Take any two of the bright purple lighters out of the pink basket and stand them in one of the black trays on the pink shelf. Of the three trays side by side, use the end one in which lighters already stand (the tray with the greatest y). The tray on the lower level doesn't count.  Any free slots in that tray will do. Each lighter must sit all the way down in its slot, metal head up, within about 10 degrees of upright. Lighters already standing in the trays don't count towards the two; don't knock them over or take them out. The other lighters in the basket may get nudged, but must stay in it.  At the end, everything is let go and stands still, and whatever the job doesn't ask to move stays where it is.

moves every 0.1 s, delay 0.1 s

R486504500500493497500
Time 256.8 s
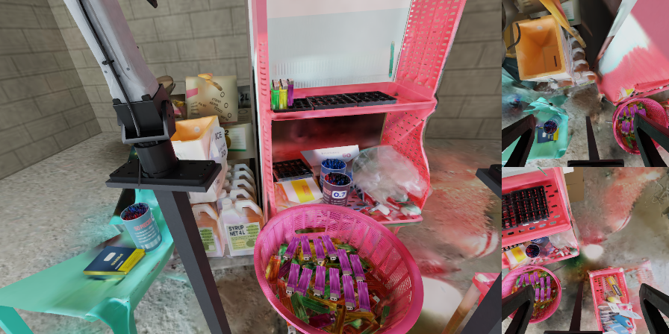C530 R629480374510589544598499478099 L457479415514587547597498475098

R471508501499486494500
R473505500500487493500
R472503498501486491500
R470506498501484489500
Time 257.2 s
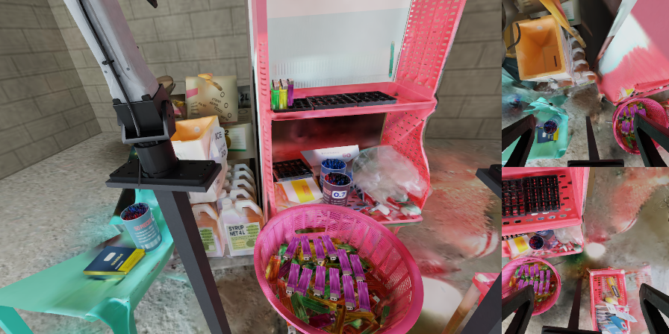C530 R619484375507590544600496493099 L457479415514587547597498475098

R475505498501486491500
R476506499501486490500
R473508500501484489500
R477507499501487491500
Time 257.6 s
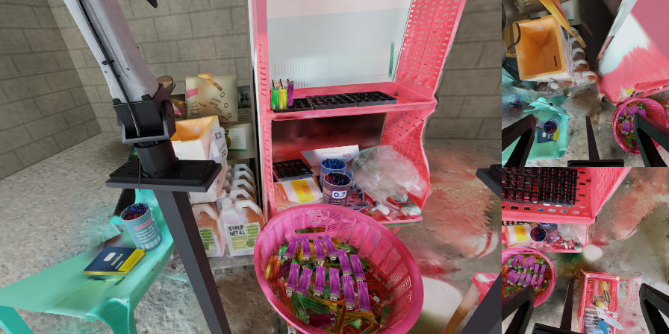C530 R609488375506590544599489510099 L457479415514587547597498475098

R477508498501486490500
R474510499502484489500
R478508499501487491500
R479509499501487491500
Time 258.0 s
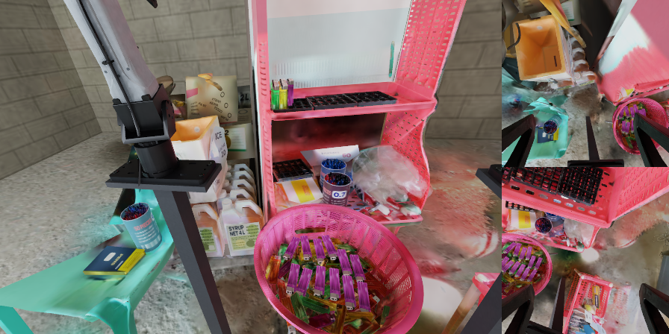C530 R597493374505590543593481531099 L457479415514587547597498475098

R475511500502485490500
R479510499502487491500
R479511499502486491500
R476513500502484490500
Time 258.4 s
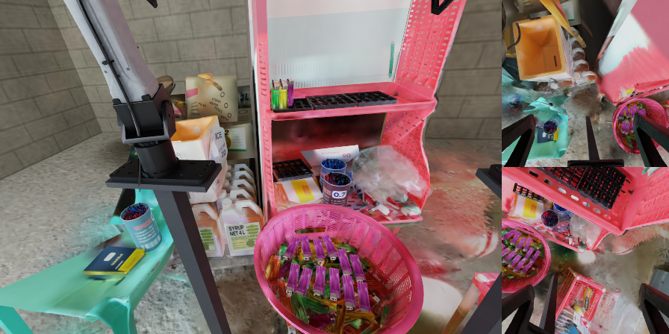C530 R589498374504590543586475544099 L457479415514587547597498475098

R480511500502486491500
R479514500501485491492
R476518502501484490492
R479516501500486491500
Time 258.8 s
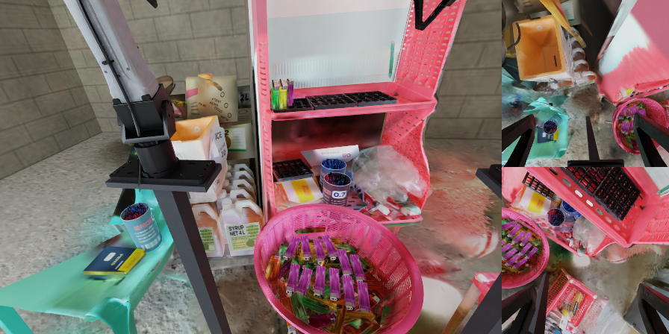C530 R580503373503589545575468558093 L457479415514587547597498475098

R479518500500485490490
R476519501501483490491
R480517501500486491500
R480520500500485490491
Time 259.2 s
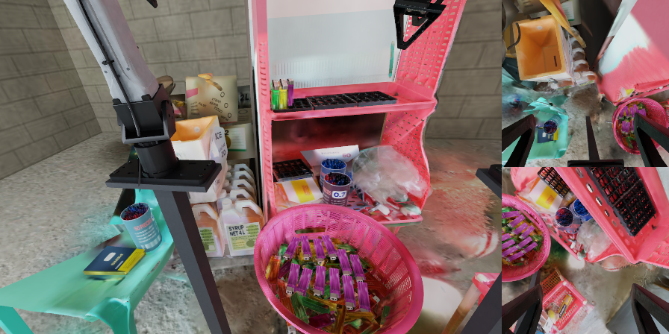C530 R570511373502590543559464572083 L457479415514587547597498475098

R477522501501483490491
R481519500501485491495
R481522500500484490490
R478523501501482490490
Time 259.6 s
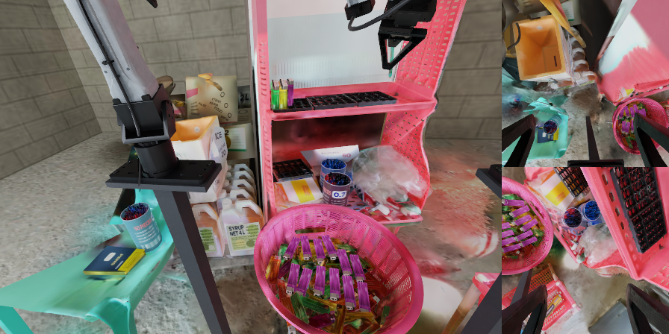C530 R563518372502590544543460581069 L457479415514587547597498475098

R482521500500485491495
R482524498499484490491
R479525500501482490491
R482521499501484491500
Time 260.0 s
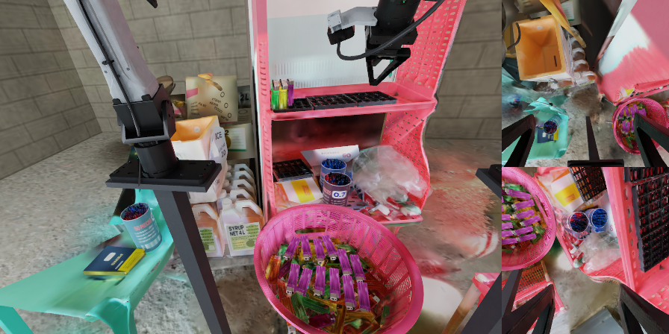C530 R556525372501590543527459587059 L457479415514587547597498475098

R484525498500483490491
R480526500500481490491
R484523499500484491495
R485527497500482490490
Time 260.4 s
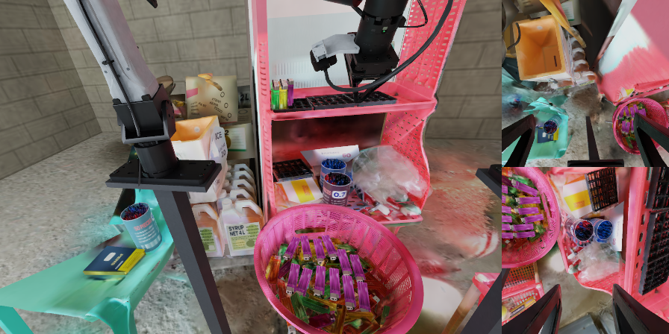C530 R549534371500591542508458591048 L457479415514587547597498475098

R481528498500481490491
R485525498500483491500
R486528497500482490494
R483529498500481490494
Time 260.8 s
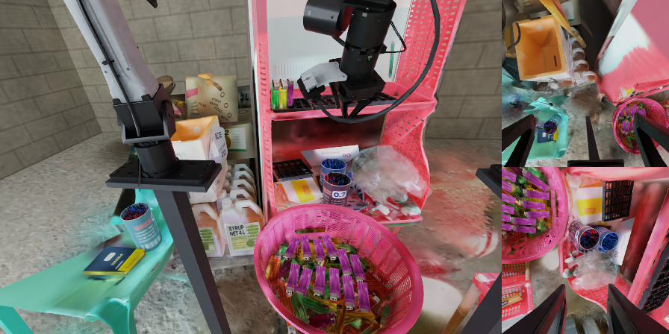C530 R543543371500591541487459590037 L457479415514587547597498475098

R486525497500483491500
R487528497499482490500
R484529498500480491500
R487527498500483491500
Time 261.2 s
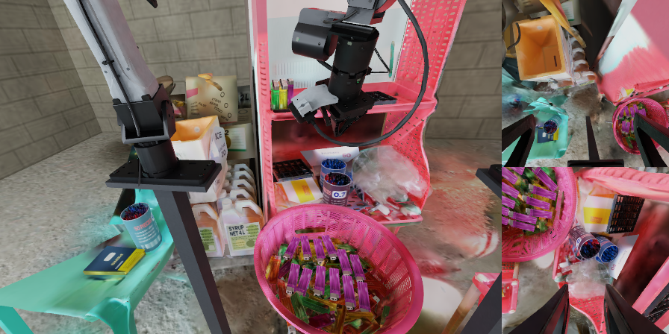C530 R539552370500592540470462588034 L457479415514587547597498475098

R487529496500482490500
R484531498500480491500
R487526498500483492500
R487527498500482491500
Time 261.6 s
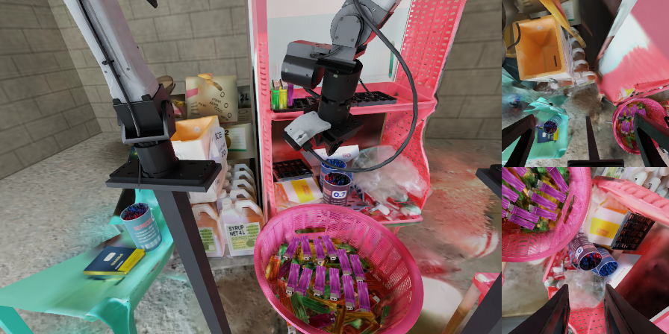C530 R535563368501592538451467581034 L457479415514587547597498475098

R482528500501480492500
R484524500501482493500
R483525501500481493500
R479527503501479494500
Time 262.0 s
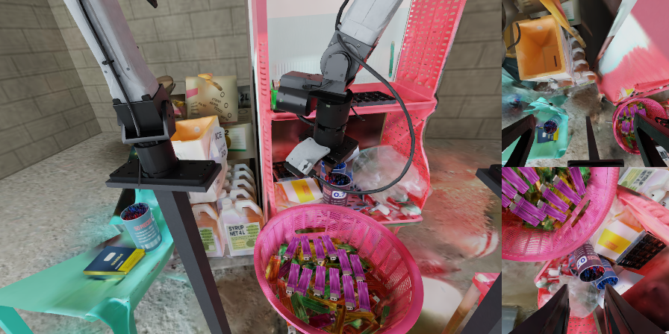C530 R533575366503593536434475571034 L457479415514587547597498475098

R480523503501482495500
R483527500500481493500
R480529501500479493500
R481524502501482495500
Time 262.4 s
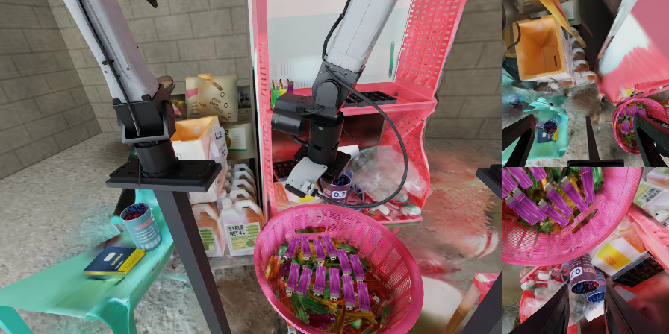C530 R530585366504593536420481558034 L457479415514587547597498475098

R485527499500481493500
R483531500500479493500
R484526501500482495500
R487529499500481493500
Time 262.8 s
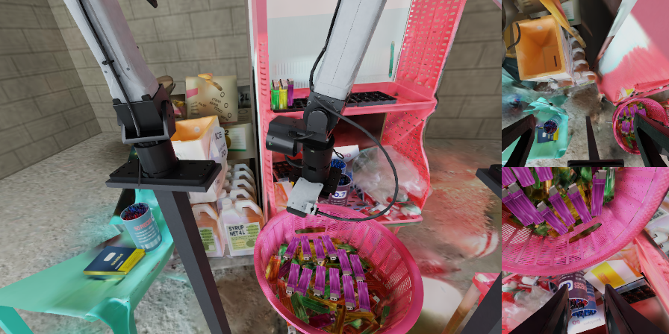C530 R528596364505594534410489542034 L457479415514587547597498475098

R486532500500479493500
R485527501500482495500
R490530498500481493500
R488531499500480494500
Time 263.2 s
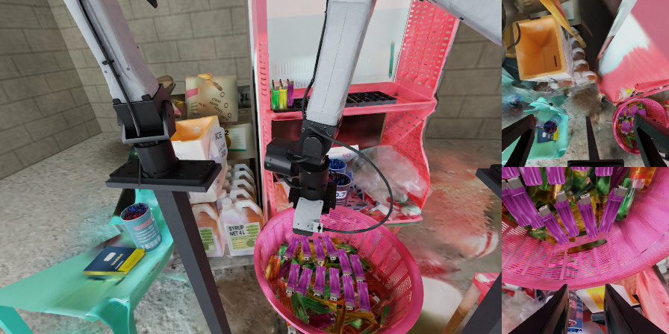C530 R527605363506594534404496529034 L457479415514587547597498475098

R488528500500482495500
R492526499500486496500
R491522500500491498500
R490520500501494499500
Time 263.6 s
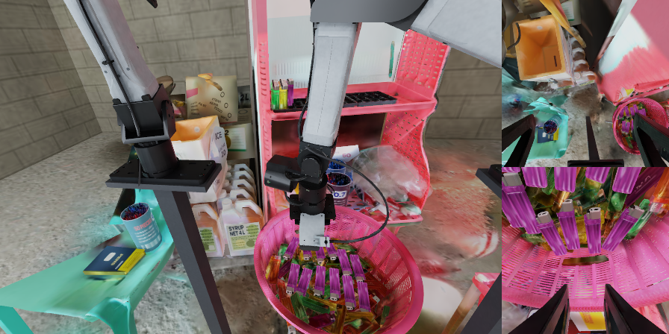C530 R527615363506594533401502513034 L457479415514587547597498475098

R492517500501496500500
R492514500501497501500
R492512501501497501500
R492511501501497501500
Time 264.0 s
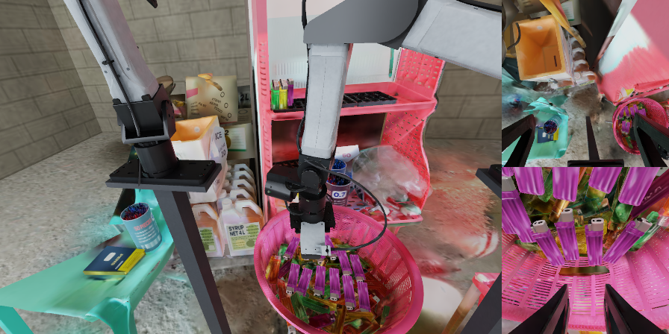C530 R527620362506594533401503511034 L457479415514587547597498475098

R492510501
R492510501
R492510501
R492507501
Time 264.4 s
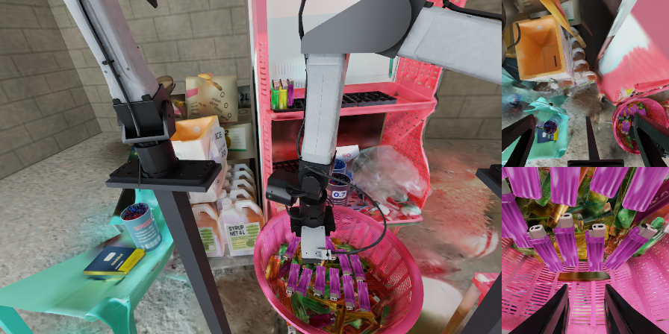C530 R527623362506594533401503510034 L457479415514587547597498475098

R492505500
R491503501
R491502501
R492502502
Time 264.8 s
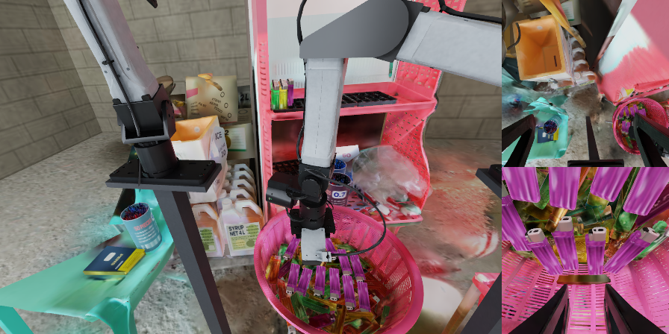C530 R527624362506594533401503510034 L457479415514587547597498475098

R492502502
R492502502
R492502502
R492502501
R492502501
R494501501
R496502501
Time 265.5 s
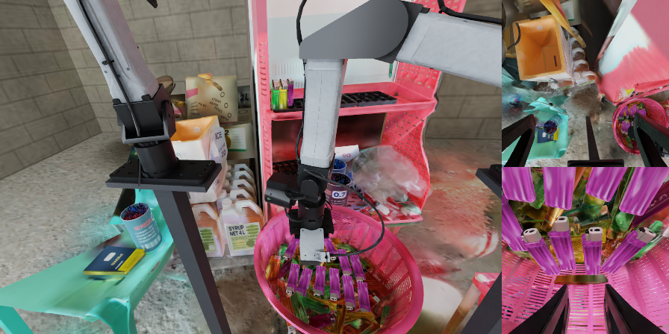C530 R526624362505594534401502510034 L457479415514587547597498475098

R496501501
R496501501
R496501501
R496501501
R496501501
R497501501
R498501500
hold
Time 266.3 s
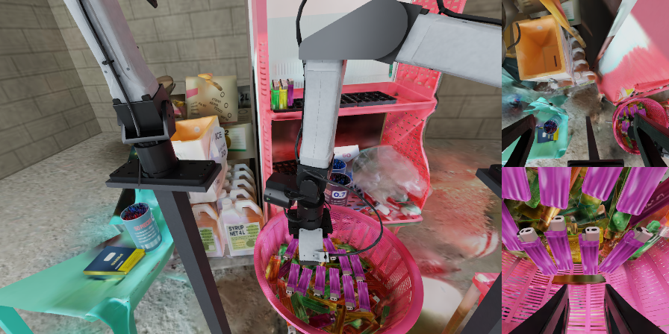C530 R525624362505594534400502509034 L457479415514587547597498475098

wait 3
R499508501501499500500
R498516502501498500500
R500521502501497499500
R502520502501497498500
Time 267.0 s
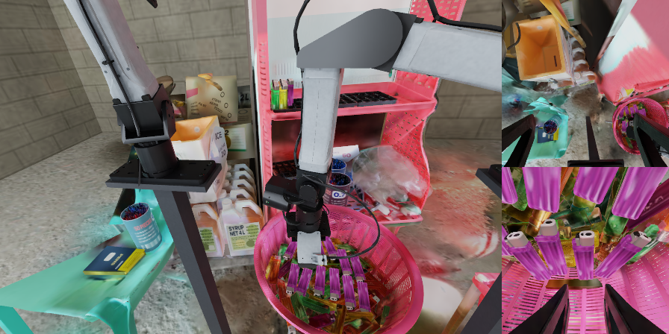C530 R524629362503594535400501507034 L457479415514587547597498475098

R501512502
R500508503
R499507503
R500507503
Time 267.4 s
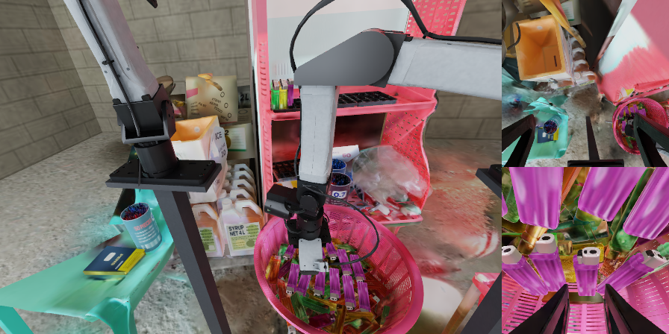C530 R524633362503594535400501505034 L457479415514587547597498475098

R502508502
R502508502
R501505502
R501504502
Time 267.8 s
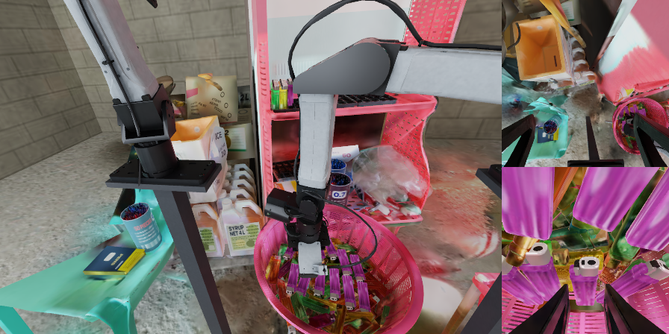C530 R524636362503594535400502505034 L457479415514587547597498475098

R501504502
R501503502
R502502502
R502501502
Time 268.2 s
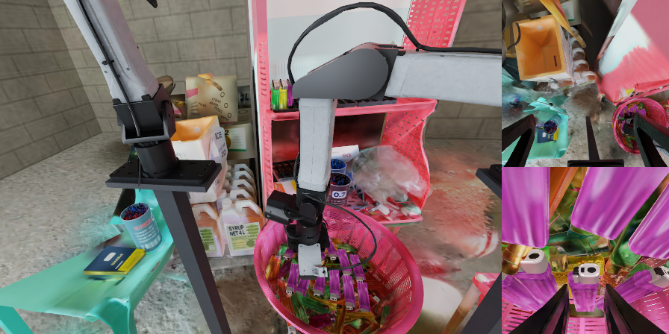C530 R524637362503594535400502505034 L457479415514587547597498475098

R501500502
R502500502
R502500502
R502499502
R502499502
R502499502
R502499502
R502499502
R502499502
R501500501
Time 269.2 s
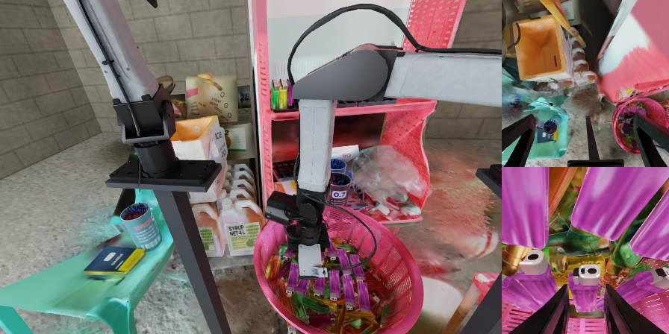C530 R524637363503594535400502505034 L457479415514587547597498475098

hold
hold
hold
R501500500500500500467
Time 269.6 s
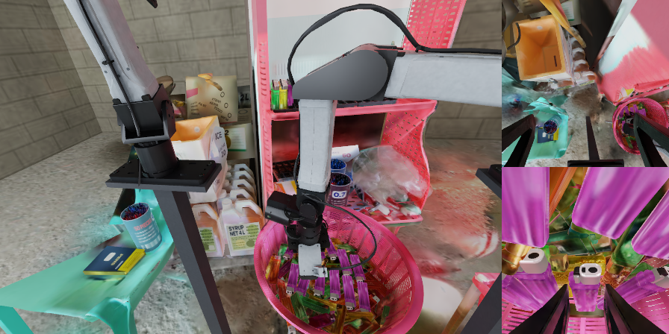C530 R524637363504593536400502505034 L457479415514587547597498475098

R501500500500500500467
R501500500500500500481
R501500500500500500481
R501500500500500500481
R499495500
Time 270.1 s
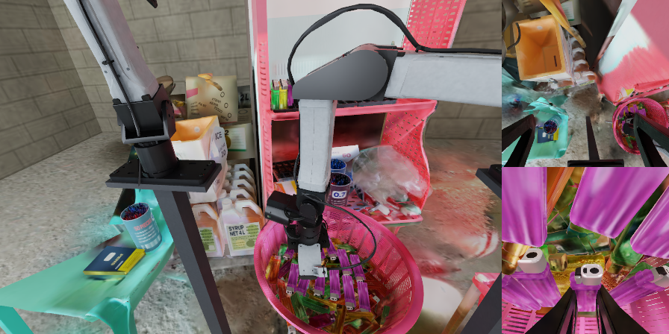C530 R524637363503593536400502505021 L457479415514587547597498475098

R496490501
R496484501
R495479502
R493467502
R490457504
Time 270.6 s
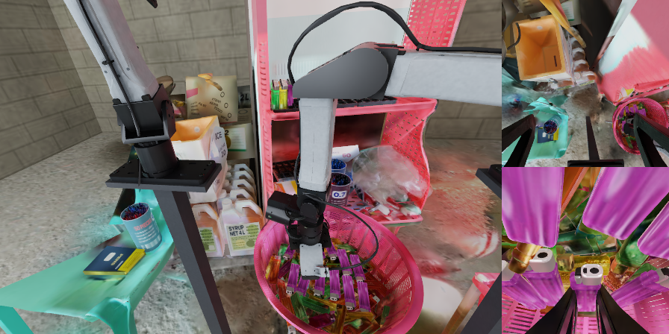C530 R525635362505594535400504505021 L457479415514587547597498475098

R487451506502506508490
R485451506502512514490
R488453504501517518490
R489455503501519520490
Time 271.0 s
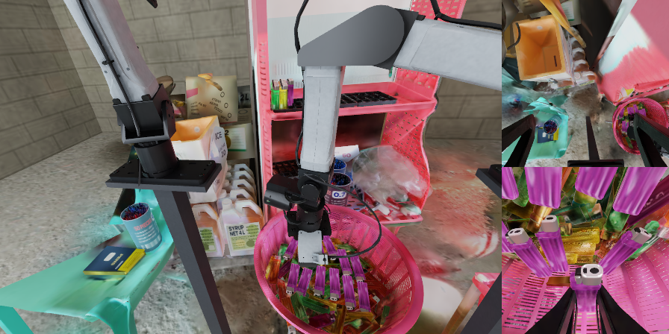C530 R523622363500593537401495512021 L457479415514587547597498475098

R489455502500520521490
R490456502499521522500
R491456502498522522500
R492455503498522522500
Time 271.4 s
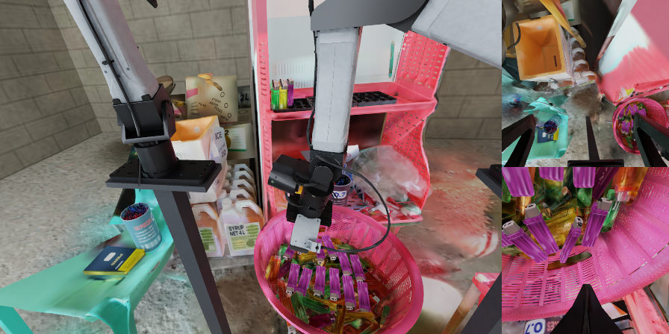C530 R522611363490590542407477528000 L457479415514587547597498475098

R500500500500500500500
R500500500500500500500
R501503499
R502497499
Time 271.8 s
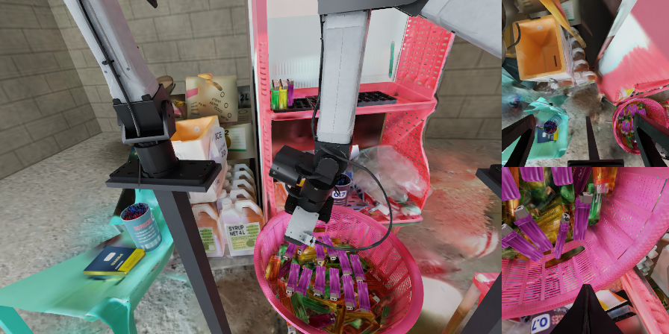C530 R521609364488590542409472532000 L457479415514587547597498475098

R502496499
R502496499
R508505496499496495500
R521524490497486483500
R536541485495477472500
R537543485494475472500
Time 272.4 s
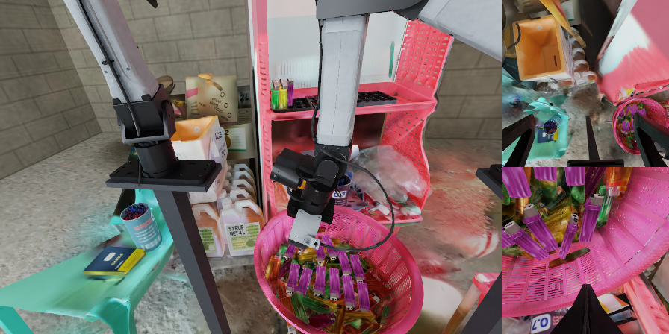C530 R526615361496592539404486524000 L457479415514587547597498475098

R522524492496482483500
R503505500499490493500
R494497504500495499500
R496497503
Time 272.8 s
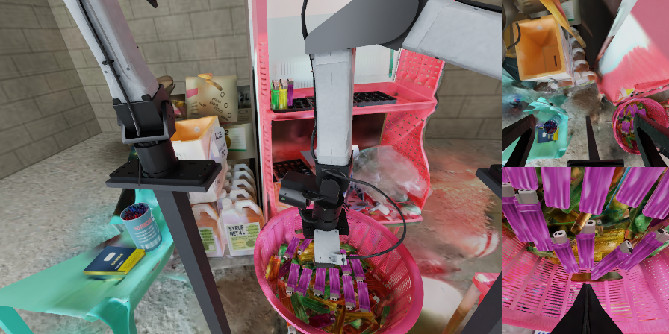C530 R532621359504593536400501509000 L457479415514587547597498475098

R499498502
R499498501
R499498501
R499498501
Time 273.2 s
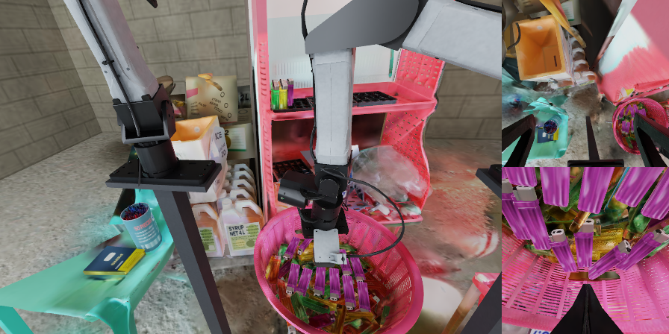C530 R532621359504593536400501508000 L457479415514587547597498475098

R499498500
R499498500
R499498501
R499498501
R499498501
R498498500
R500503500500500500528
R500508501500500500528
R502514500500501500516
R502517500
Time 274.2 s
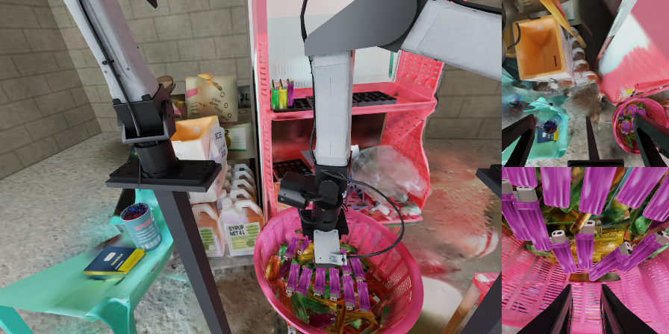C530 R533623359504593536400502508028 L457479415514587547597498475098

R501512501
R500510502
R498509503
R498510502
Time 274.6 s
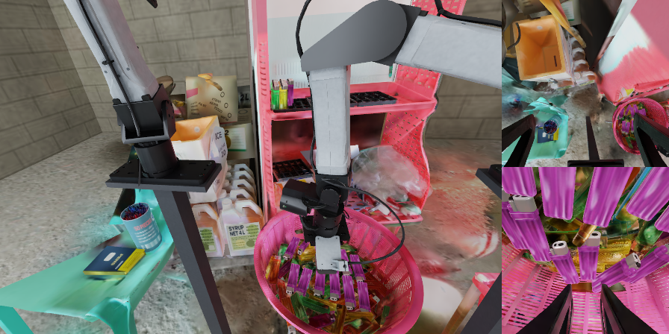C530 R533627358505593535400502508028 L457479415514587547597498475098

R500509501
R500508502
R499509502
R499508502
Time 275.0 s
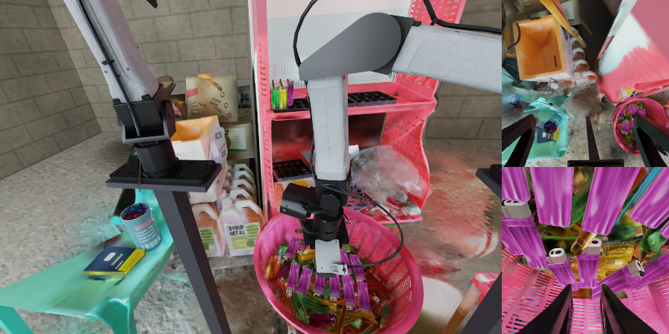C530 R533630358505593535400502508028 L457479415514587547597498475098

R500506502
R500503502
R499501502
R499501502
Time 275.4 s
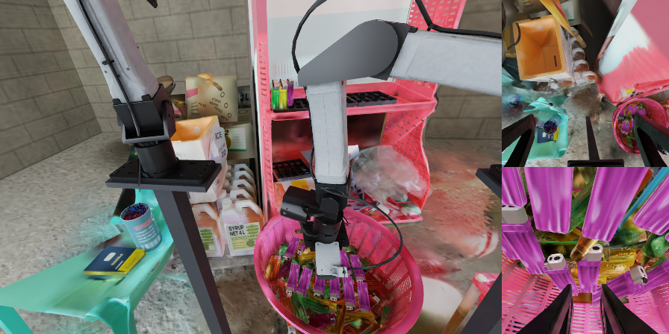C530 R533631358505593535400502508028 L457479415514587547597498475098

R499501502
R499501502
R499501502
R499501502
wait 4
R500503501
R500507501
R501509501
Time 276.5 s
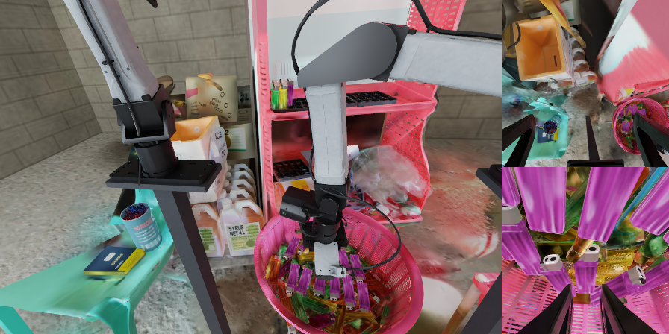C530 R533632359504593536400501508028 L457479415514587547597498475098

R502509501
R501506501
R500505501
R500506501
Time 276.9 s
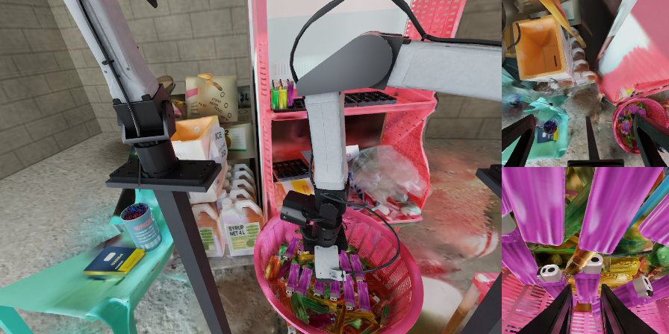C530 R533635359504593536400502508028 L457479415514587547597498475098

R500506501
R501506500
R501503500
hold
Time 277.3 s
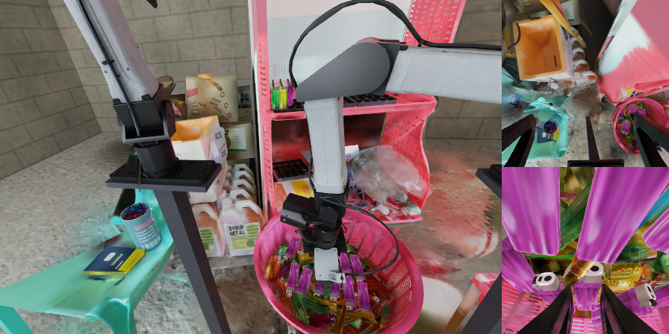C530 R533637359504593536400502508028 L457479415514587547597498475098

hold
hold
R500500501500501500473
R500500500500501500473
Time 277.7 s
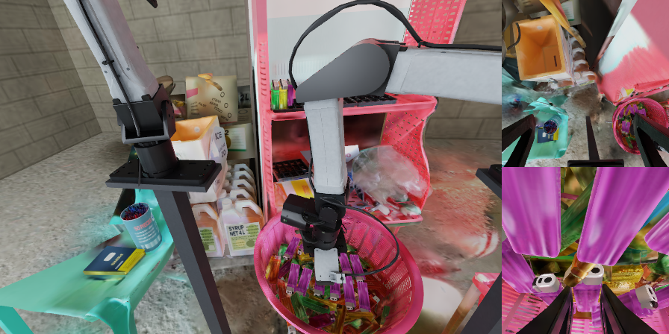C530 R533637359504593536400502508024 L457479415514587547597498475098

R501500500499501500480
R502500500499500500480
R501500500499500500480
R498495499
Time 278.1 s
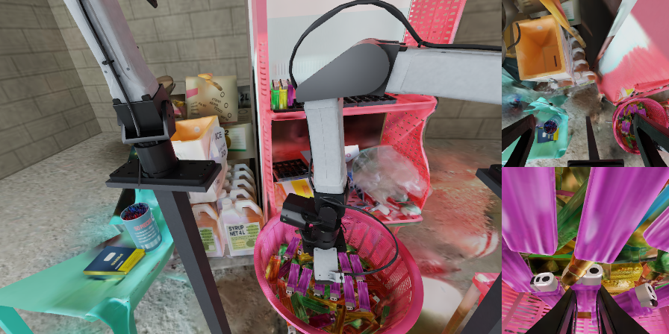C530 R533637359504593536400501509021 L457479415514587547597498475098

R495490500
R495484500
R493478500
R492467501
R491459502
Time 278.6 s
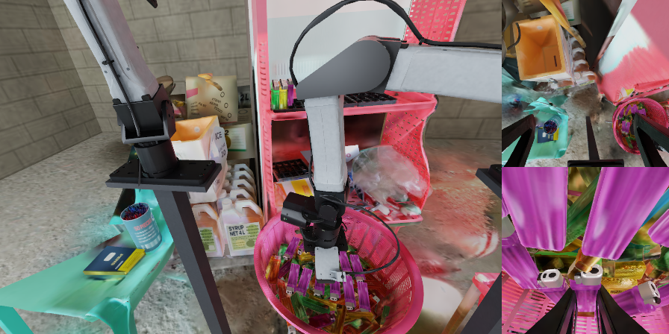C530 R534634359506593535400503509021 L457479415514587547597498475098

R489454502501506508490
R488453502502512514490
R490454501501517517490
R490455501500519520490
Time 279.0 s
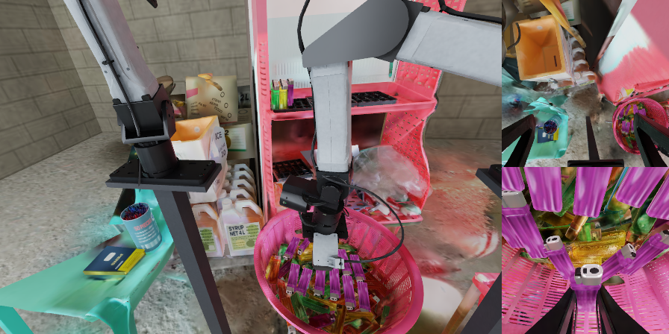C530 R532622360501593538402494517021 L457479415514587547597498475098

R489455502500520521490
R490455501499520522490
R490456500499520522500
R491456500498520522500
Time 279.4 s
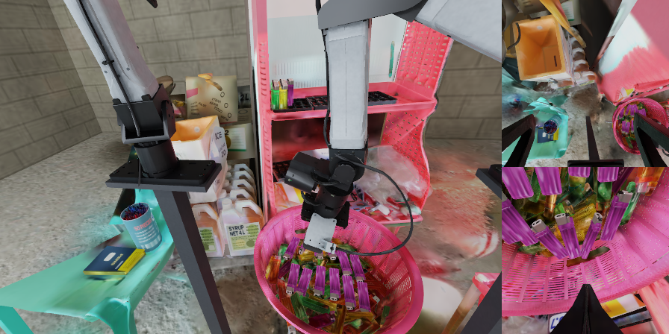C530 R530609361490590542410474535000 L457479415514587547597498475098

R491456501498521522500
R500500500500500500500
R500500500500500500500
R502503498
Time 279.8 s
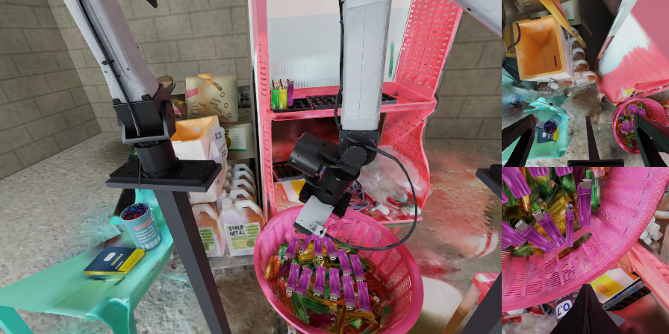C530 R528603363485588544418464544000 L457479415514587547597498475098

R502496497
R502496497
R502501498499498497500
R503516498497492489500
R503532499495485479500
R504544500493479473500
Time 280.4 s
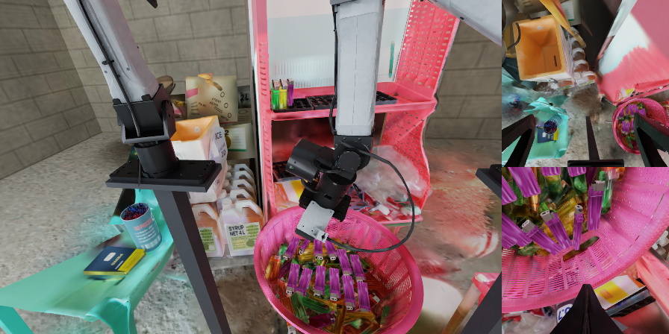C530 R529609362493591540412475541000 L457479415514587547597498475098

R506542499493477473500
R505529500495481480500
R502513500498487489500
R499503501499492495500
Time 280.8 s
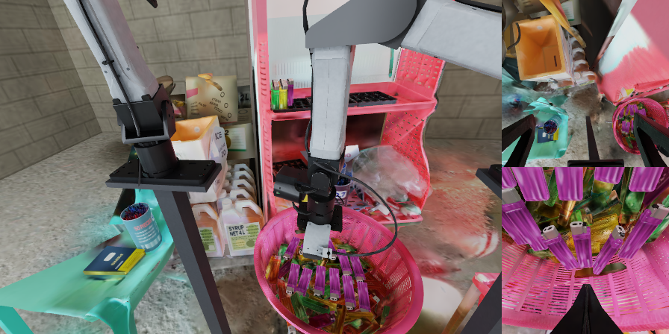C530 R532621362508594534404499526000 L457479415514587547597498475098

R499499500499495498500
R501500498499497498500
R502500498499498498500
R502500498
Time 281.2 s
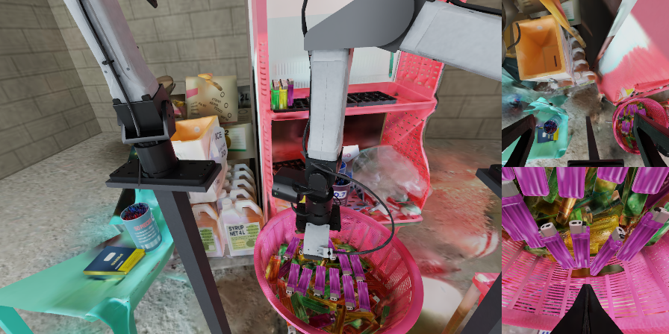C530 R531621363508594534403500523000 L457479415514587547597498475098

R502500498
R502500498
R502500498
R502500498
R501500498
hold
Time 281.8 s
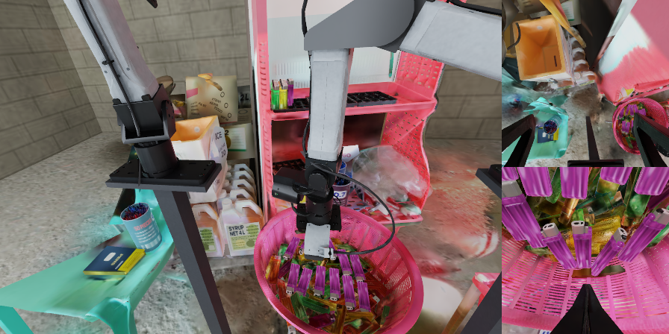C530 R531621362509594534402501522000 L457479415514587547597498475098

hold
hold
R500504499500500500533
R501508499501500500533
R502514499501500500519
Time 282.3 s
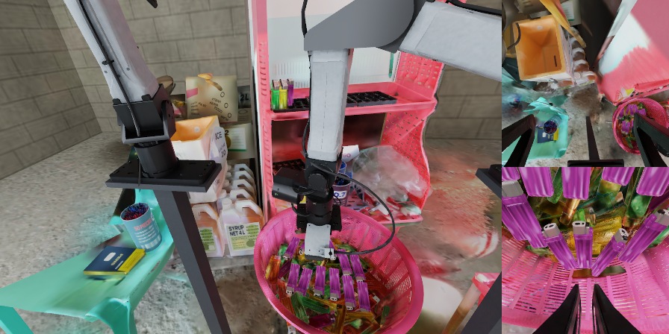C530 R532622362509594534402502522032 L457479415514587547597498475098

R502517498
R499512499
R497510500
R496508501
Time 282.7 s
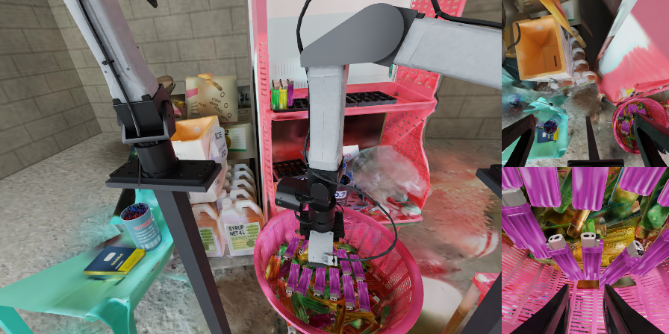C530 R534627361511594533402504522033 L457479415514587547597498475098

R496509501502500501500
R498508500
R497508501
R497508501
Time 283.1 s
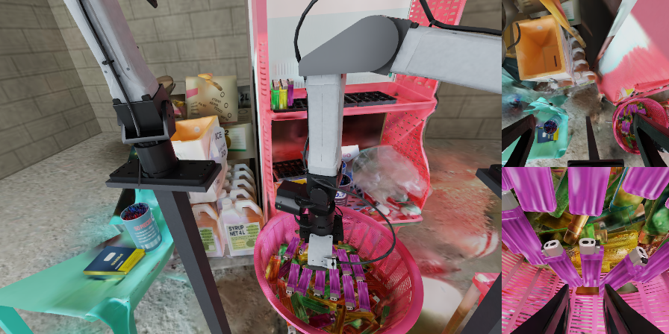C530 R534630362511593534402504522033 L457479415514587547597498475098

R497508501
R498505500
R498503500
R497501500
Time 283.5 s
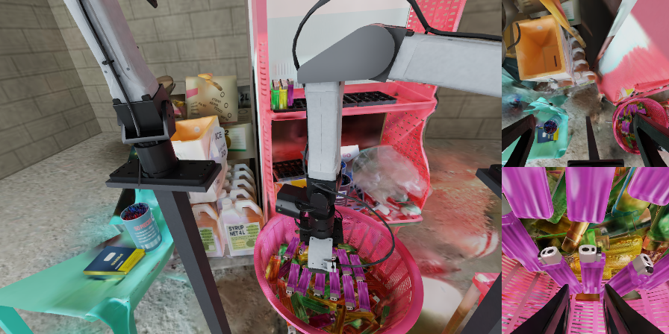C530 R534632362511593534402504522033 L457479415514587547597498475098

R496500500
R497500500
R497500501
R497500501
R497500500
R497500500
R497500500
R497500500
R497500500
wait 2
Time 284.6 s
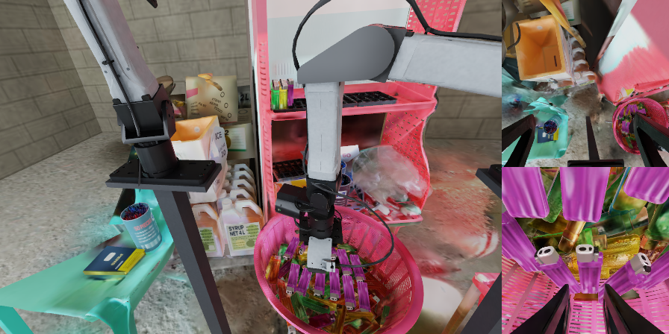C530 R533632362510593535402503522033 L457479415514587547597498475098

hold
hold
R498504499
R497506498499499501500
R497508498
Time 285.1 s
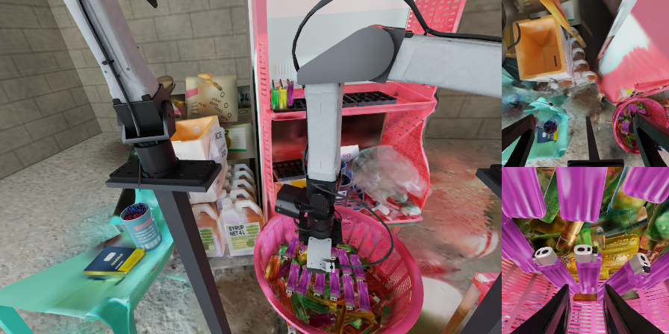C530 R533632362510593535402502522033 L457479415514587547597498475098

R497508498
R496507498
R496506498
R496506498
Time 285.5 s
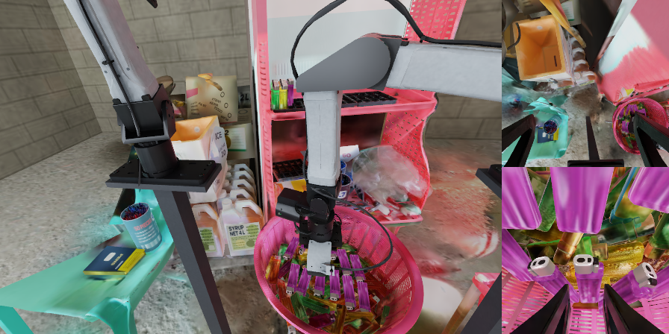C530 R533635362510593535402502522033 L457479415514587547597498475098

R497506498
R497506498
R497504498
R496502498
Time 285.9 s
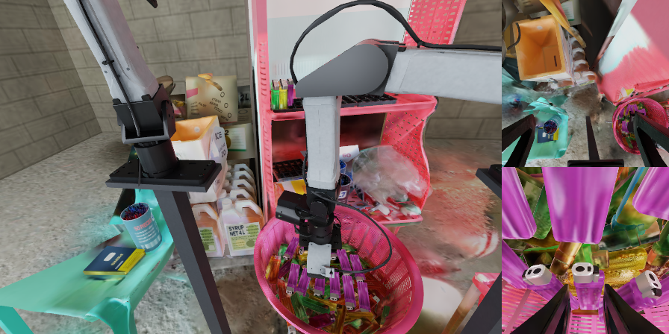C530 R533637362510593535402502522033 L457479415514587547597498475098

R496500498
R496500498
R497500498
R497500498
R497500498
R497500498
R497500498
R497500498
R497500498
R498500499
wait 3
R499501500
hold
R499501500499500500468
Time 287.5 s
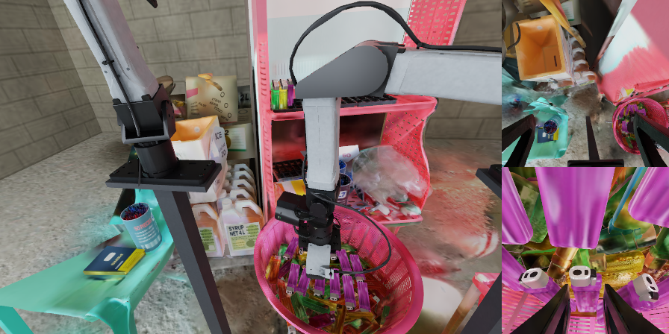C530 R532637362509593535402502521033 L457479415514587547597498475098

R501501500499500500468
R501501499500500500480
R503501499500500499480
R503501499500500499480
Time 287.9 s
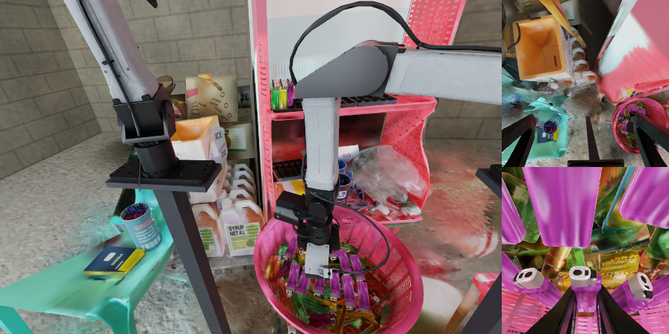C530 R531637362509593535402501521021 L457479415514587547597498475098

R500496500
R497490500
R496485500
R495479501
R494479503
R494481504
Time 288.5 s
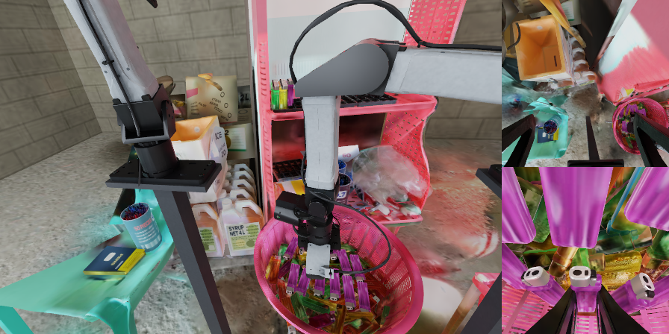C530 R532636361510593534402503521021 L457479415514587547597498475098

R495486503
R498489501
R498489501
R498489501
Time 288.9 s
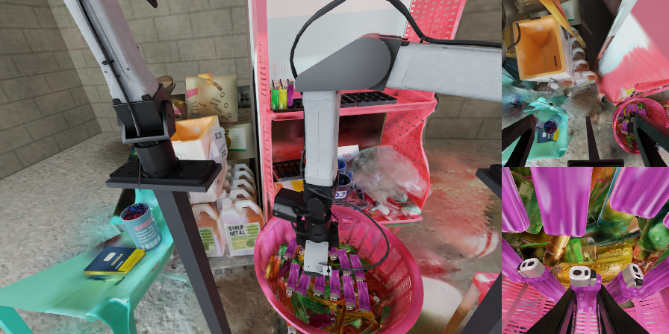C530 R531635362509593535402502521021 L457479415514587547597498475098

R498489501
R497491502
R497494502
R500497500
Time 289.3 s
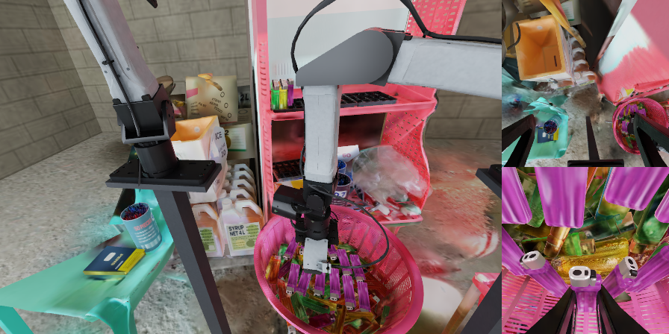C530 R530632362509593535402501521021 L457479415514587547597498475098

R502499499
hold
hold
hold
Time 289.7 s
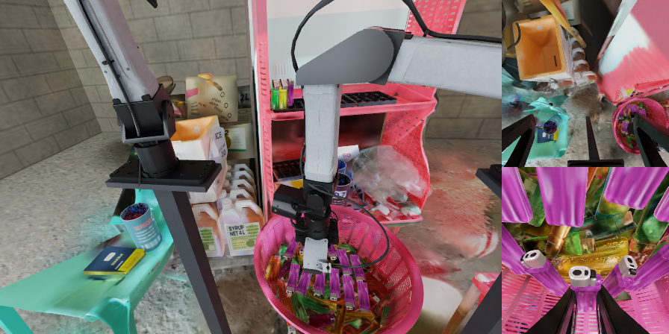C530 R530632362509593535402502521021 L457479415514587547597498475098

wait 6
R497495501
R494490502
R493485502
R494482502
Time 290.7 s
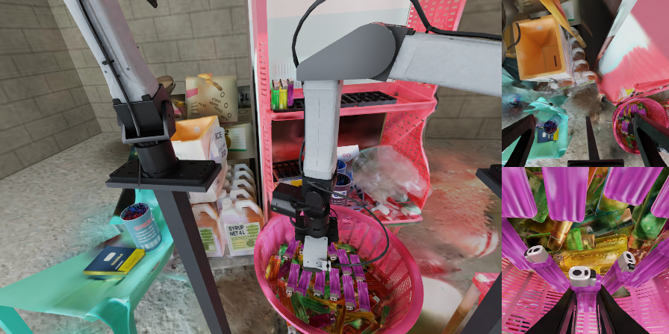C530 R530629363509593534402502521021 L457479415514587547597498475098

R497477501
R500473500
R498469500500506506490
R494467502501511512490
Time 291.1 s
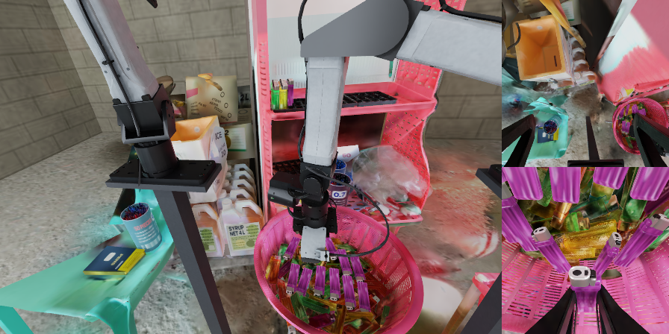C530 R529622363509593535402502521021 L457479415514587547597498475098

R495467502502516516490
R494467503502519518490
R496468503501520518490
R495468504501521519490
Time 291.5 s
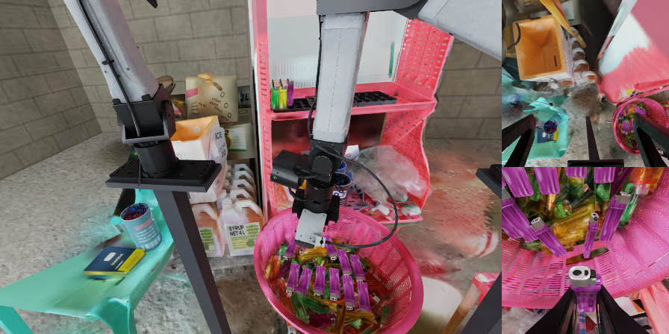C530 R527608362498593537408484536021 L457479415514587547597498475098

R496468505501521519490
R497468506501522519490
R498468508500522519490
R498467509500522519490
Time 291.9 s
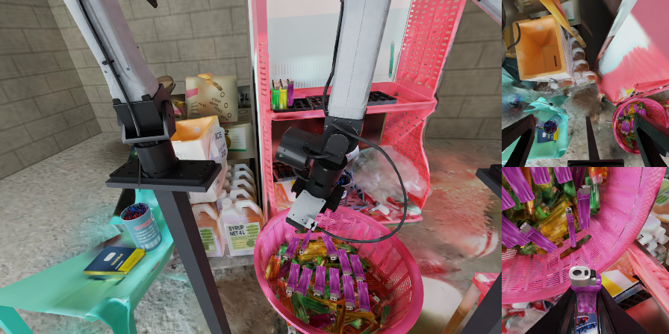C530 R525598362489591540419468550021 L457479415514587547597498475098

R499467510501522519490
R499467509501522519490
R500468510501522519490
R500468511501523519490
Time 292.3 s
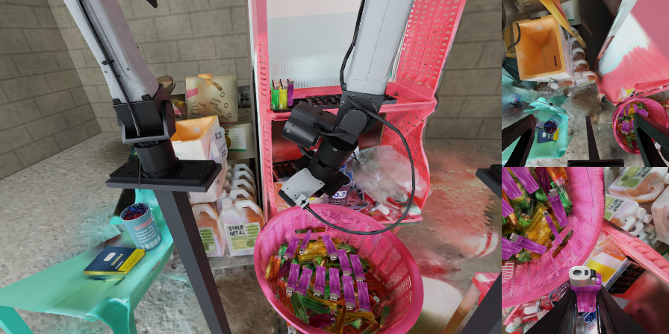C530 R524586363479587545438453563021 L457479415514587547597498475098

R501467513501523519490
R502466514501523519490
R503466516502524519490
R504466517503524519490
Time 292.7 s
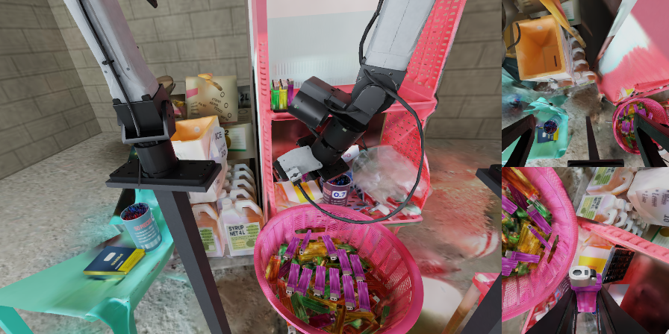C530 R522573365471581550465442574021 L457479415514587547597498475098

R506466519503524519490
R507466519503524519490
R508466521503525519490
R508466521503525518490
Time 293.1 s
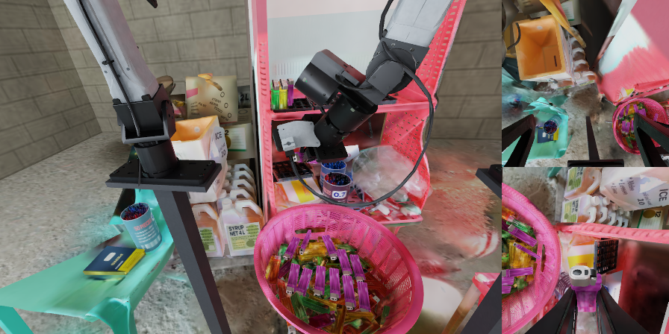C530 R522562368466574558493436577021 L457479415514587547597498475098

R510467523502525518490
R512467523502525518490
R514469524502525518490
R514470524502524518490
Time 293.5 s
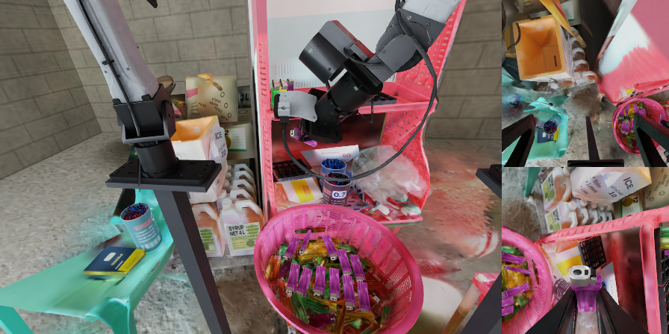C530 R522551373465567566518436575021 L457479415514587547597498475098

R515471525502524518490
R516471527502525518490
R516471529503525518490
R515470531503525519490
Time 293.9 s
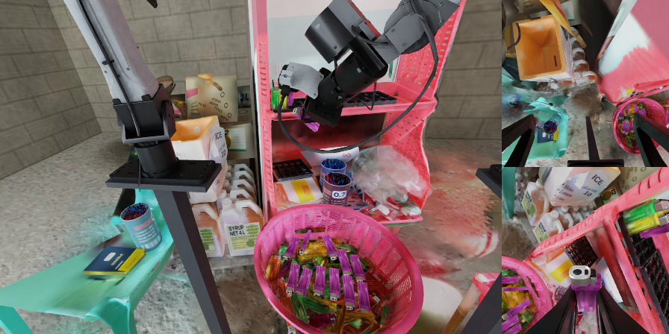C530 R525542378468560573544441568021 L457479415514587547597498475098

R513468534504525520490
R512465537504525521490
R512465539505524521490
R513467541505524521490
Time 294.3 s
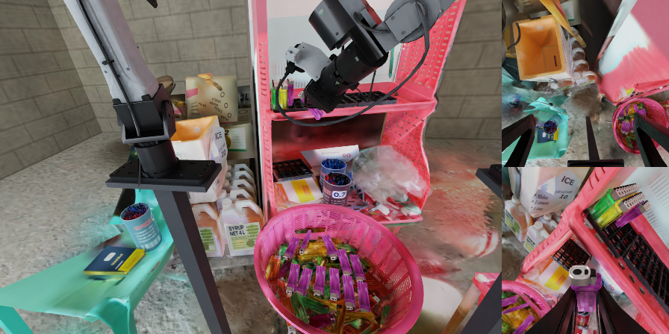C530 R529536385474555580567451556021 L457479415514587547597498475098

R514471542505524521490
R513473543505524522490
R514480544505524521490
R514488545504524521490
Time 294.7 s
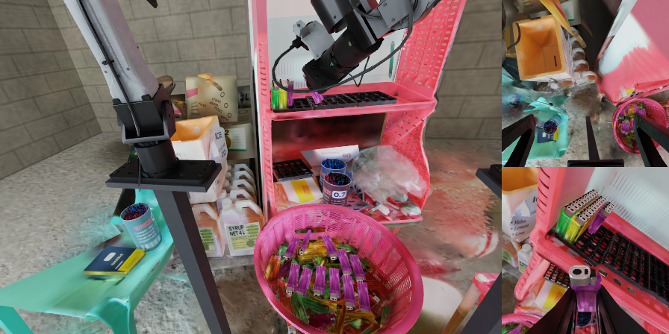C530 R534527397482547587587467536021 L457479415514587547597498475098

R513497543503523519490
R511501540503522517490
R509500534503518514490
R507502530503515511490
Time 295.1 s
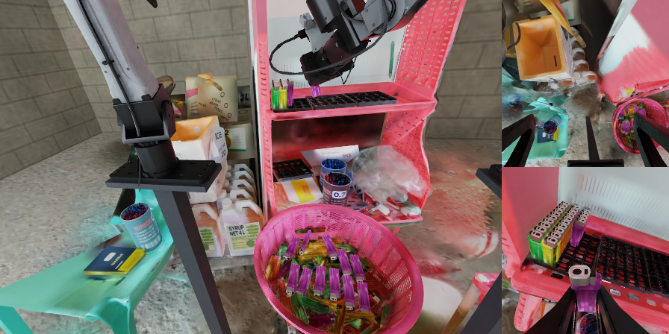C530 R536527407491544589597482519021 L457479415514587547597498475098

R505502527504513509490
R503504524503511507490
R503504522503510505490
R504503521503509505490
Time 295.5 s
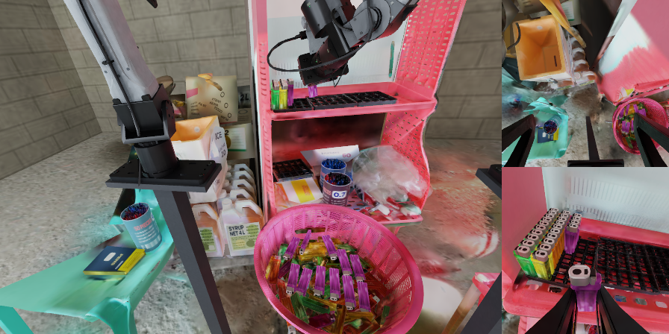C530 R536528411494543590599489512021 L457479415514587547597498475098

R504502521503509504490
R504503521502509504490
R504503520503508504490
R505503517502507502490
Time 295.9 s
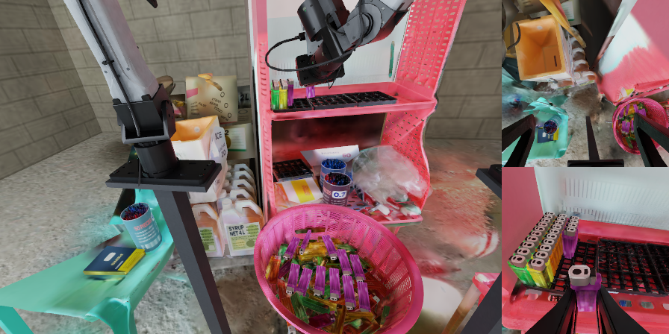C530 R536529414496542591599493508021 L457479415514587547597498475098

R506503514502506501490
R505501514502506500490
R505501513502506500490
R505501513502505500490
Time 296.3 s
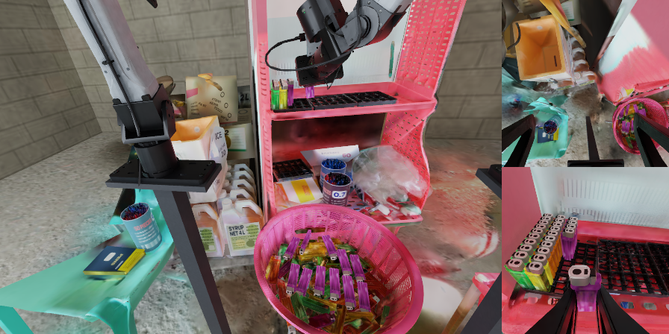C530 R536529414496542591600494507021 L457479415514587547597498475098

R505502512502505500490
R505503512502505500490
R505502512502505500490
R505503512502505500490
R505503512501505500490
R505503512501505499490
R505502512502505499490
R505502512502505499490
R512503514501506499490
R517504516500507499490
R520504517500507499490
R515504514500506499490
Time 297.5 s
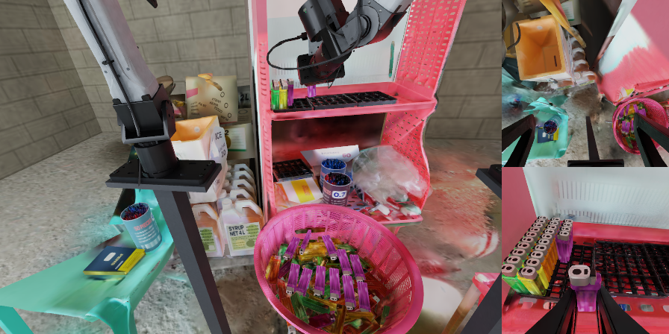C530 R539529416499542591600495503021 L457479415514587547597498475098

R512503513500505499490
R511503512500504499490
R512502513500505500490
R512502513500504500490
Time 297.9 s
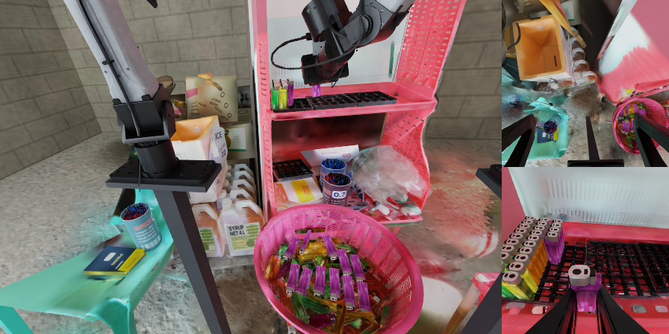C530 R541530417501542591600494501021 L457479415514587547597498475098

R511502512500504500490
R510501511500504500490
R507501510
R505500510
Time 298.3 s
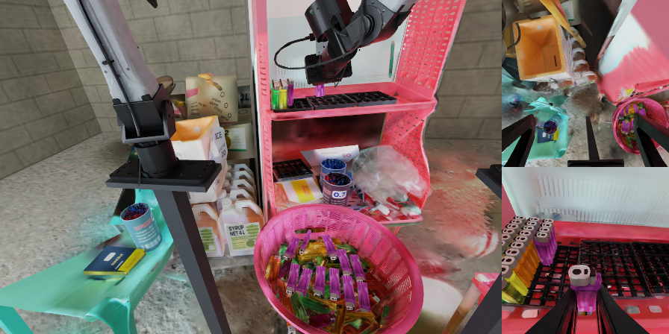C530 R544531418504543590600493499021 L457479415514587547597498475098

R504499509
R504499509
R504499509
R504499509
R504499509
R502499509
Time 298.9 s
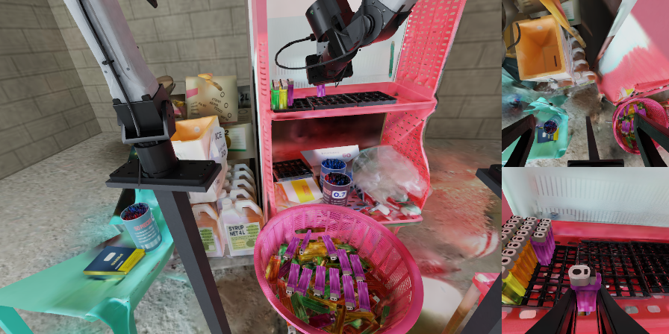C530 R545530419504543590600493498021 L457479415514587547597498475098

R500501506
R500504503
R501505502
R501505502
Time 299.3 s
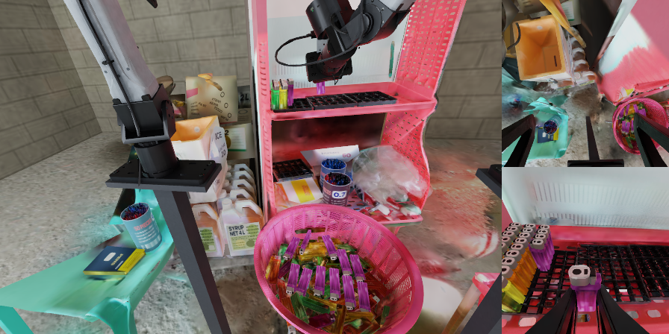C530 R545529420504542590600494498021 L457479415514587547597498475098

R501505502
R501505502
R501505502
R500503502
hold
R500498501
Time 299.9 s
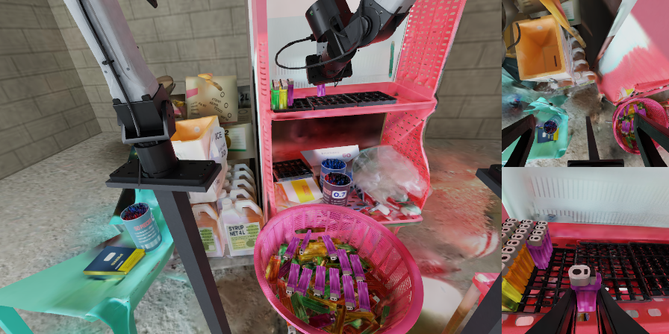C530 R545531420505543590600494498021 L457479415514587547597498475098

hold
hold
R496502507
R492506513
R489509517
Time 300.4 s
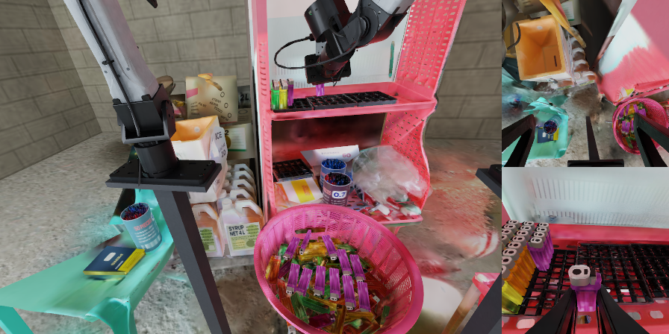C530 R544531422505543590600494497021 L457479415514587547597498475098

R489510517
R489508517501500501490
R490506515
R492505512
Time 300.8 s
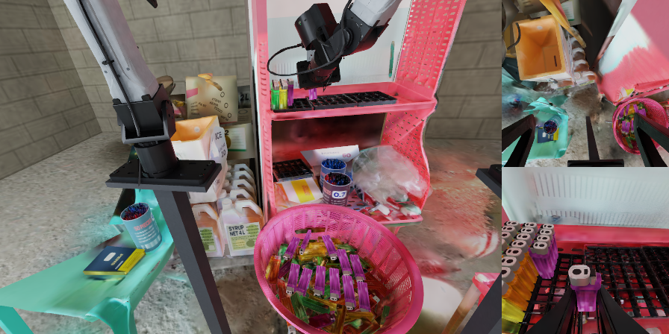C530 R540534427505543590600494497021 L457479415514587547597498475098

R493505509
R493505507
R495505505
R495505505
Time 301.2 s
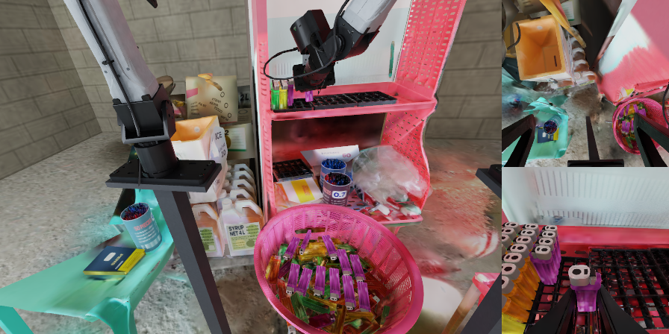C530 R538537430506543590600494497021 L457479415514587547597498475098

R495505505
R495505504
R496505504500500500490
R497504503
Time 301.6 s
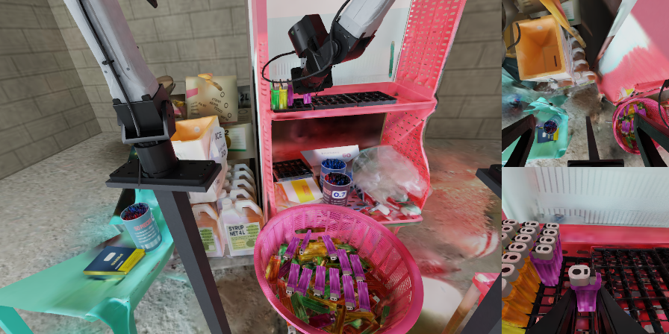C530 R537538432506543590600494497021 L457479415514587547597498475098

R497503502
R498503501
R499503500
R499502500
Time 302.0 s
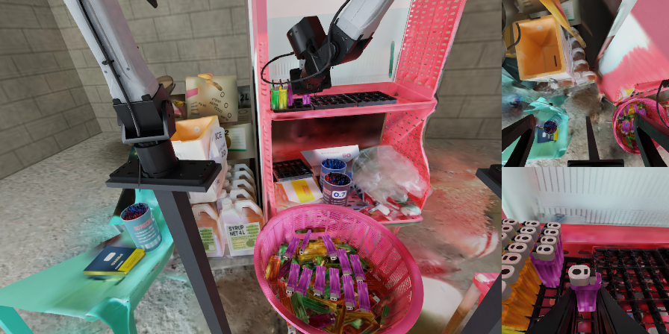C530 R537539432506543590600494497021 L457479415514587547597498475098

R499502500
R499502500
hold
R499502500
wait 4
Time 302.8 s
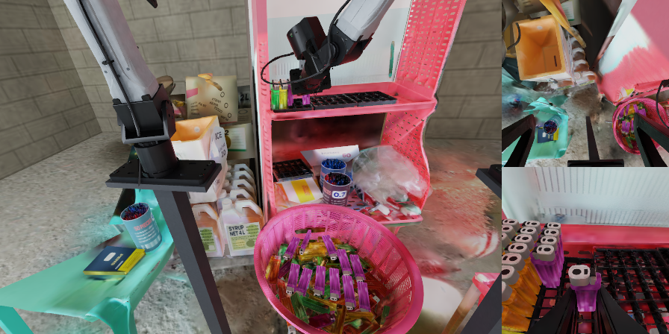C530 R537539432506542590600494497021 L457479415514587547597498475098

hold
R499501500
R498501501
R498502502
R499502502
R499503502
R499503501
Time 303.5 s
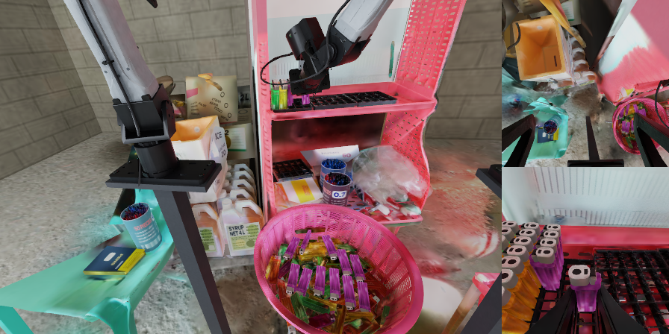C530 R537539433506542591600494496021 L457479415514587547597498475098

R499504502
R499504502
R499505501
R499504501
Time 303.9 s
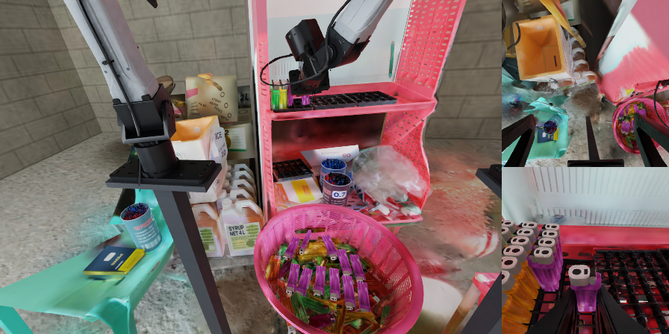C530 R537540434507542590600494495021 L457479415514587547597498475098

R498501501499499500490
R498500501
R498500501
R498500501
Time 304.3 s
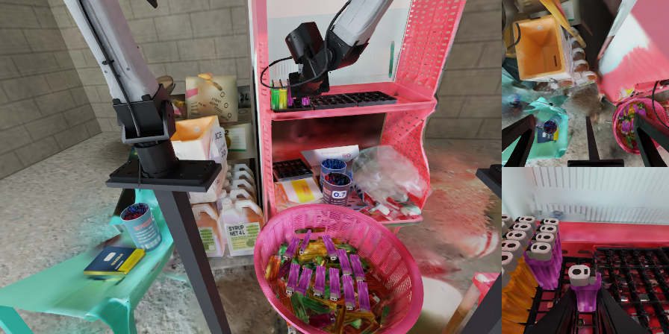C530 R537541434507543590600494495021 L457479415514587547597498475098

R498500500
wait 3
R499500500499499500528
R499500500499499500528
R499500500499499500521
hold
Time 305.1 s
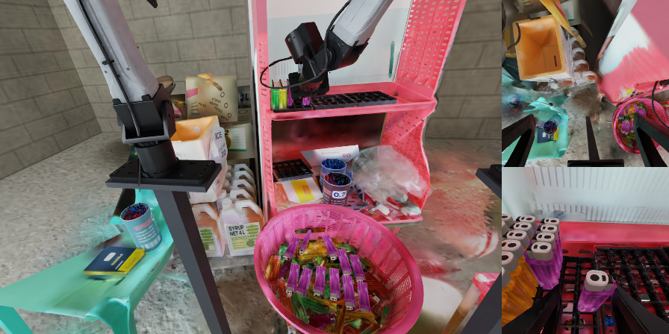C530 R537541434507543590600494496047 L457479415514587547597498475098

hold
hold
hold
hold
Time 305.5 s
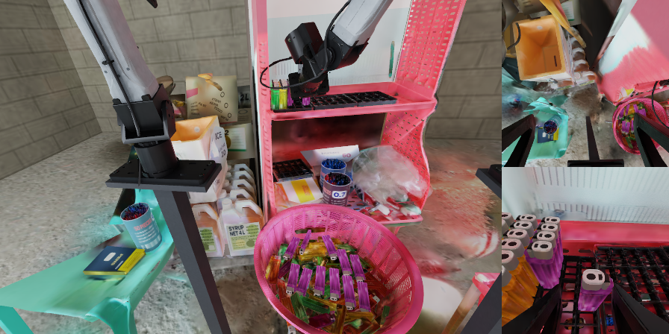C530 R536542434506543590600493496048 L457479415514587547597498475098

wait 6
R500498486500499499500
R499496471500498498500
R500496461500497497500
R497491459501492492500
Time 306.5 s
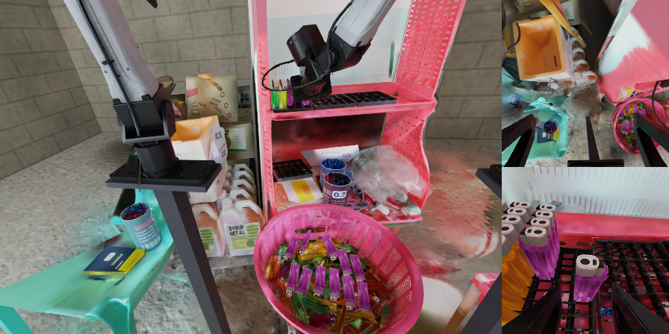C530 R538544429506546588600491498048 L457479415514587547597498475098

R494487462502487488500
R495491463501483483500
R495496463500480480500
R491500463499478479500
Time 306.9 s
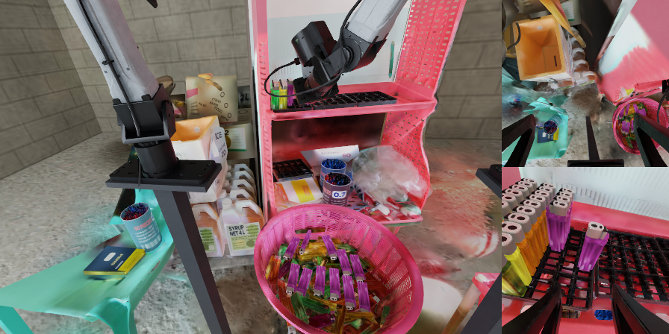C530 R537543418499546589597479511048 L457479415514587547597498475098

R489501463499477479500
R488503463499477480500
R488504463499476480500
R488506463499476480500
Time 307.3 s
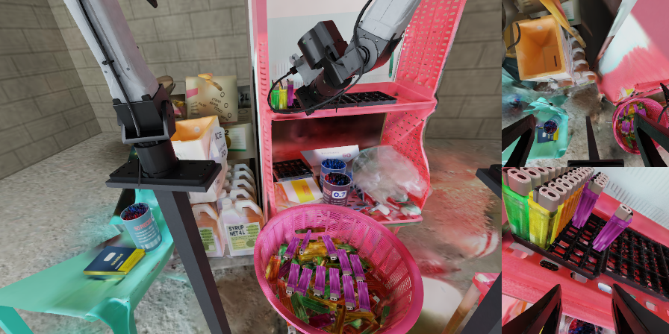C530 R534545410491549587588464529048 L457479415514587547597498475098

R489507464499476480500
R489508465499476480500
R489510465499476480500
R490512465499476480500
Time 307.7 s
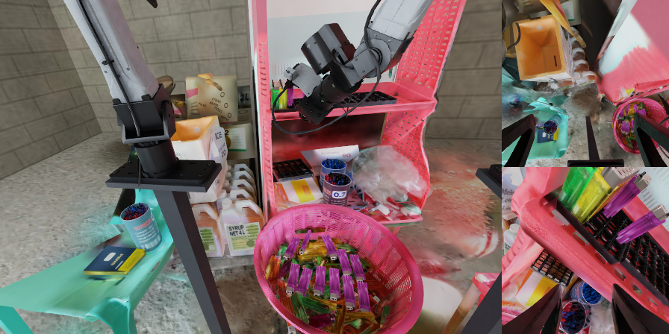C530 R531549400482555582569448550048 L457479415514587547597498475098

R492515464499476480500
R493517465499476480495
R494518466498476480495
R495520467498476479495
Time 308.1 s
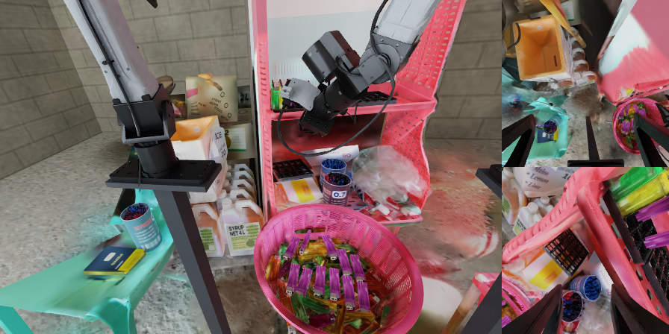C530 R529555392476561576545438564043 L457479415514587547597498475098

R496522467498476480500
R498525468498475479500
R500529468498475479500
R502534468497475478495
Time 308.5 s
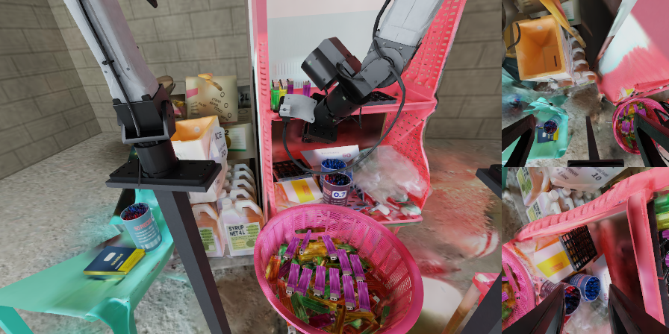C530 R527559386471566569519433572042 L457479415514587547597498475098

R504538467496475477495
R506539468496475477500
R506538469496475477500
R508539469496475477500
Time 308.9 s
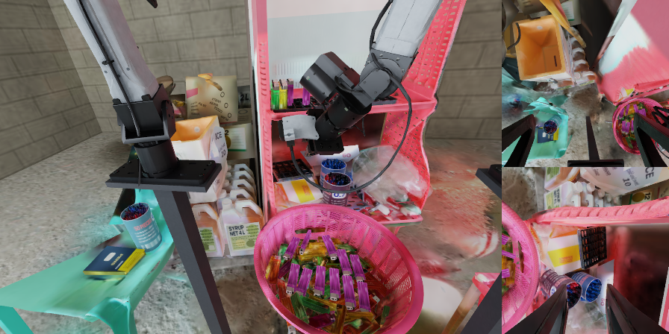C530 R527568380472574561490434575037 L457479415514587547597498475098

R507537471497475478500
R507536473497475478500
R507535475497475479500
R505533478497475480500
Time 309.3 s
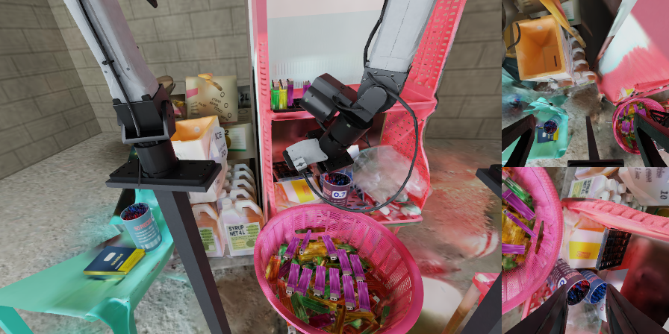C530 R530578374476581553464442573037 L457479415514587547597498475098

R502530481498474481500
R502530482498474481500
R504531482498474480500
R506532482497474480500
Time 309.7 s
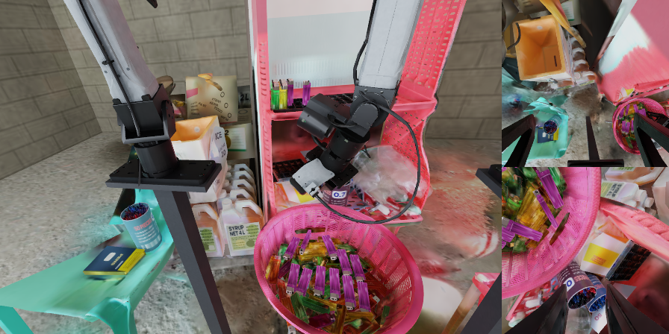C530 R533589370484588545436456563037 L457479415514587547597498475098

R506531483497474480500
R507531484497474481500
R507531485498474481500
R508531485498474481500
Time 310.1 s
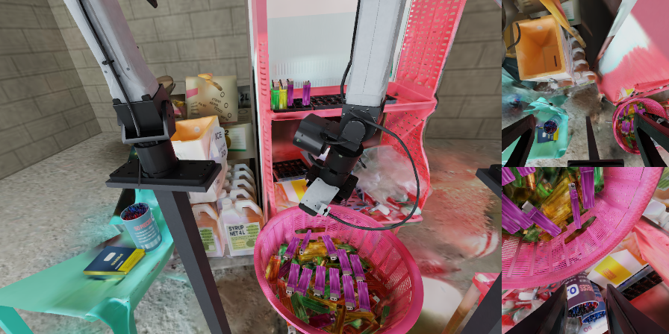C530 R534598367490591540419470550037 L457479415514587547597498475098

R509532485497475480500
R510531487497475480500
R511530490498475480500
R510520492500481485500
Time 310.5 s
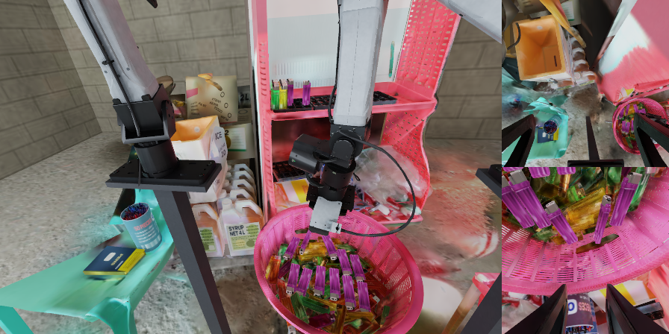C530 R536609365500594534405489529037 L457479415514587547597498475098

R510518492501486489500
R509517493501490492500
R510519492500492493500
R509516493501493494500
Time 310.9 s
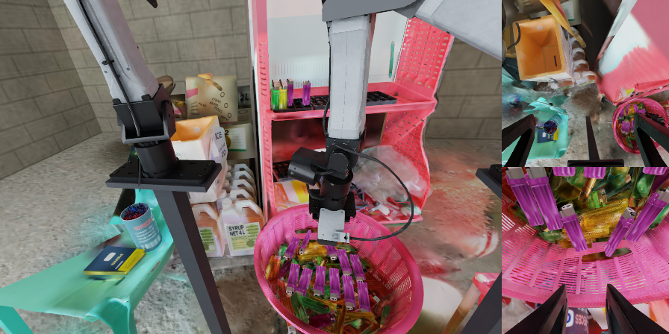C530 R538614364503594533402496521037 L457479415514587547597498475098

R507513494501494495500
R506511495501495496500
R506510495501495496500
R506510494501495496500
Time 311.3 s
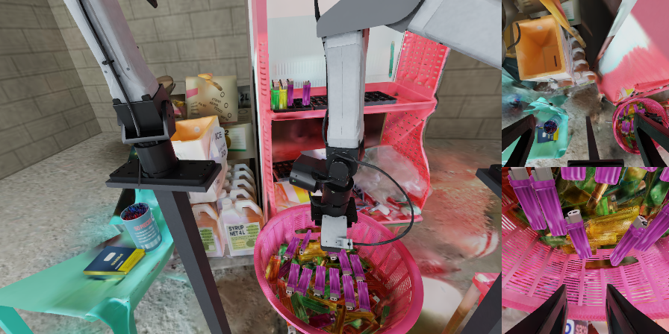C530 R539618363504594533402498518037 L457479415514587547597498475098

R507511494501495496500
R507509494501496496500
R506506494501496496500
R505503495501497497500
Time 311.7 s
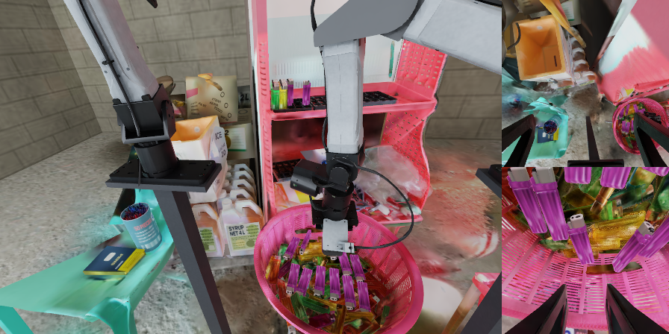C530 R540620363505594532401499517037 L457479415514587547597498475098

R504502495501497497500
R505502495501497497500
R505502495501497497500
R506502495501497497500
R506502494501497496500
R506502494501497497500
R505502495501497497500
R506502494501497496500
R506502494501497497500
R506502494501497497500
R506502494501497496500
R505506494501496496500
R505510494501496496500
R507516492501495495500
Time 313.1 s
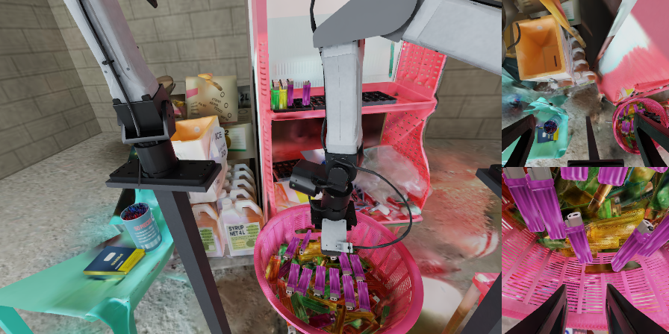C530 R539620364505594533401499517037 L457479415514587547597498475098

R508519491502495495500
R507515492502495495500
R507513493501496496500
R505511495502496496500
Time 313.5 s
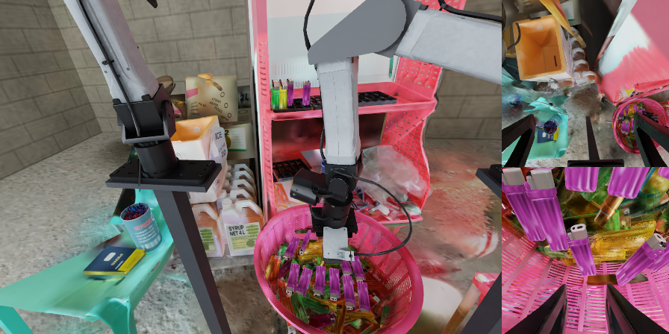C530 R540626362506594533401501515037 L457479415514587547597498475098

R505512495501497497500
R506511494501497496500
R506510495501497497500
R506510496500498498500
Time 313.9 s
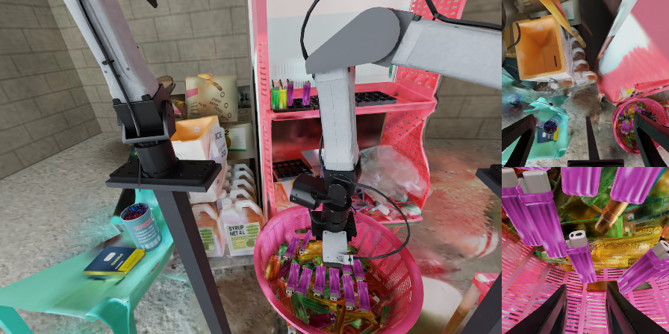C530 R540629363506594534401501515037 L457479415514587547597498475098

R506511495500499498500
R506508495
R506506494
R506503495
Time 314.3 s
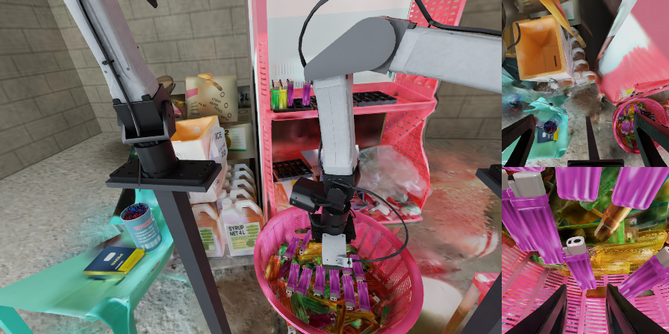C530 R540631363506594534401501515037 L457479415514587547597498475098

R506503495
R507503494
R506503494
R506503494
R506503494
R507503494
R507503494
R507503494
R507502495
R507502495
R507502495
R507505495501499499500
R506508496
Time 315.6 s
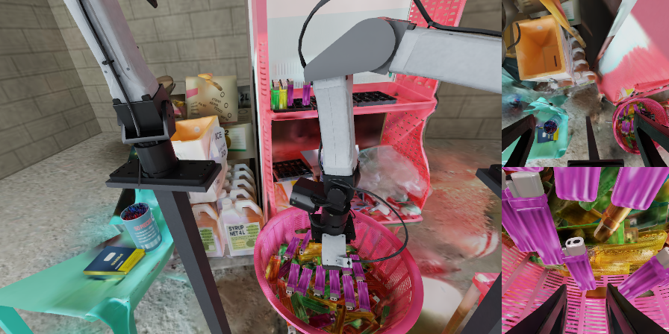C530 R539631363505594534401500515037 L457479415514587547597498475098

R509511494
R509511494
R506508496
R504507497
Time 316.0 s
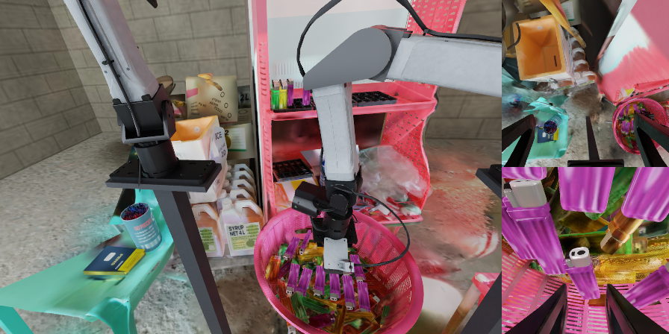C530 R541634362506594534401501515037 L457479415514587547597498475098

R503508498
R504508497
R505508497
R505505496
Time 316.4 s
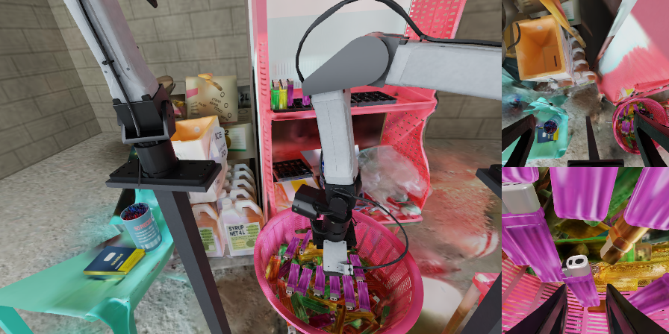C530 R541636362506594534401501515037 L457479415514587547597498475098

R505503496
R505501497
R505501496
R506502496
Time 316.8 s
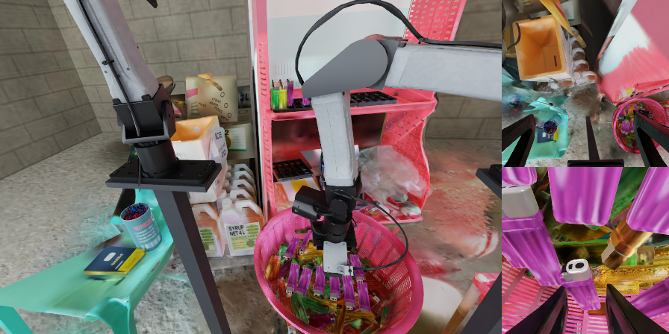C530 R540637362506594534401500515037 L457479415514587547597498475098

R506502496
R506502496
R506501496
R506501496
R506501496
R506501496
R506501496
R506501496
R506501496
R504501496
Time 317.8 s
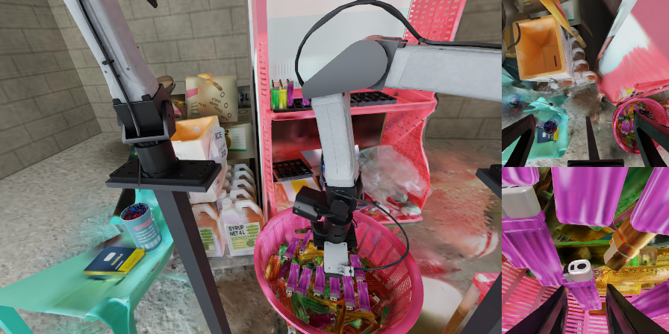C530 R541637362506594535401501515037 L457479415514587547597498475098

R503501497
R503500497
R503500497
R502500498
R502500498
R502500498
R502500498
R502500498
R502500498
R502500498
hold
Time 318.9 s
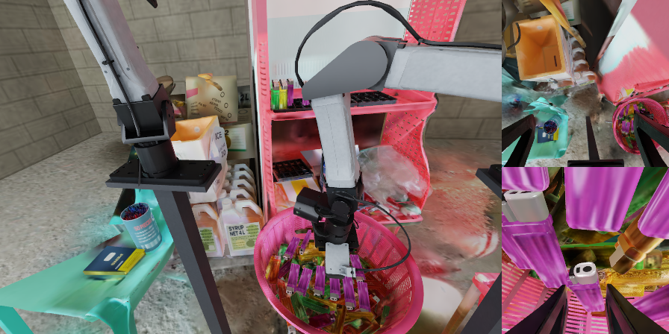C530 R542637362507594535401502515037 L457479415514587547597498475098

hold
hold
hold
R500500500500500500464
R500500500500500500464
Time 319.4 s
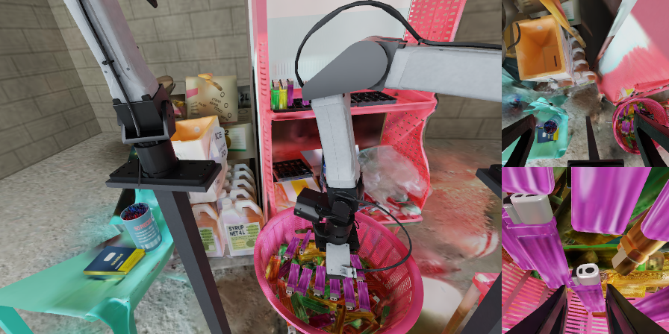C530 R542637361507593535401502514021 L457479415514587547597498475098

R500500500500500500480
R500500500500500500480
R500500500500500500480
R497495500
R494490501
R493484502
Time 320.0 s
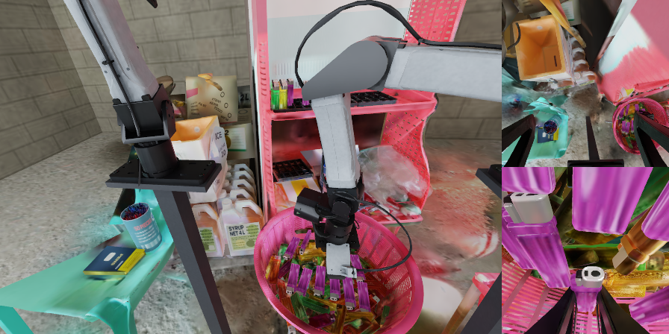C530 R542637361507593535401503514021 L457479415514587547597498475098

R492478504
R489479506
R486483508501501503490
R486487508501501503490
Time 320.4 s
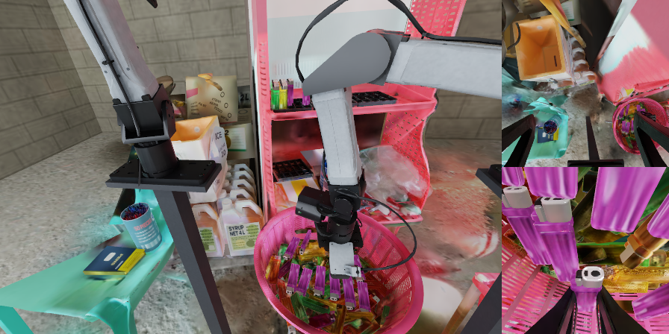C530 R543635360509594534401504513021 L457479415514587547597498475098

R487489508501501503490
R486489508502501504490
R486489508502501504490
R486489508501501504490
R487489508501501503490
R487489508501501503490
R486489508502501504490
R486489508502501504490
R486489508501501504490
R487489508501501503490
R484484508501501503490
R480479510502501504490
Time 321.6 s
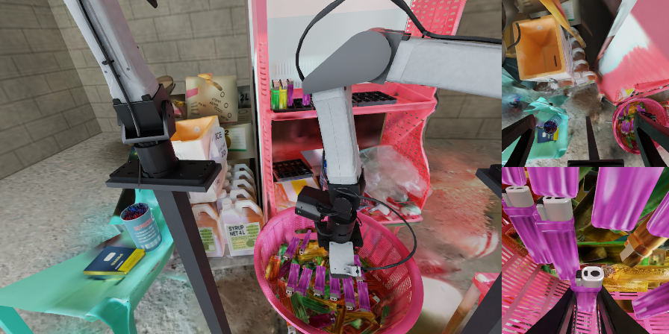C530 R544635360510594533401505513021 L457479415514587547597498475098

R479473510502501505490
R481470510502501505490
R486465508501501504490
R488461507501501503490
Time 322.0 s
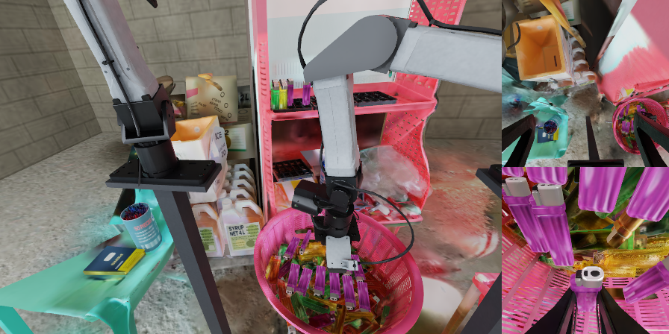C530 R542629361509594534401505513021 L457479415514587547597498475098

R486457507502507509490
R482455509503513515490
R483455508503518519490
R482456508502521522490
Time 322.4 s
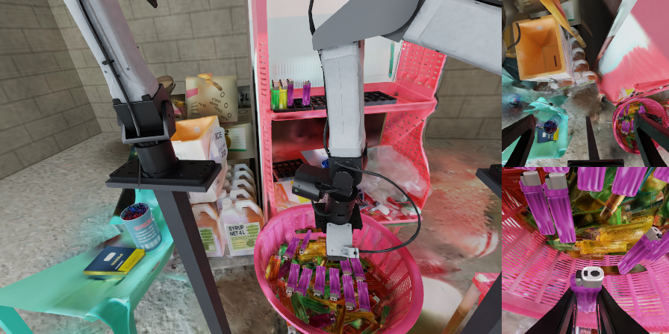C530 R541617361505593536402498520021 L457479415514587547597498475098

R482457507501523523490
R482457506500523524490
R483457507500524524490
R484457508500524524490
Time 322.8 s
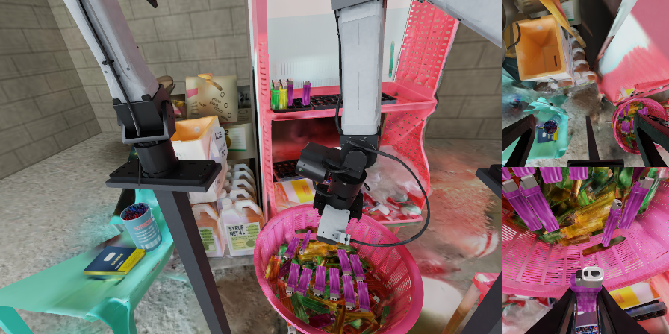C530 R538605361495592539410479538021 L457479415514587547597498475098

R485457510500524525490
R486457510500524525490
R487457510500524524490
R487457511500524524490
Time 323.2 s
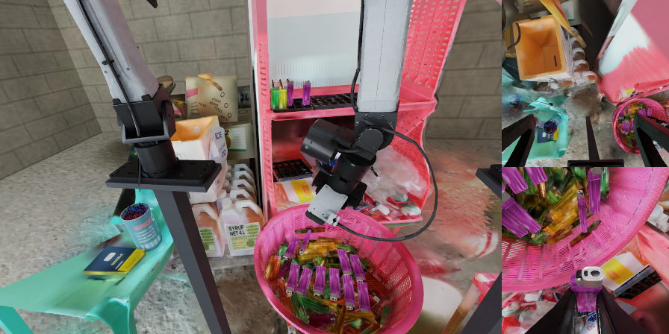C530 R536596362487589543423463553021 L457479415514587547597498475098

R487456512500524525490
R488455512501524525490
R490456512501524525490
R491456513501524525490
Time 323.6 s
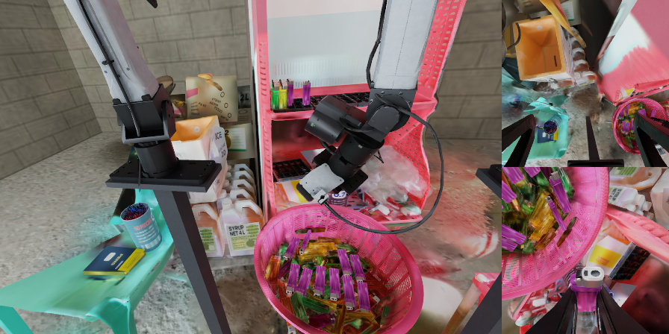C530 R533583364477584549448447567021 L457479415514587547597498475098

R493455515501524524490
R494454516501524524490
R495454517502525524490
R497456517501525523490
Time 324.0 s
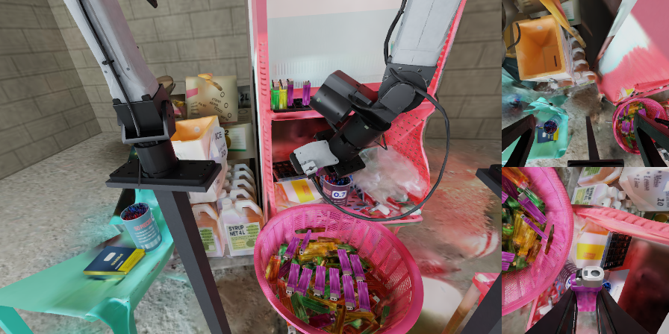C530 R530571367471577556475437574021 L457479415514587547597498475098

R500457518501525522490
R501457518501525523490
R502457519502525523490
R503457520502525523490
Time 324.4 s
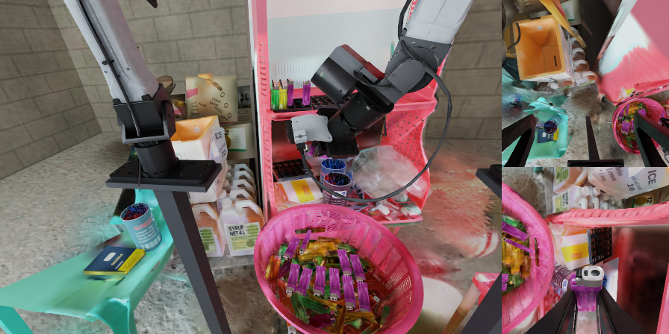C530 R529560371469570564503434575021 L457479415514587547597498475098

R505458522501525523490
R505456524502525524490
R504454527503525525490
R502453529503525525490
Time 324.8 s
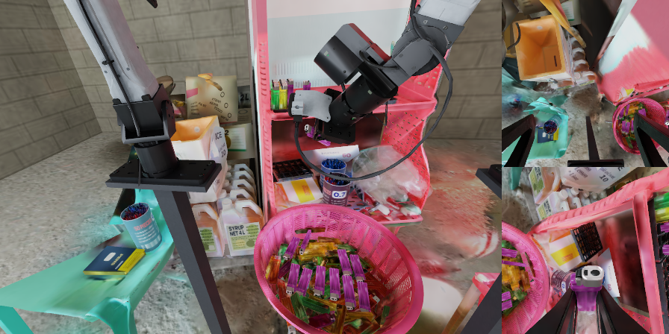C530 R531553374471566570527436572021 L457479415514587547597498475098

R502452532504525526490
R501449535505525527490
R503451536505525527490
R504452537505525526490
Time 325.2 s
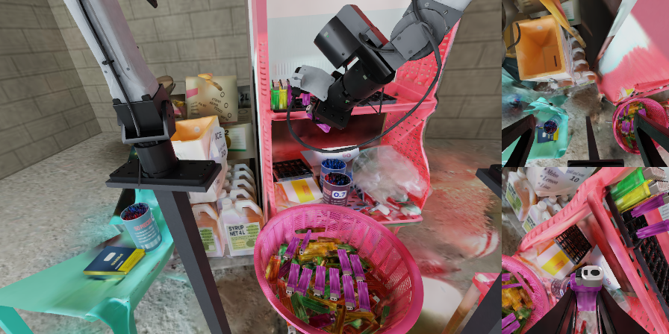C530 R533543383477559578556443560021 L457479415514587547597498475098

R507455538505524526490
R508456539505524527490
R509460540505524527490
R509463541505524526490
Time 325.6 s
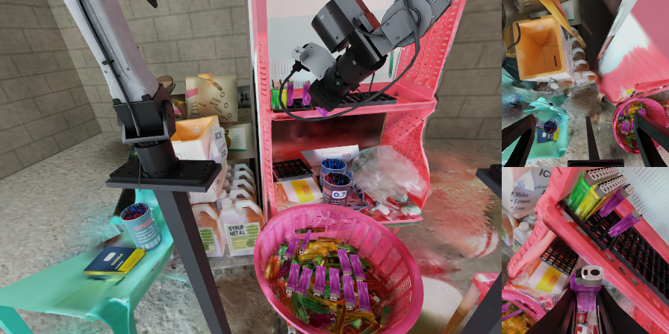C530 R535536392484553583578455544021 L457479415514587547597498475098

R510471541505524525490
R511479542504524524490
R511486540504523523490
R508486539505521523490
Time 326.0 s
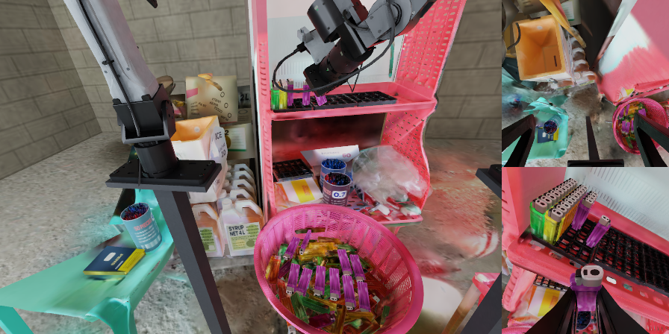C530 R538532403493549587593471524021 L457479415514587547597498475098

R506486532505517520490
R504488528504514517490
R502488525504512514490
R500488523505510512490
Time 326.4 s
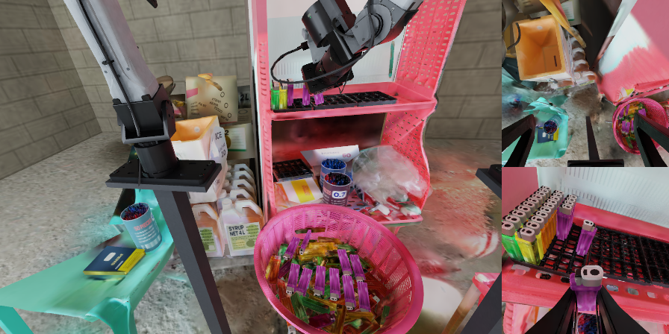C530 R539534410498547588598482511021 L457479415514587547597498475098

R500488521505509510490
R501488520504508509490
R501488520504508509490
R502487520504507509490
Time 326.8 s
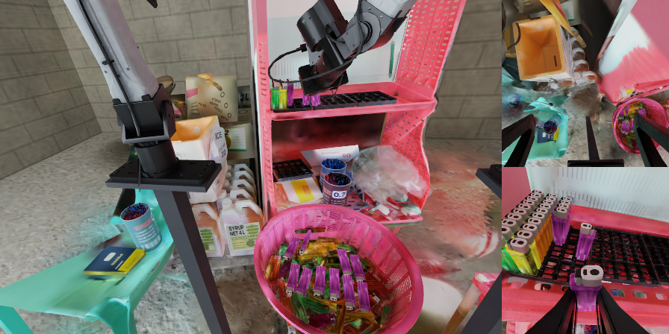C530 R538535413501546589599487506021 L457479415514587547597498475098

R502488519504507508490
R502487516504506507490
R501485514504505507490
R501485513504504506490
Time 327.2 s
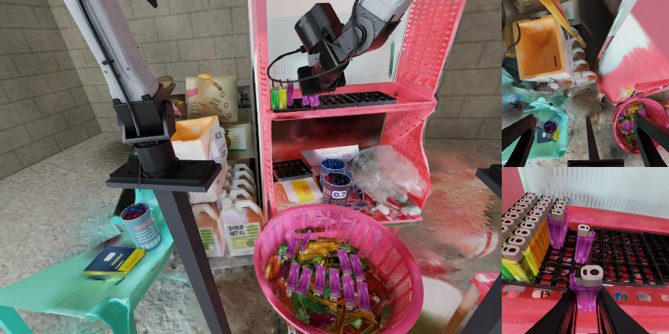C530 R539536414502546589599489503021 L457479415514587547597498475098

R501484513504504506490
R502485512504504505490
R502484512504504505490
R501484512504504505490
R501484512504504505490
R501485512504504505490
R501485512504503505490
R501485512504503505490
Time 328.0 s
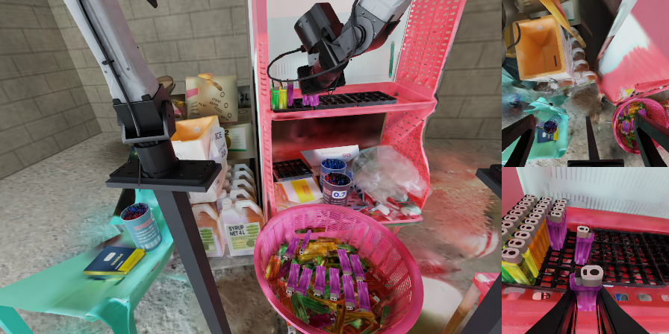C530 R539536415502546589599490502021 L457479415514587547597498475098

R502485511503503505490
R502486511503503505490
R502486511503503505490
R501486511503503505490
R501486511503503505490
R501486511503503505490
R501486511503503505490
R501486511503503505490
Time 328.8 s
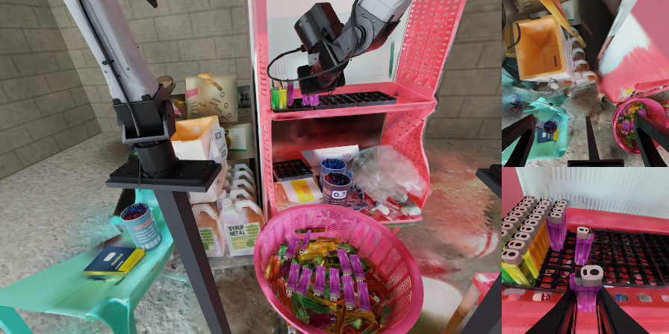C530 R539535415502545589600491502021 L457479415514587547597498475098

R501488509503502504490
R501493505502502502490
R500496502
R500496502
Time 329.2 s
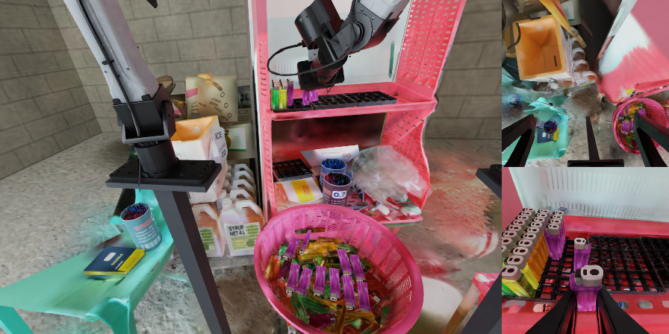C530 R539533417503544590600493500021 L457479415514587547597498475098

R500496501
R500497501
R500497501
R500497501
R500496501
R500497501
R499497501
R499497501
R499497501
R499497501
R499497501
R499498501
hold
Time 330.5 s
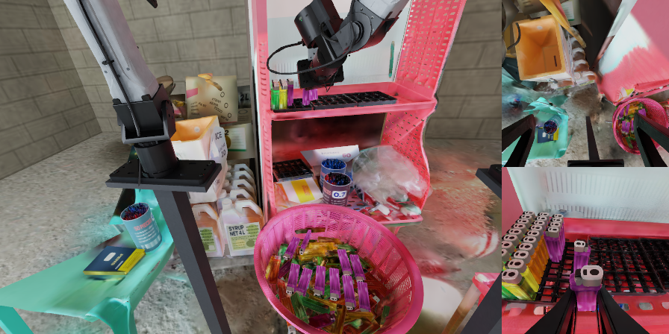C530 R539532418503543590600494499021 L457479415514587547597498475098

hold
R501501502500501500490
R502502505501503500490
R502503504
R503503502
R502500501
R502499501
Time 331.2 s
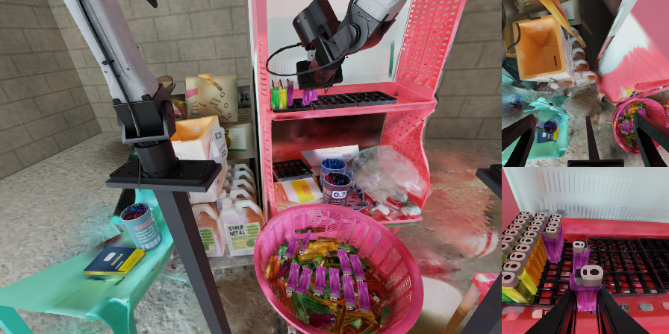C530 R539533418505543590600494497021 L457479415514587547597498475098

hold
hold
hold
hold
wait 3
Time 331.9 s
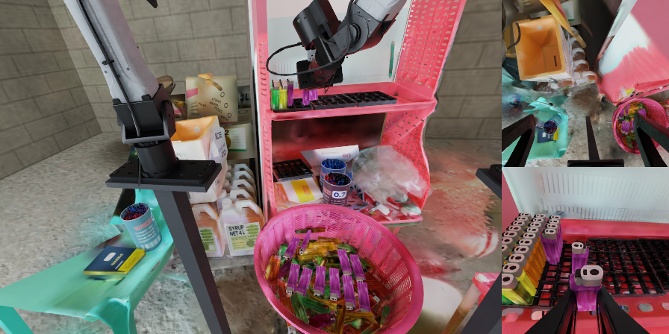C530 R539533419506542590600494496021 L457479415514587547597498475098

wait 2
R498507504499500499490
R497511506
R497512506498500498490
R496510506
R495506506
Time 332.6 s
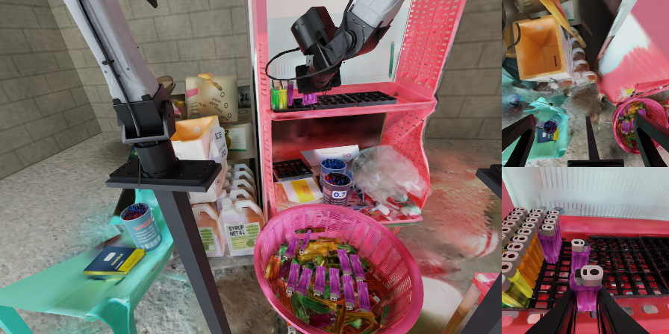C530 R539536420507543590600493496021 L457479415514587547597498475098

R496506505
R497507503
R496507503
R496507503
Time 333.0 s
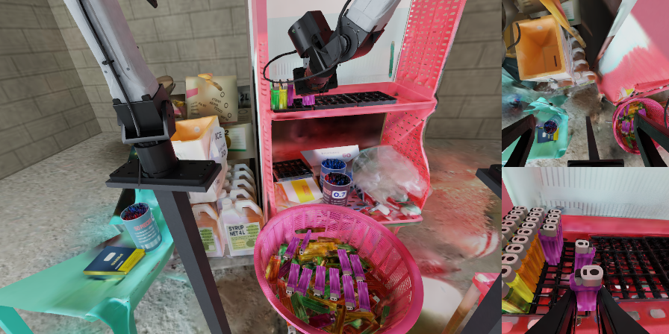C530 R538537422507543590600493496021 L457479415514587547597498475098

R496507503
R496506503499500499490
R497505502
R498504501
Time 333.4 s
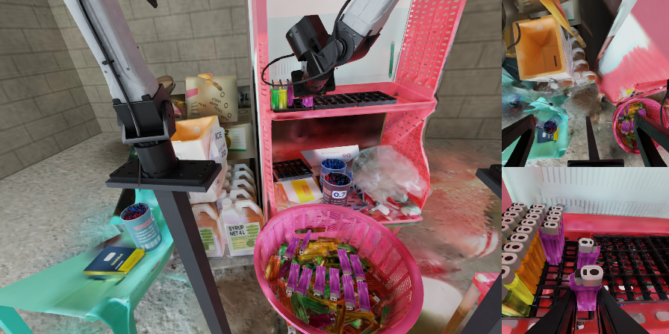C530 R537539423507543590600493496021 L457479415514587547597498475098

R499504499
R499504499
R499504499
R499504499
R499504499
R499504499
R499504499
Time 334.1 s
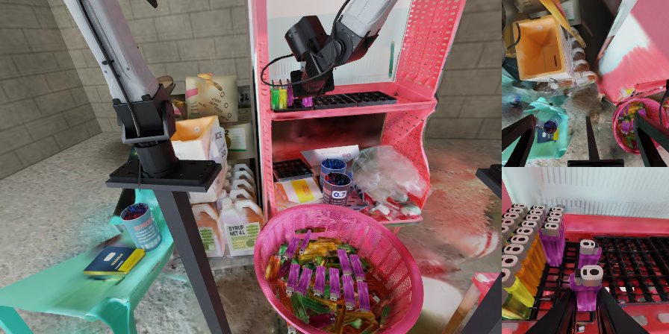C530 R537539424507543590600493495021 L457479415514587547597498475098

R499503498
R500503498
R500503498
R500503498
R500503498
R499503499
R499503500
R499503501
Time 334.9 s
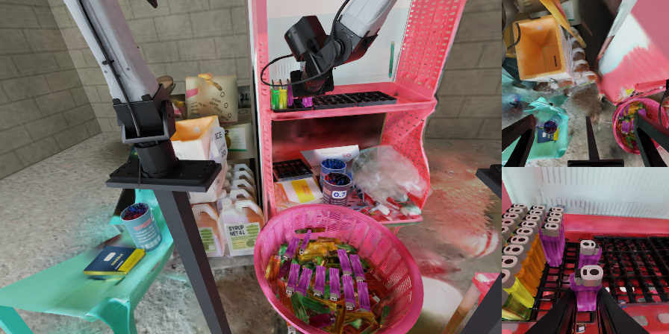C530 R536539424508543590600492495021 L457479415514587547597498475098

R499504501
R499504501
R499505501
R499505501
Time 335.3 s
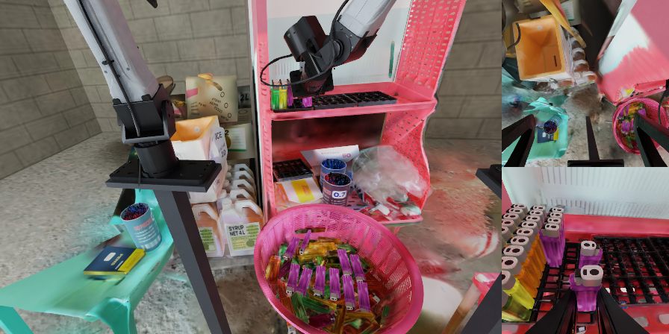C530 R536539424508543590600492495021 L457479415514587547597498475098

R499506502
R499507501
R499507501499500499490
R499507500
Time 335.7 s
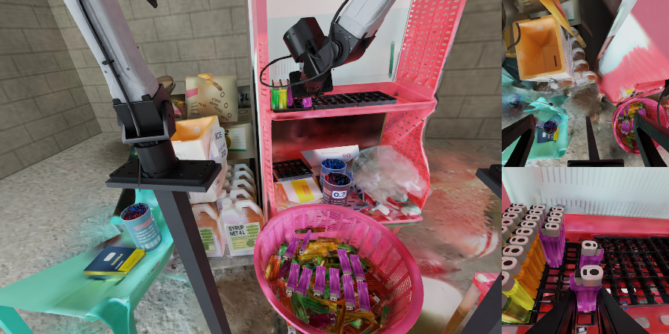C530 R536540424508544590600492495021 L457479415514587547597498475098

R499504501
hold
R499501501
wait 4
R499501501499500500528
R499500500499499500528
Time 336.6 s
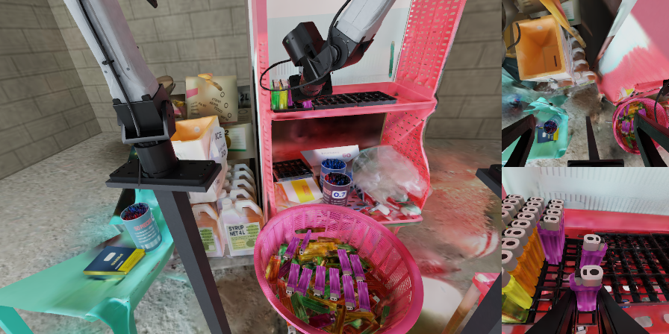C530 R536542425509544589599491495027 L457479415514587547597498475098

R499500500500499500521
R499497500
R499498500
R499497500
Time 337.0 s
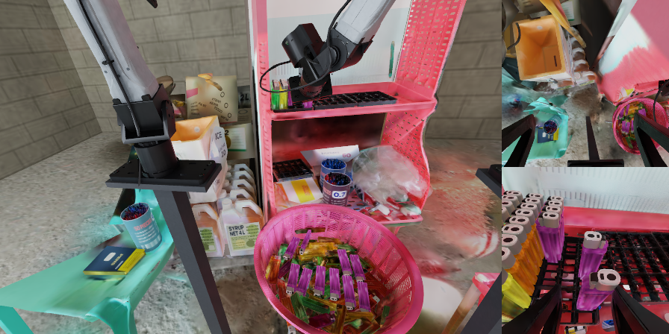C530 R536542424509545589599490495048 L457479415514587547597498475098

R500491486
R501485474
R504481466
R502476472
R501473476503501503500
R504478477
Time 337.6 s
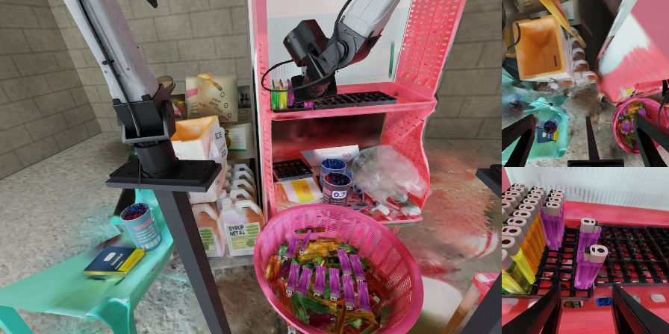C530 R537540417509546589599490495048 L457479415514587547597498475098

R505481476
R503481478
R504482481
R504484483
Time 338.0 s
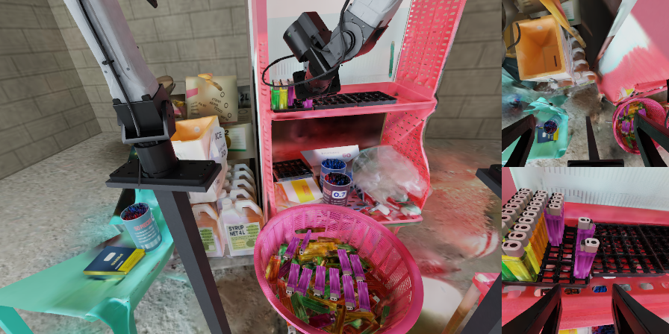C530 R537537412509546588599490495048 L457479415514587547597498475098

R504485484
R504486484
R504485485
R504486486
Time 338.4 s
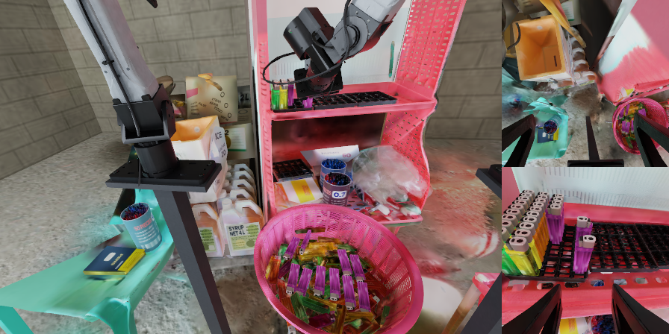C530 R537536409510546588599490494048 L457479415514587547597498475098

R503487488
R503489490
R503490491
R504490492
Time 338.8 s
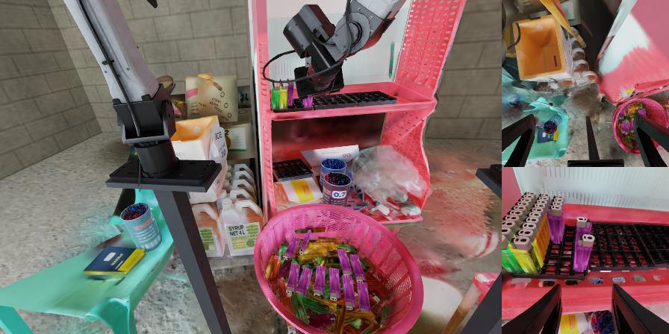C530 R537535408510545589599490494048 L457479415514587547597498475098

R504490492
R503490492
R503490492
R503490492
R504490492
R503490492
R502491494
R502494494
R502494495
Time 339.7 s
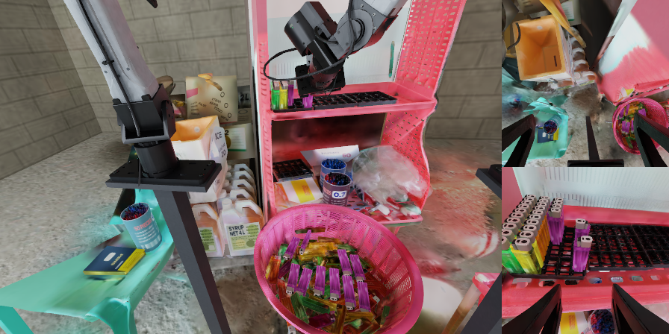C530 R538534408510545589599491494048 L457479415514587547597498475098

R502494495
R502494495
R502494495
R502494495
R501495496
R501497497
hold
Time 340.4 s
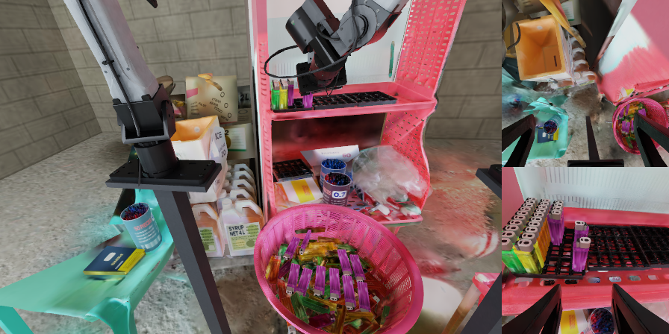C530 R538533407509544589599491494048 L457479415514587547597498475098

hold
hold
hold
hold
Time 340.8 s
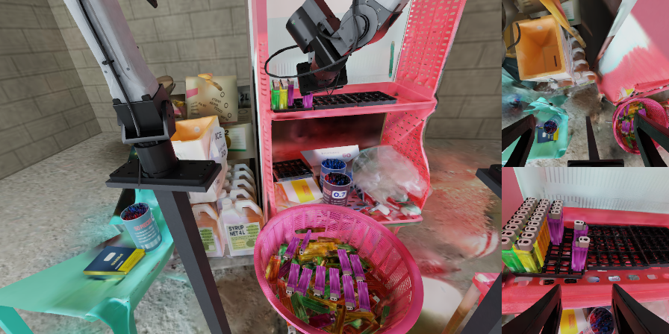C530 R538533406509544589599491494048 L457479415514587547597498475098

hold
hold
hold
hold
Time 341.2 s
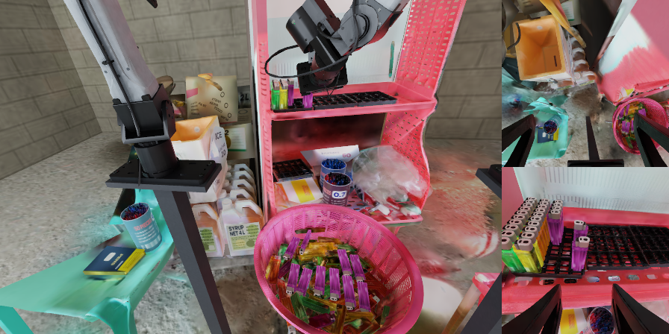C530 R538533406509544589599491494048 L457479415514587547597498475098

hold
hold
hold
hold
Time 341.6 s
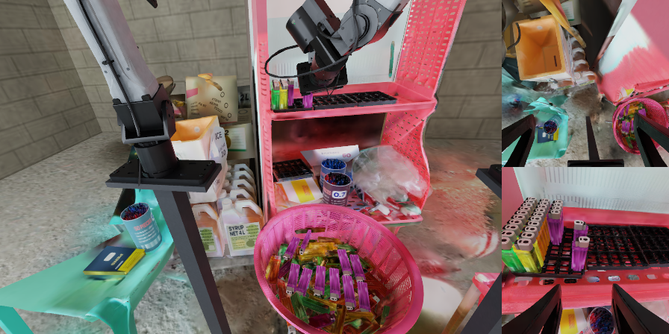C530 R538533406509544589599491494048 L457479415514587547597498475098

done
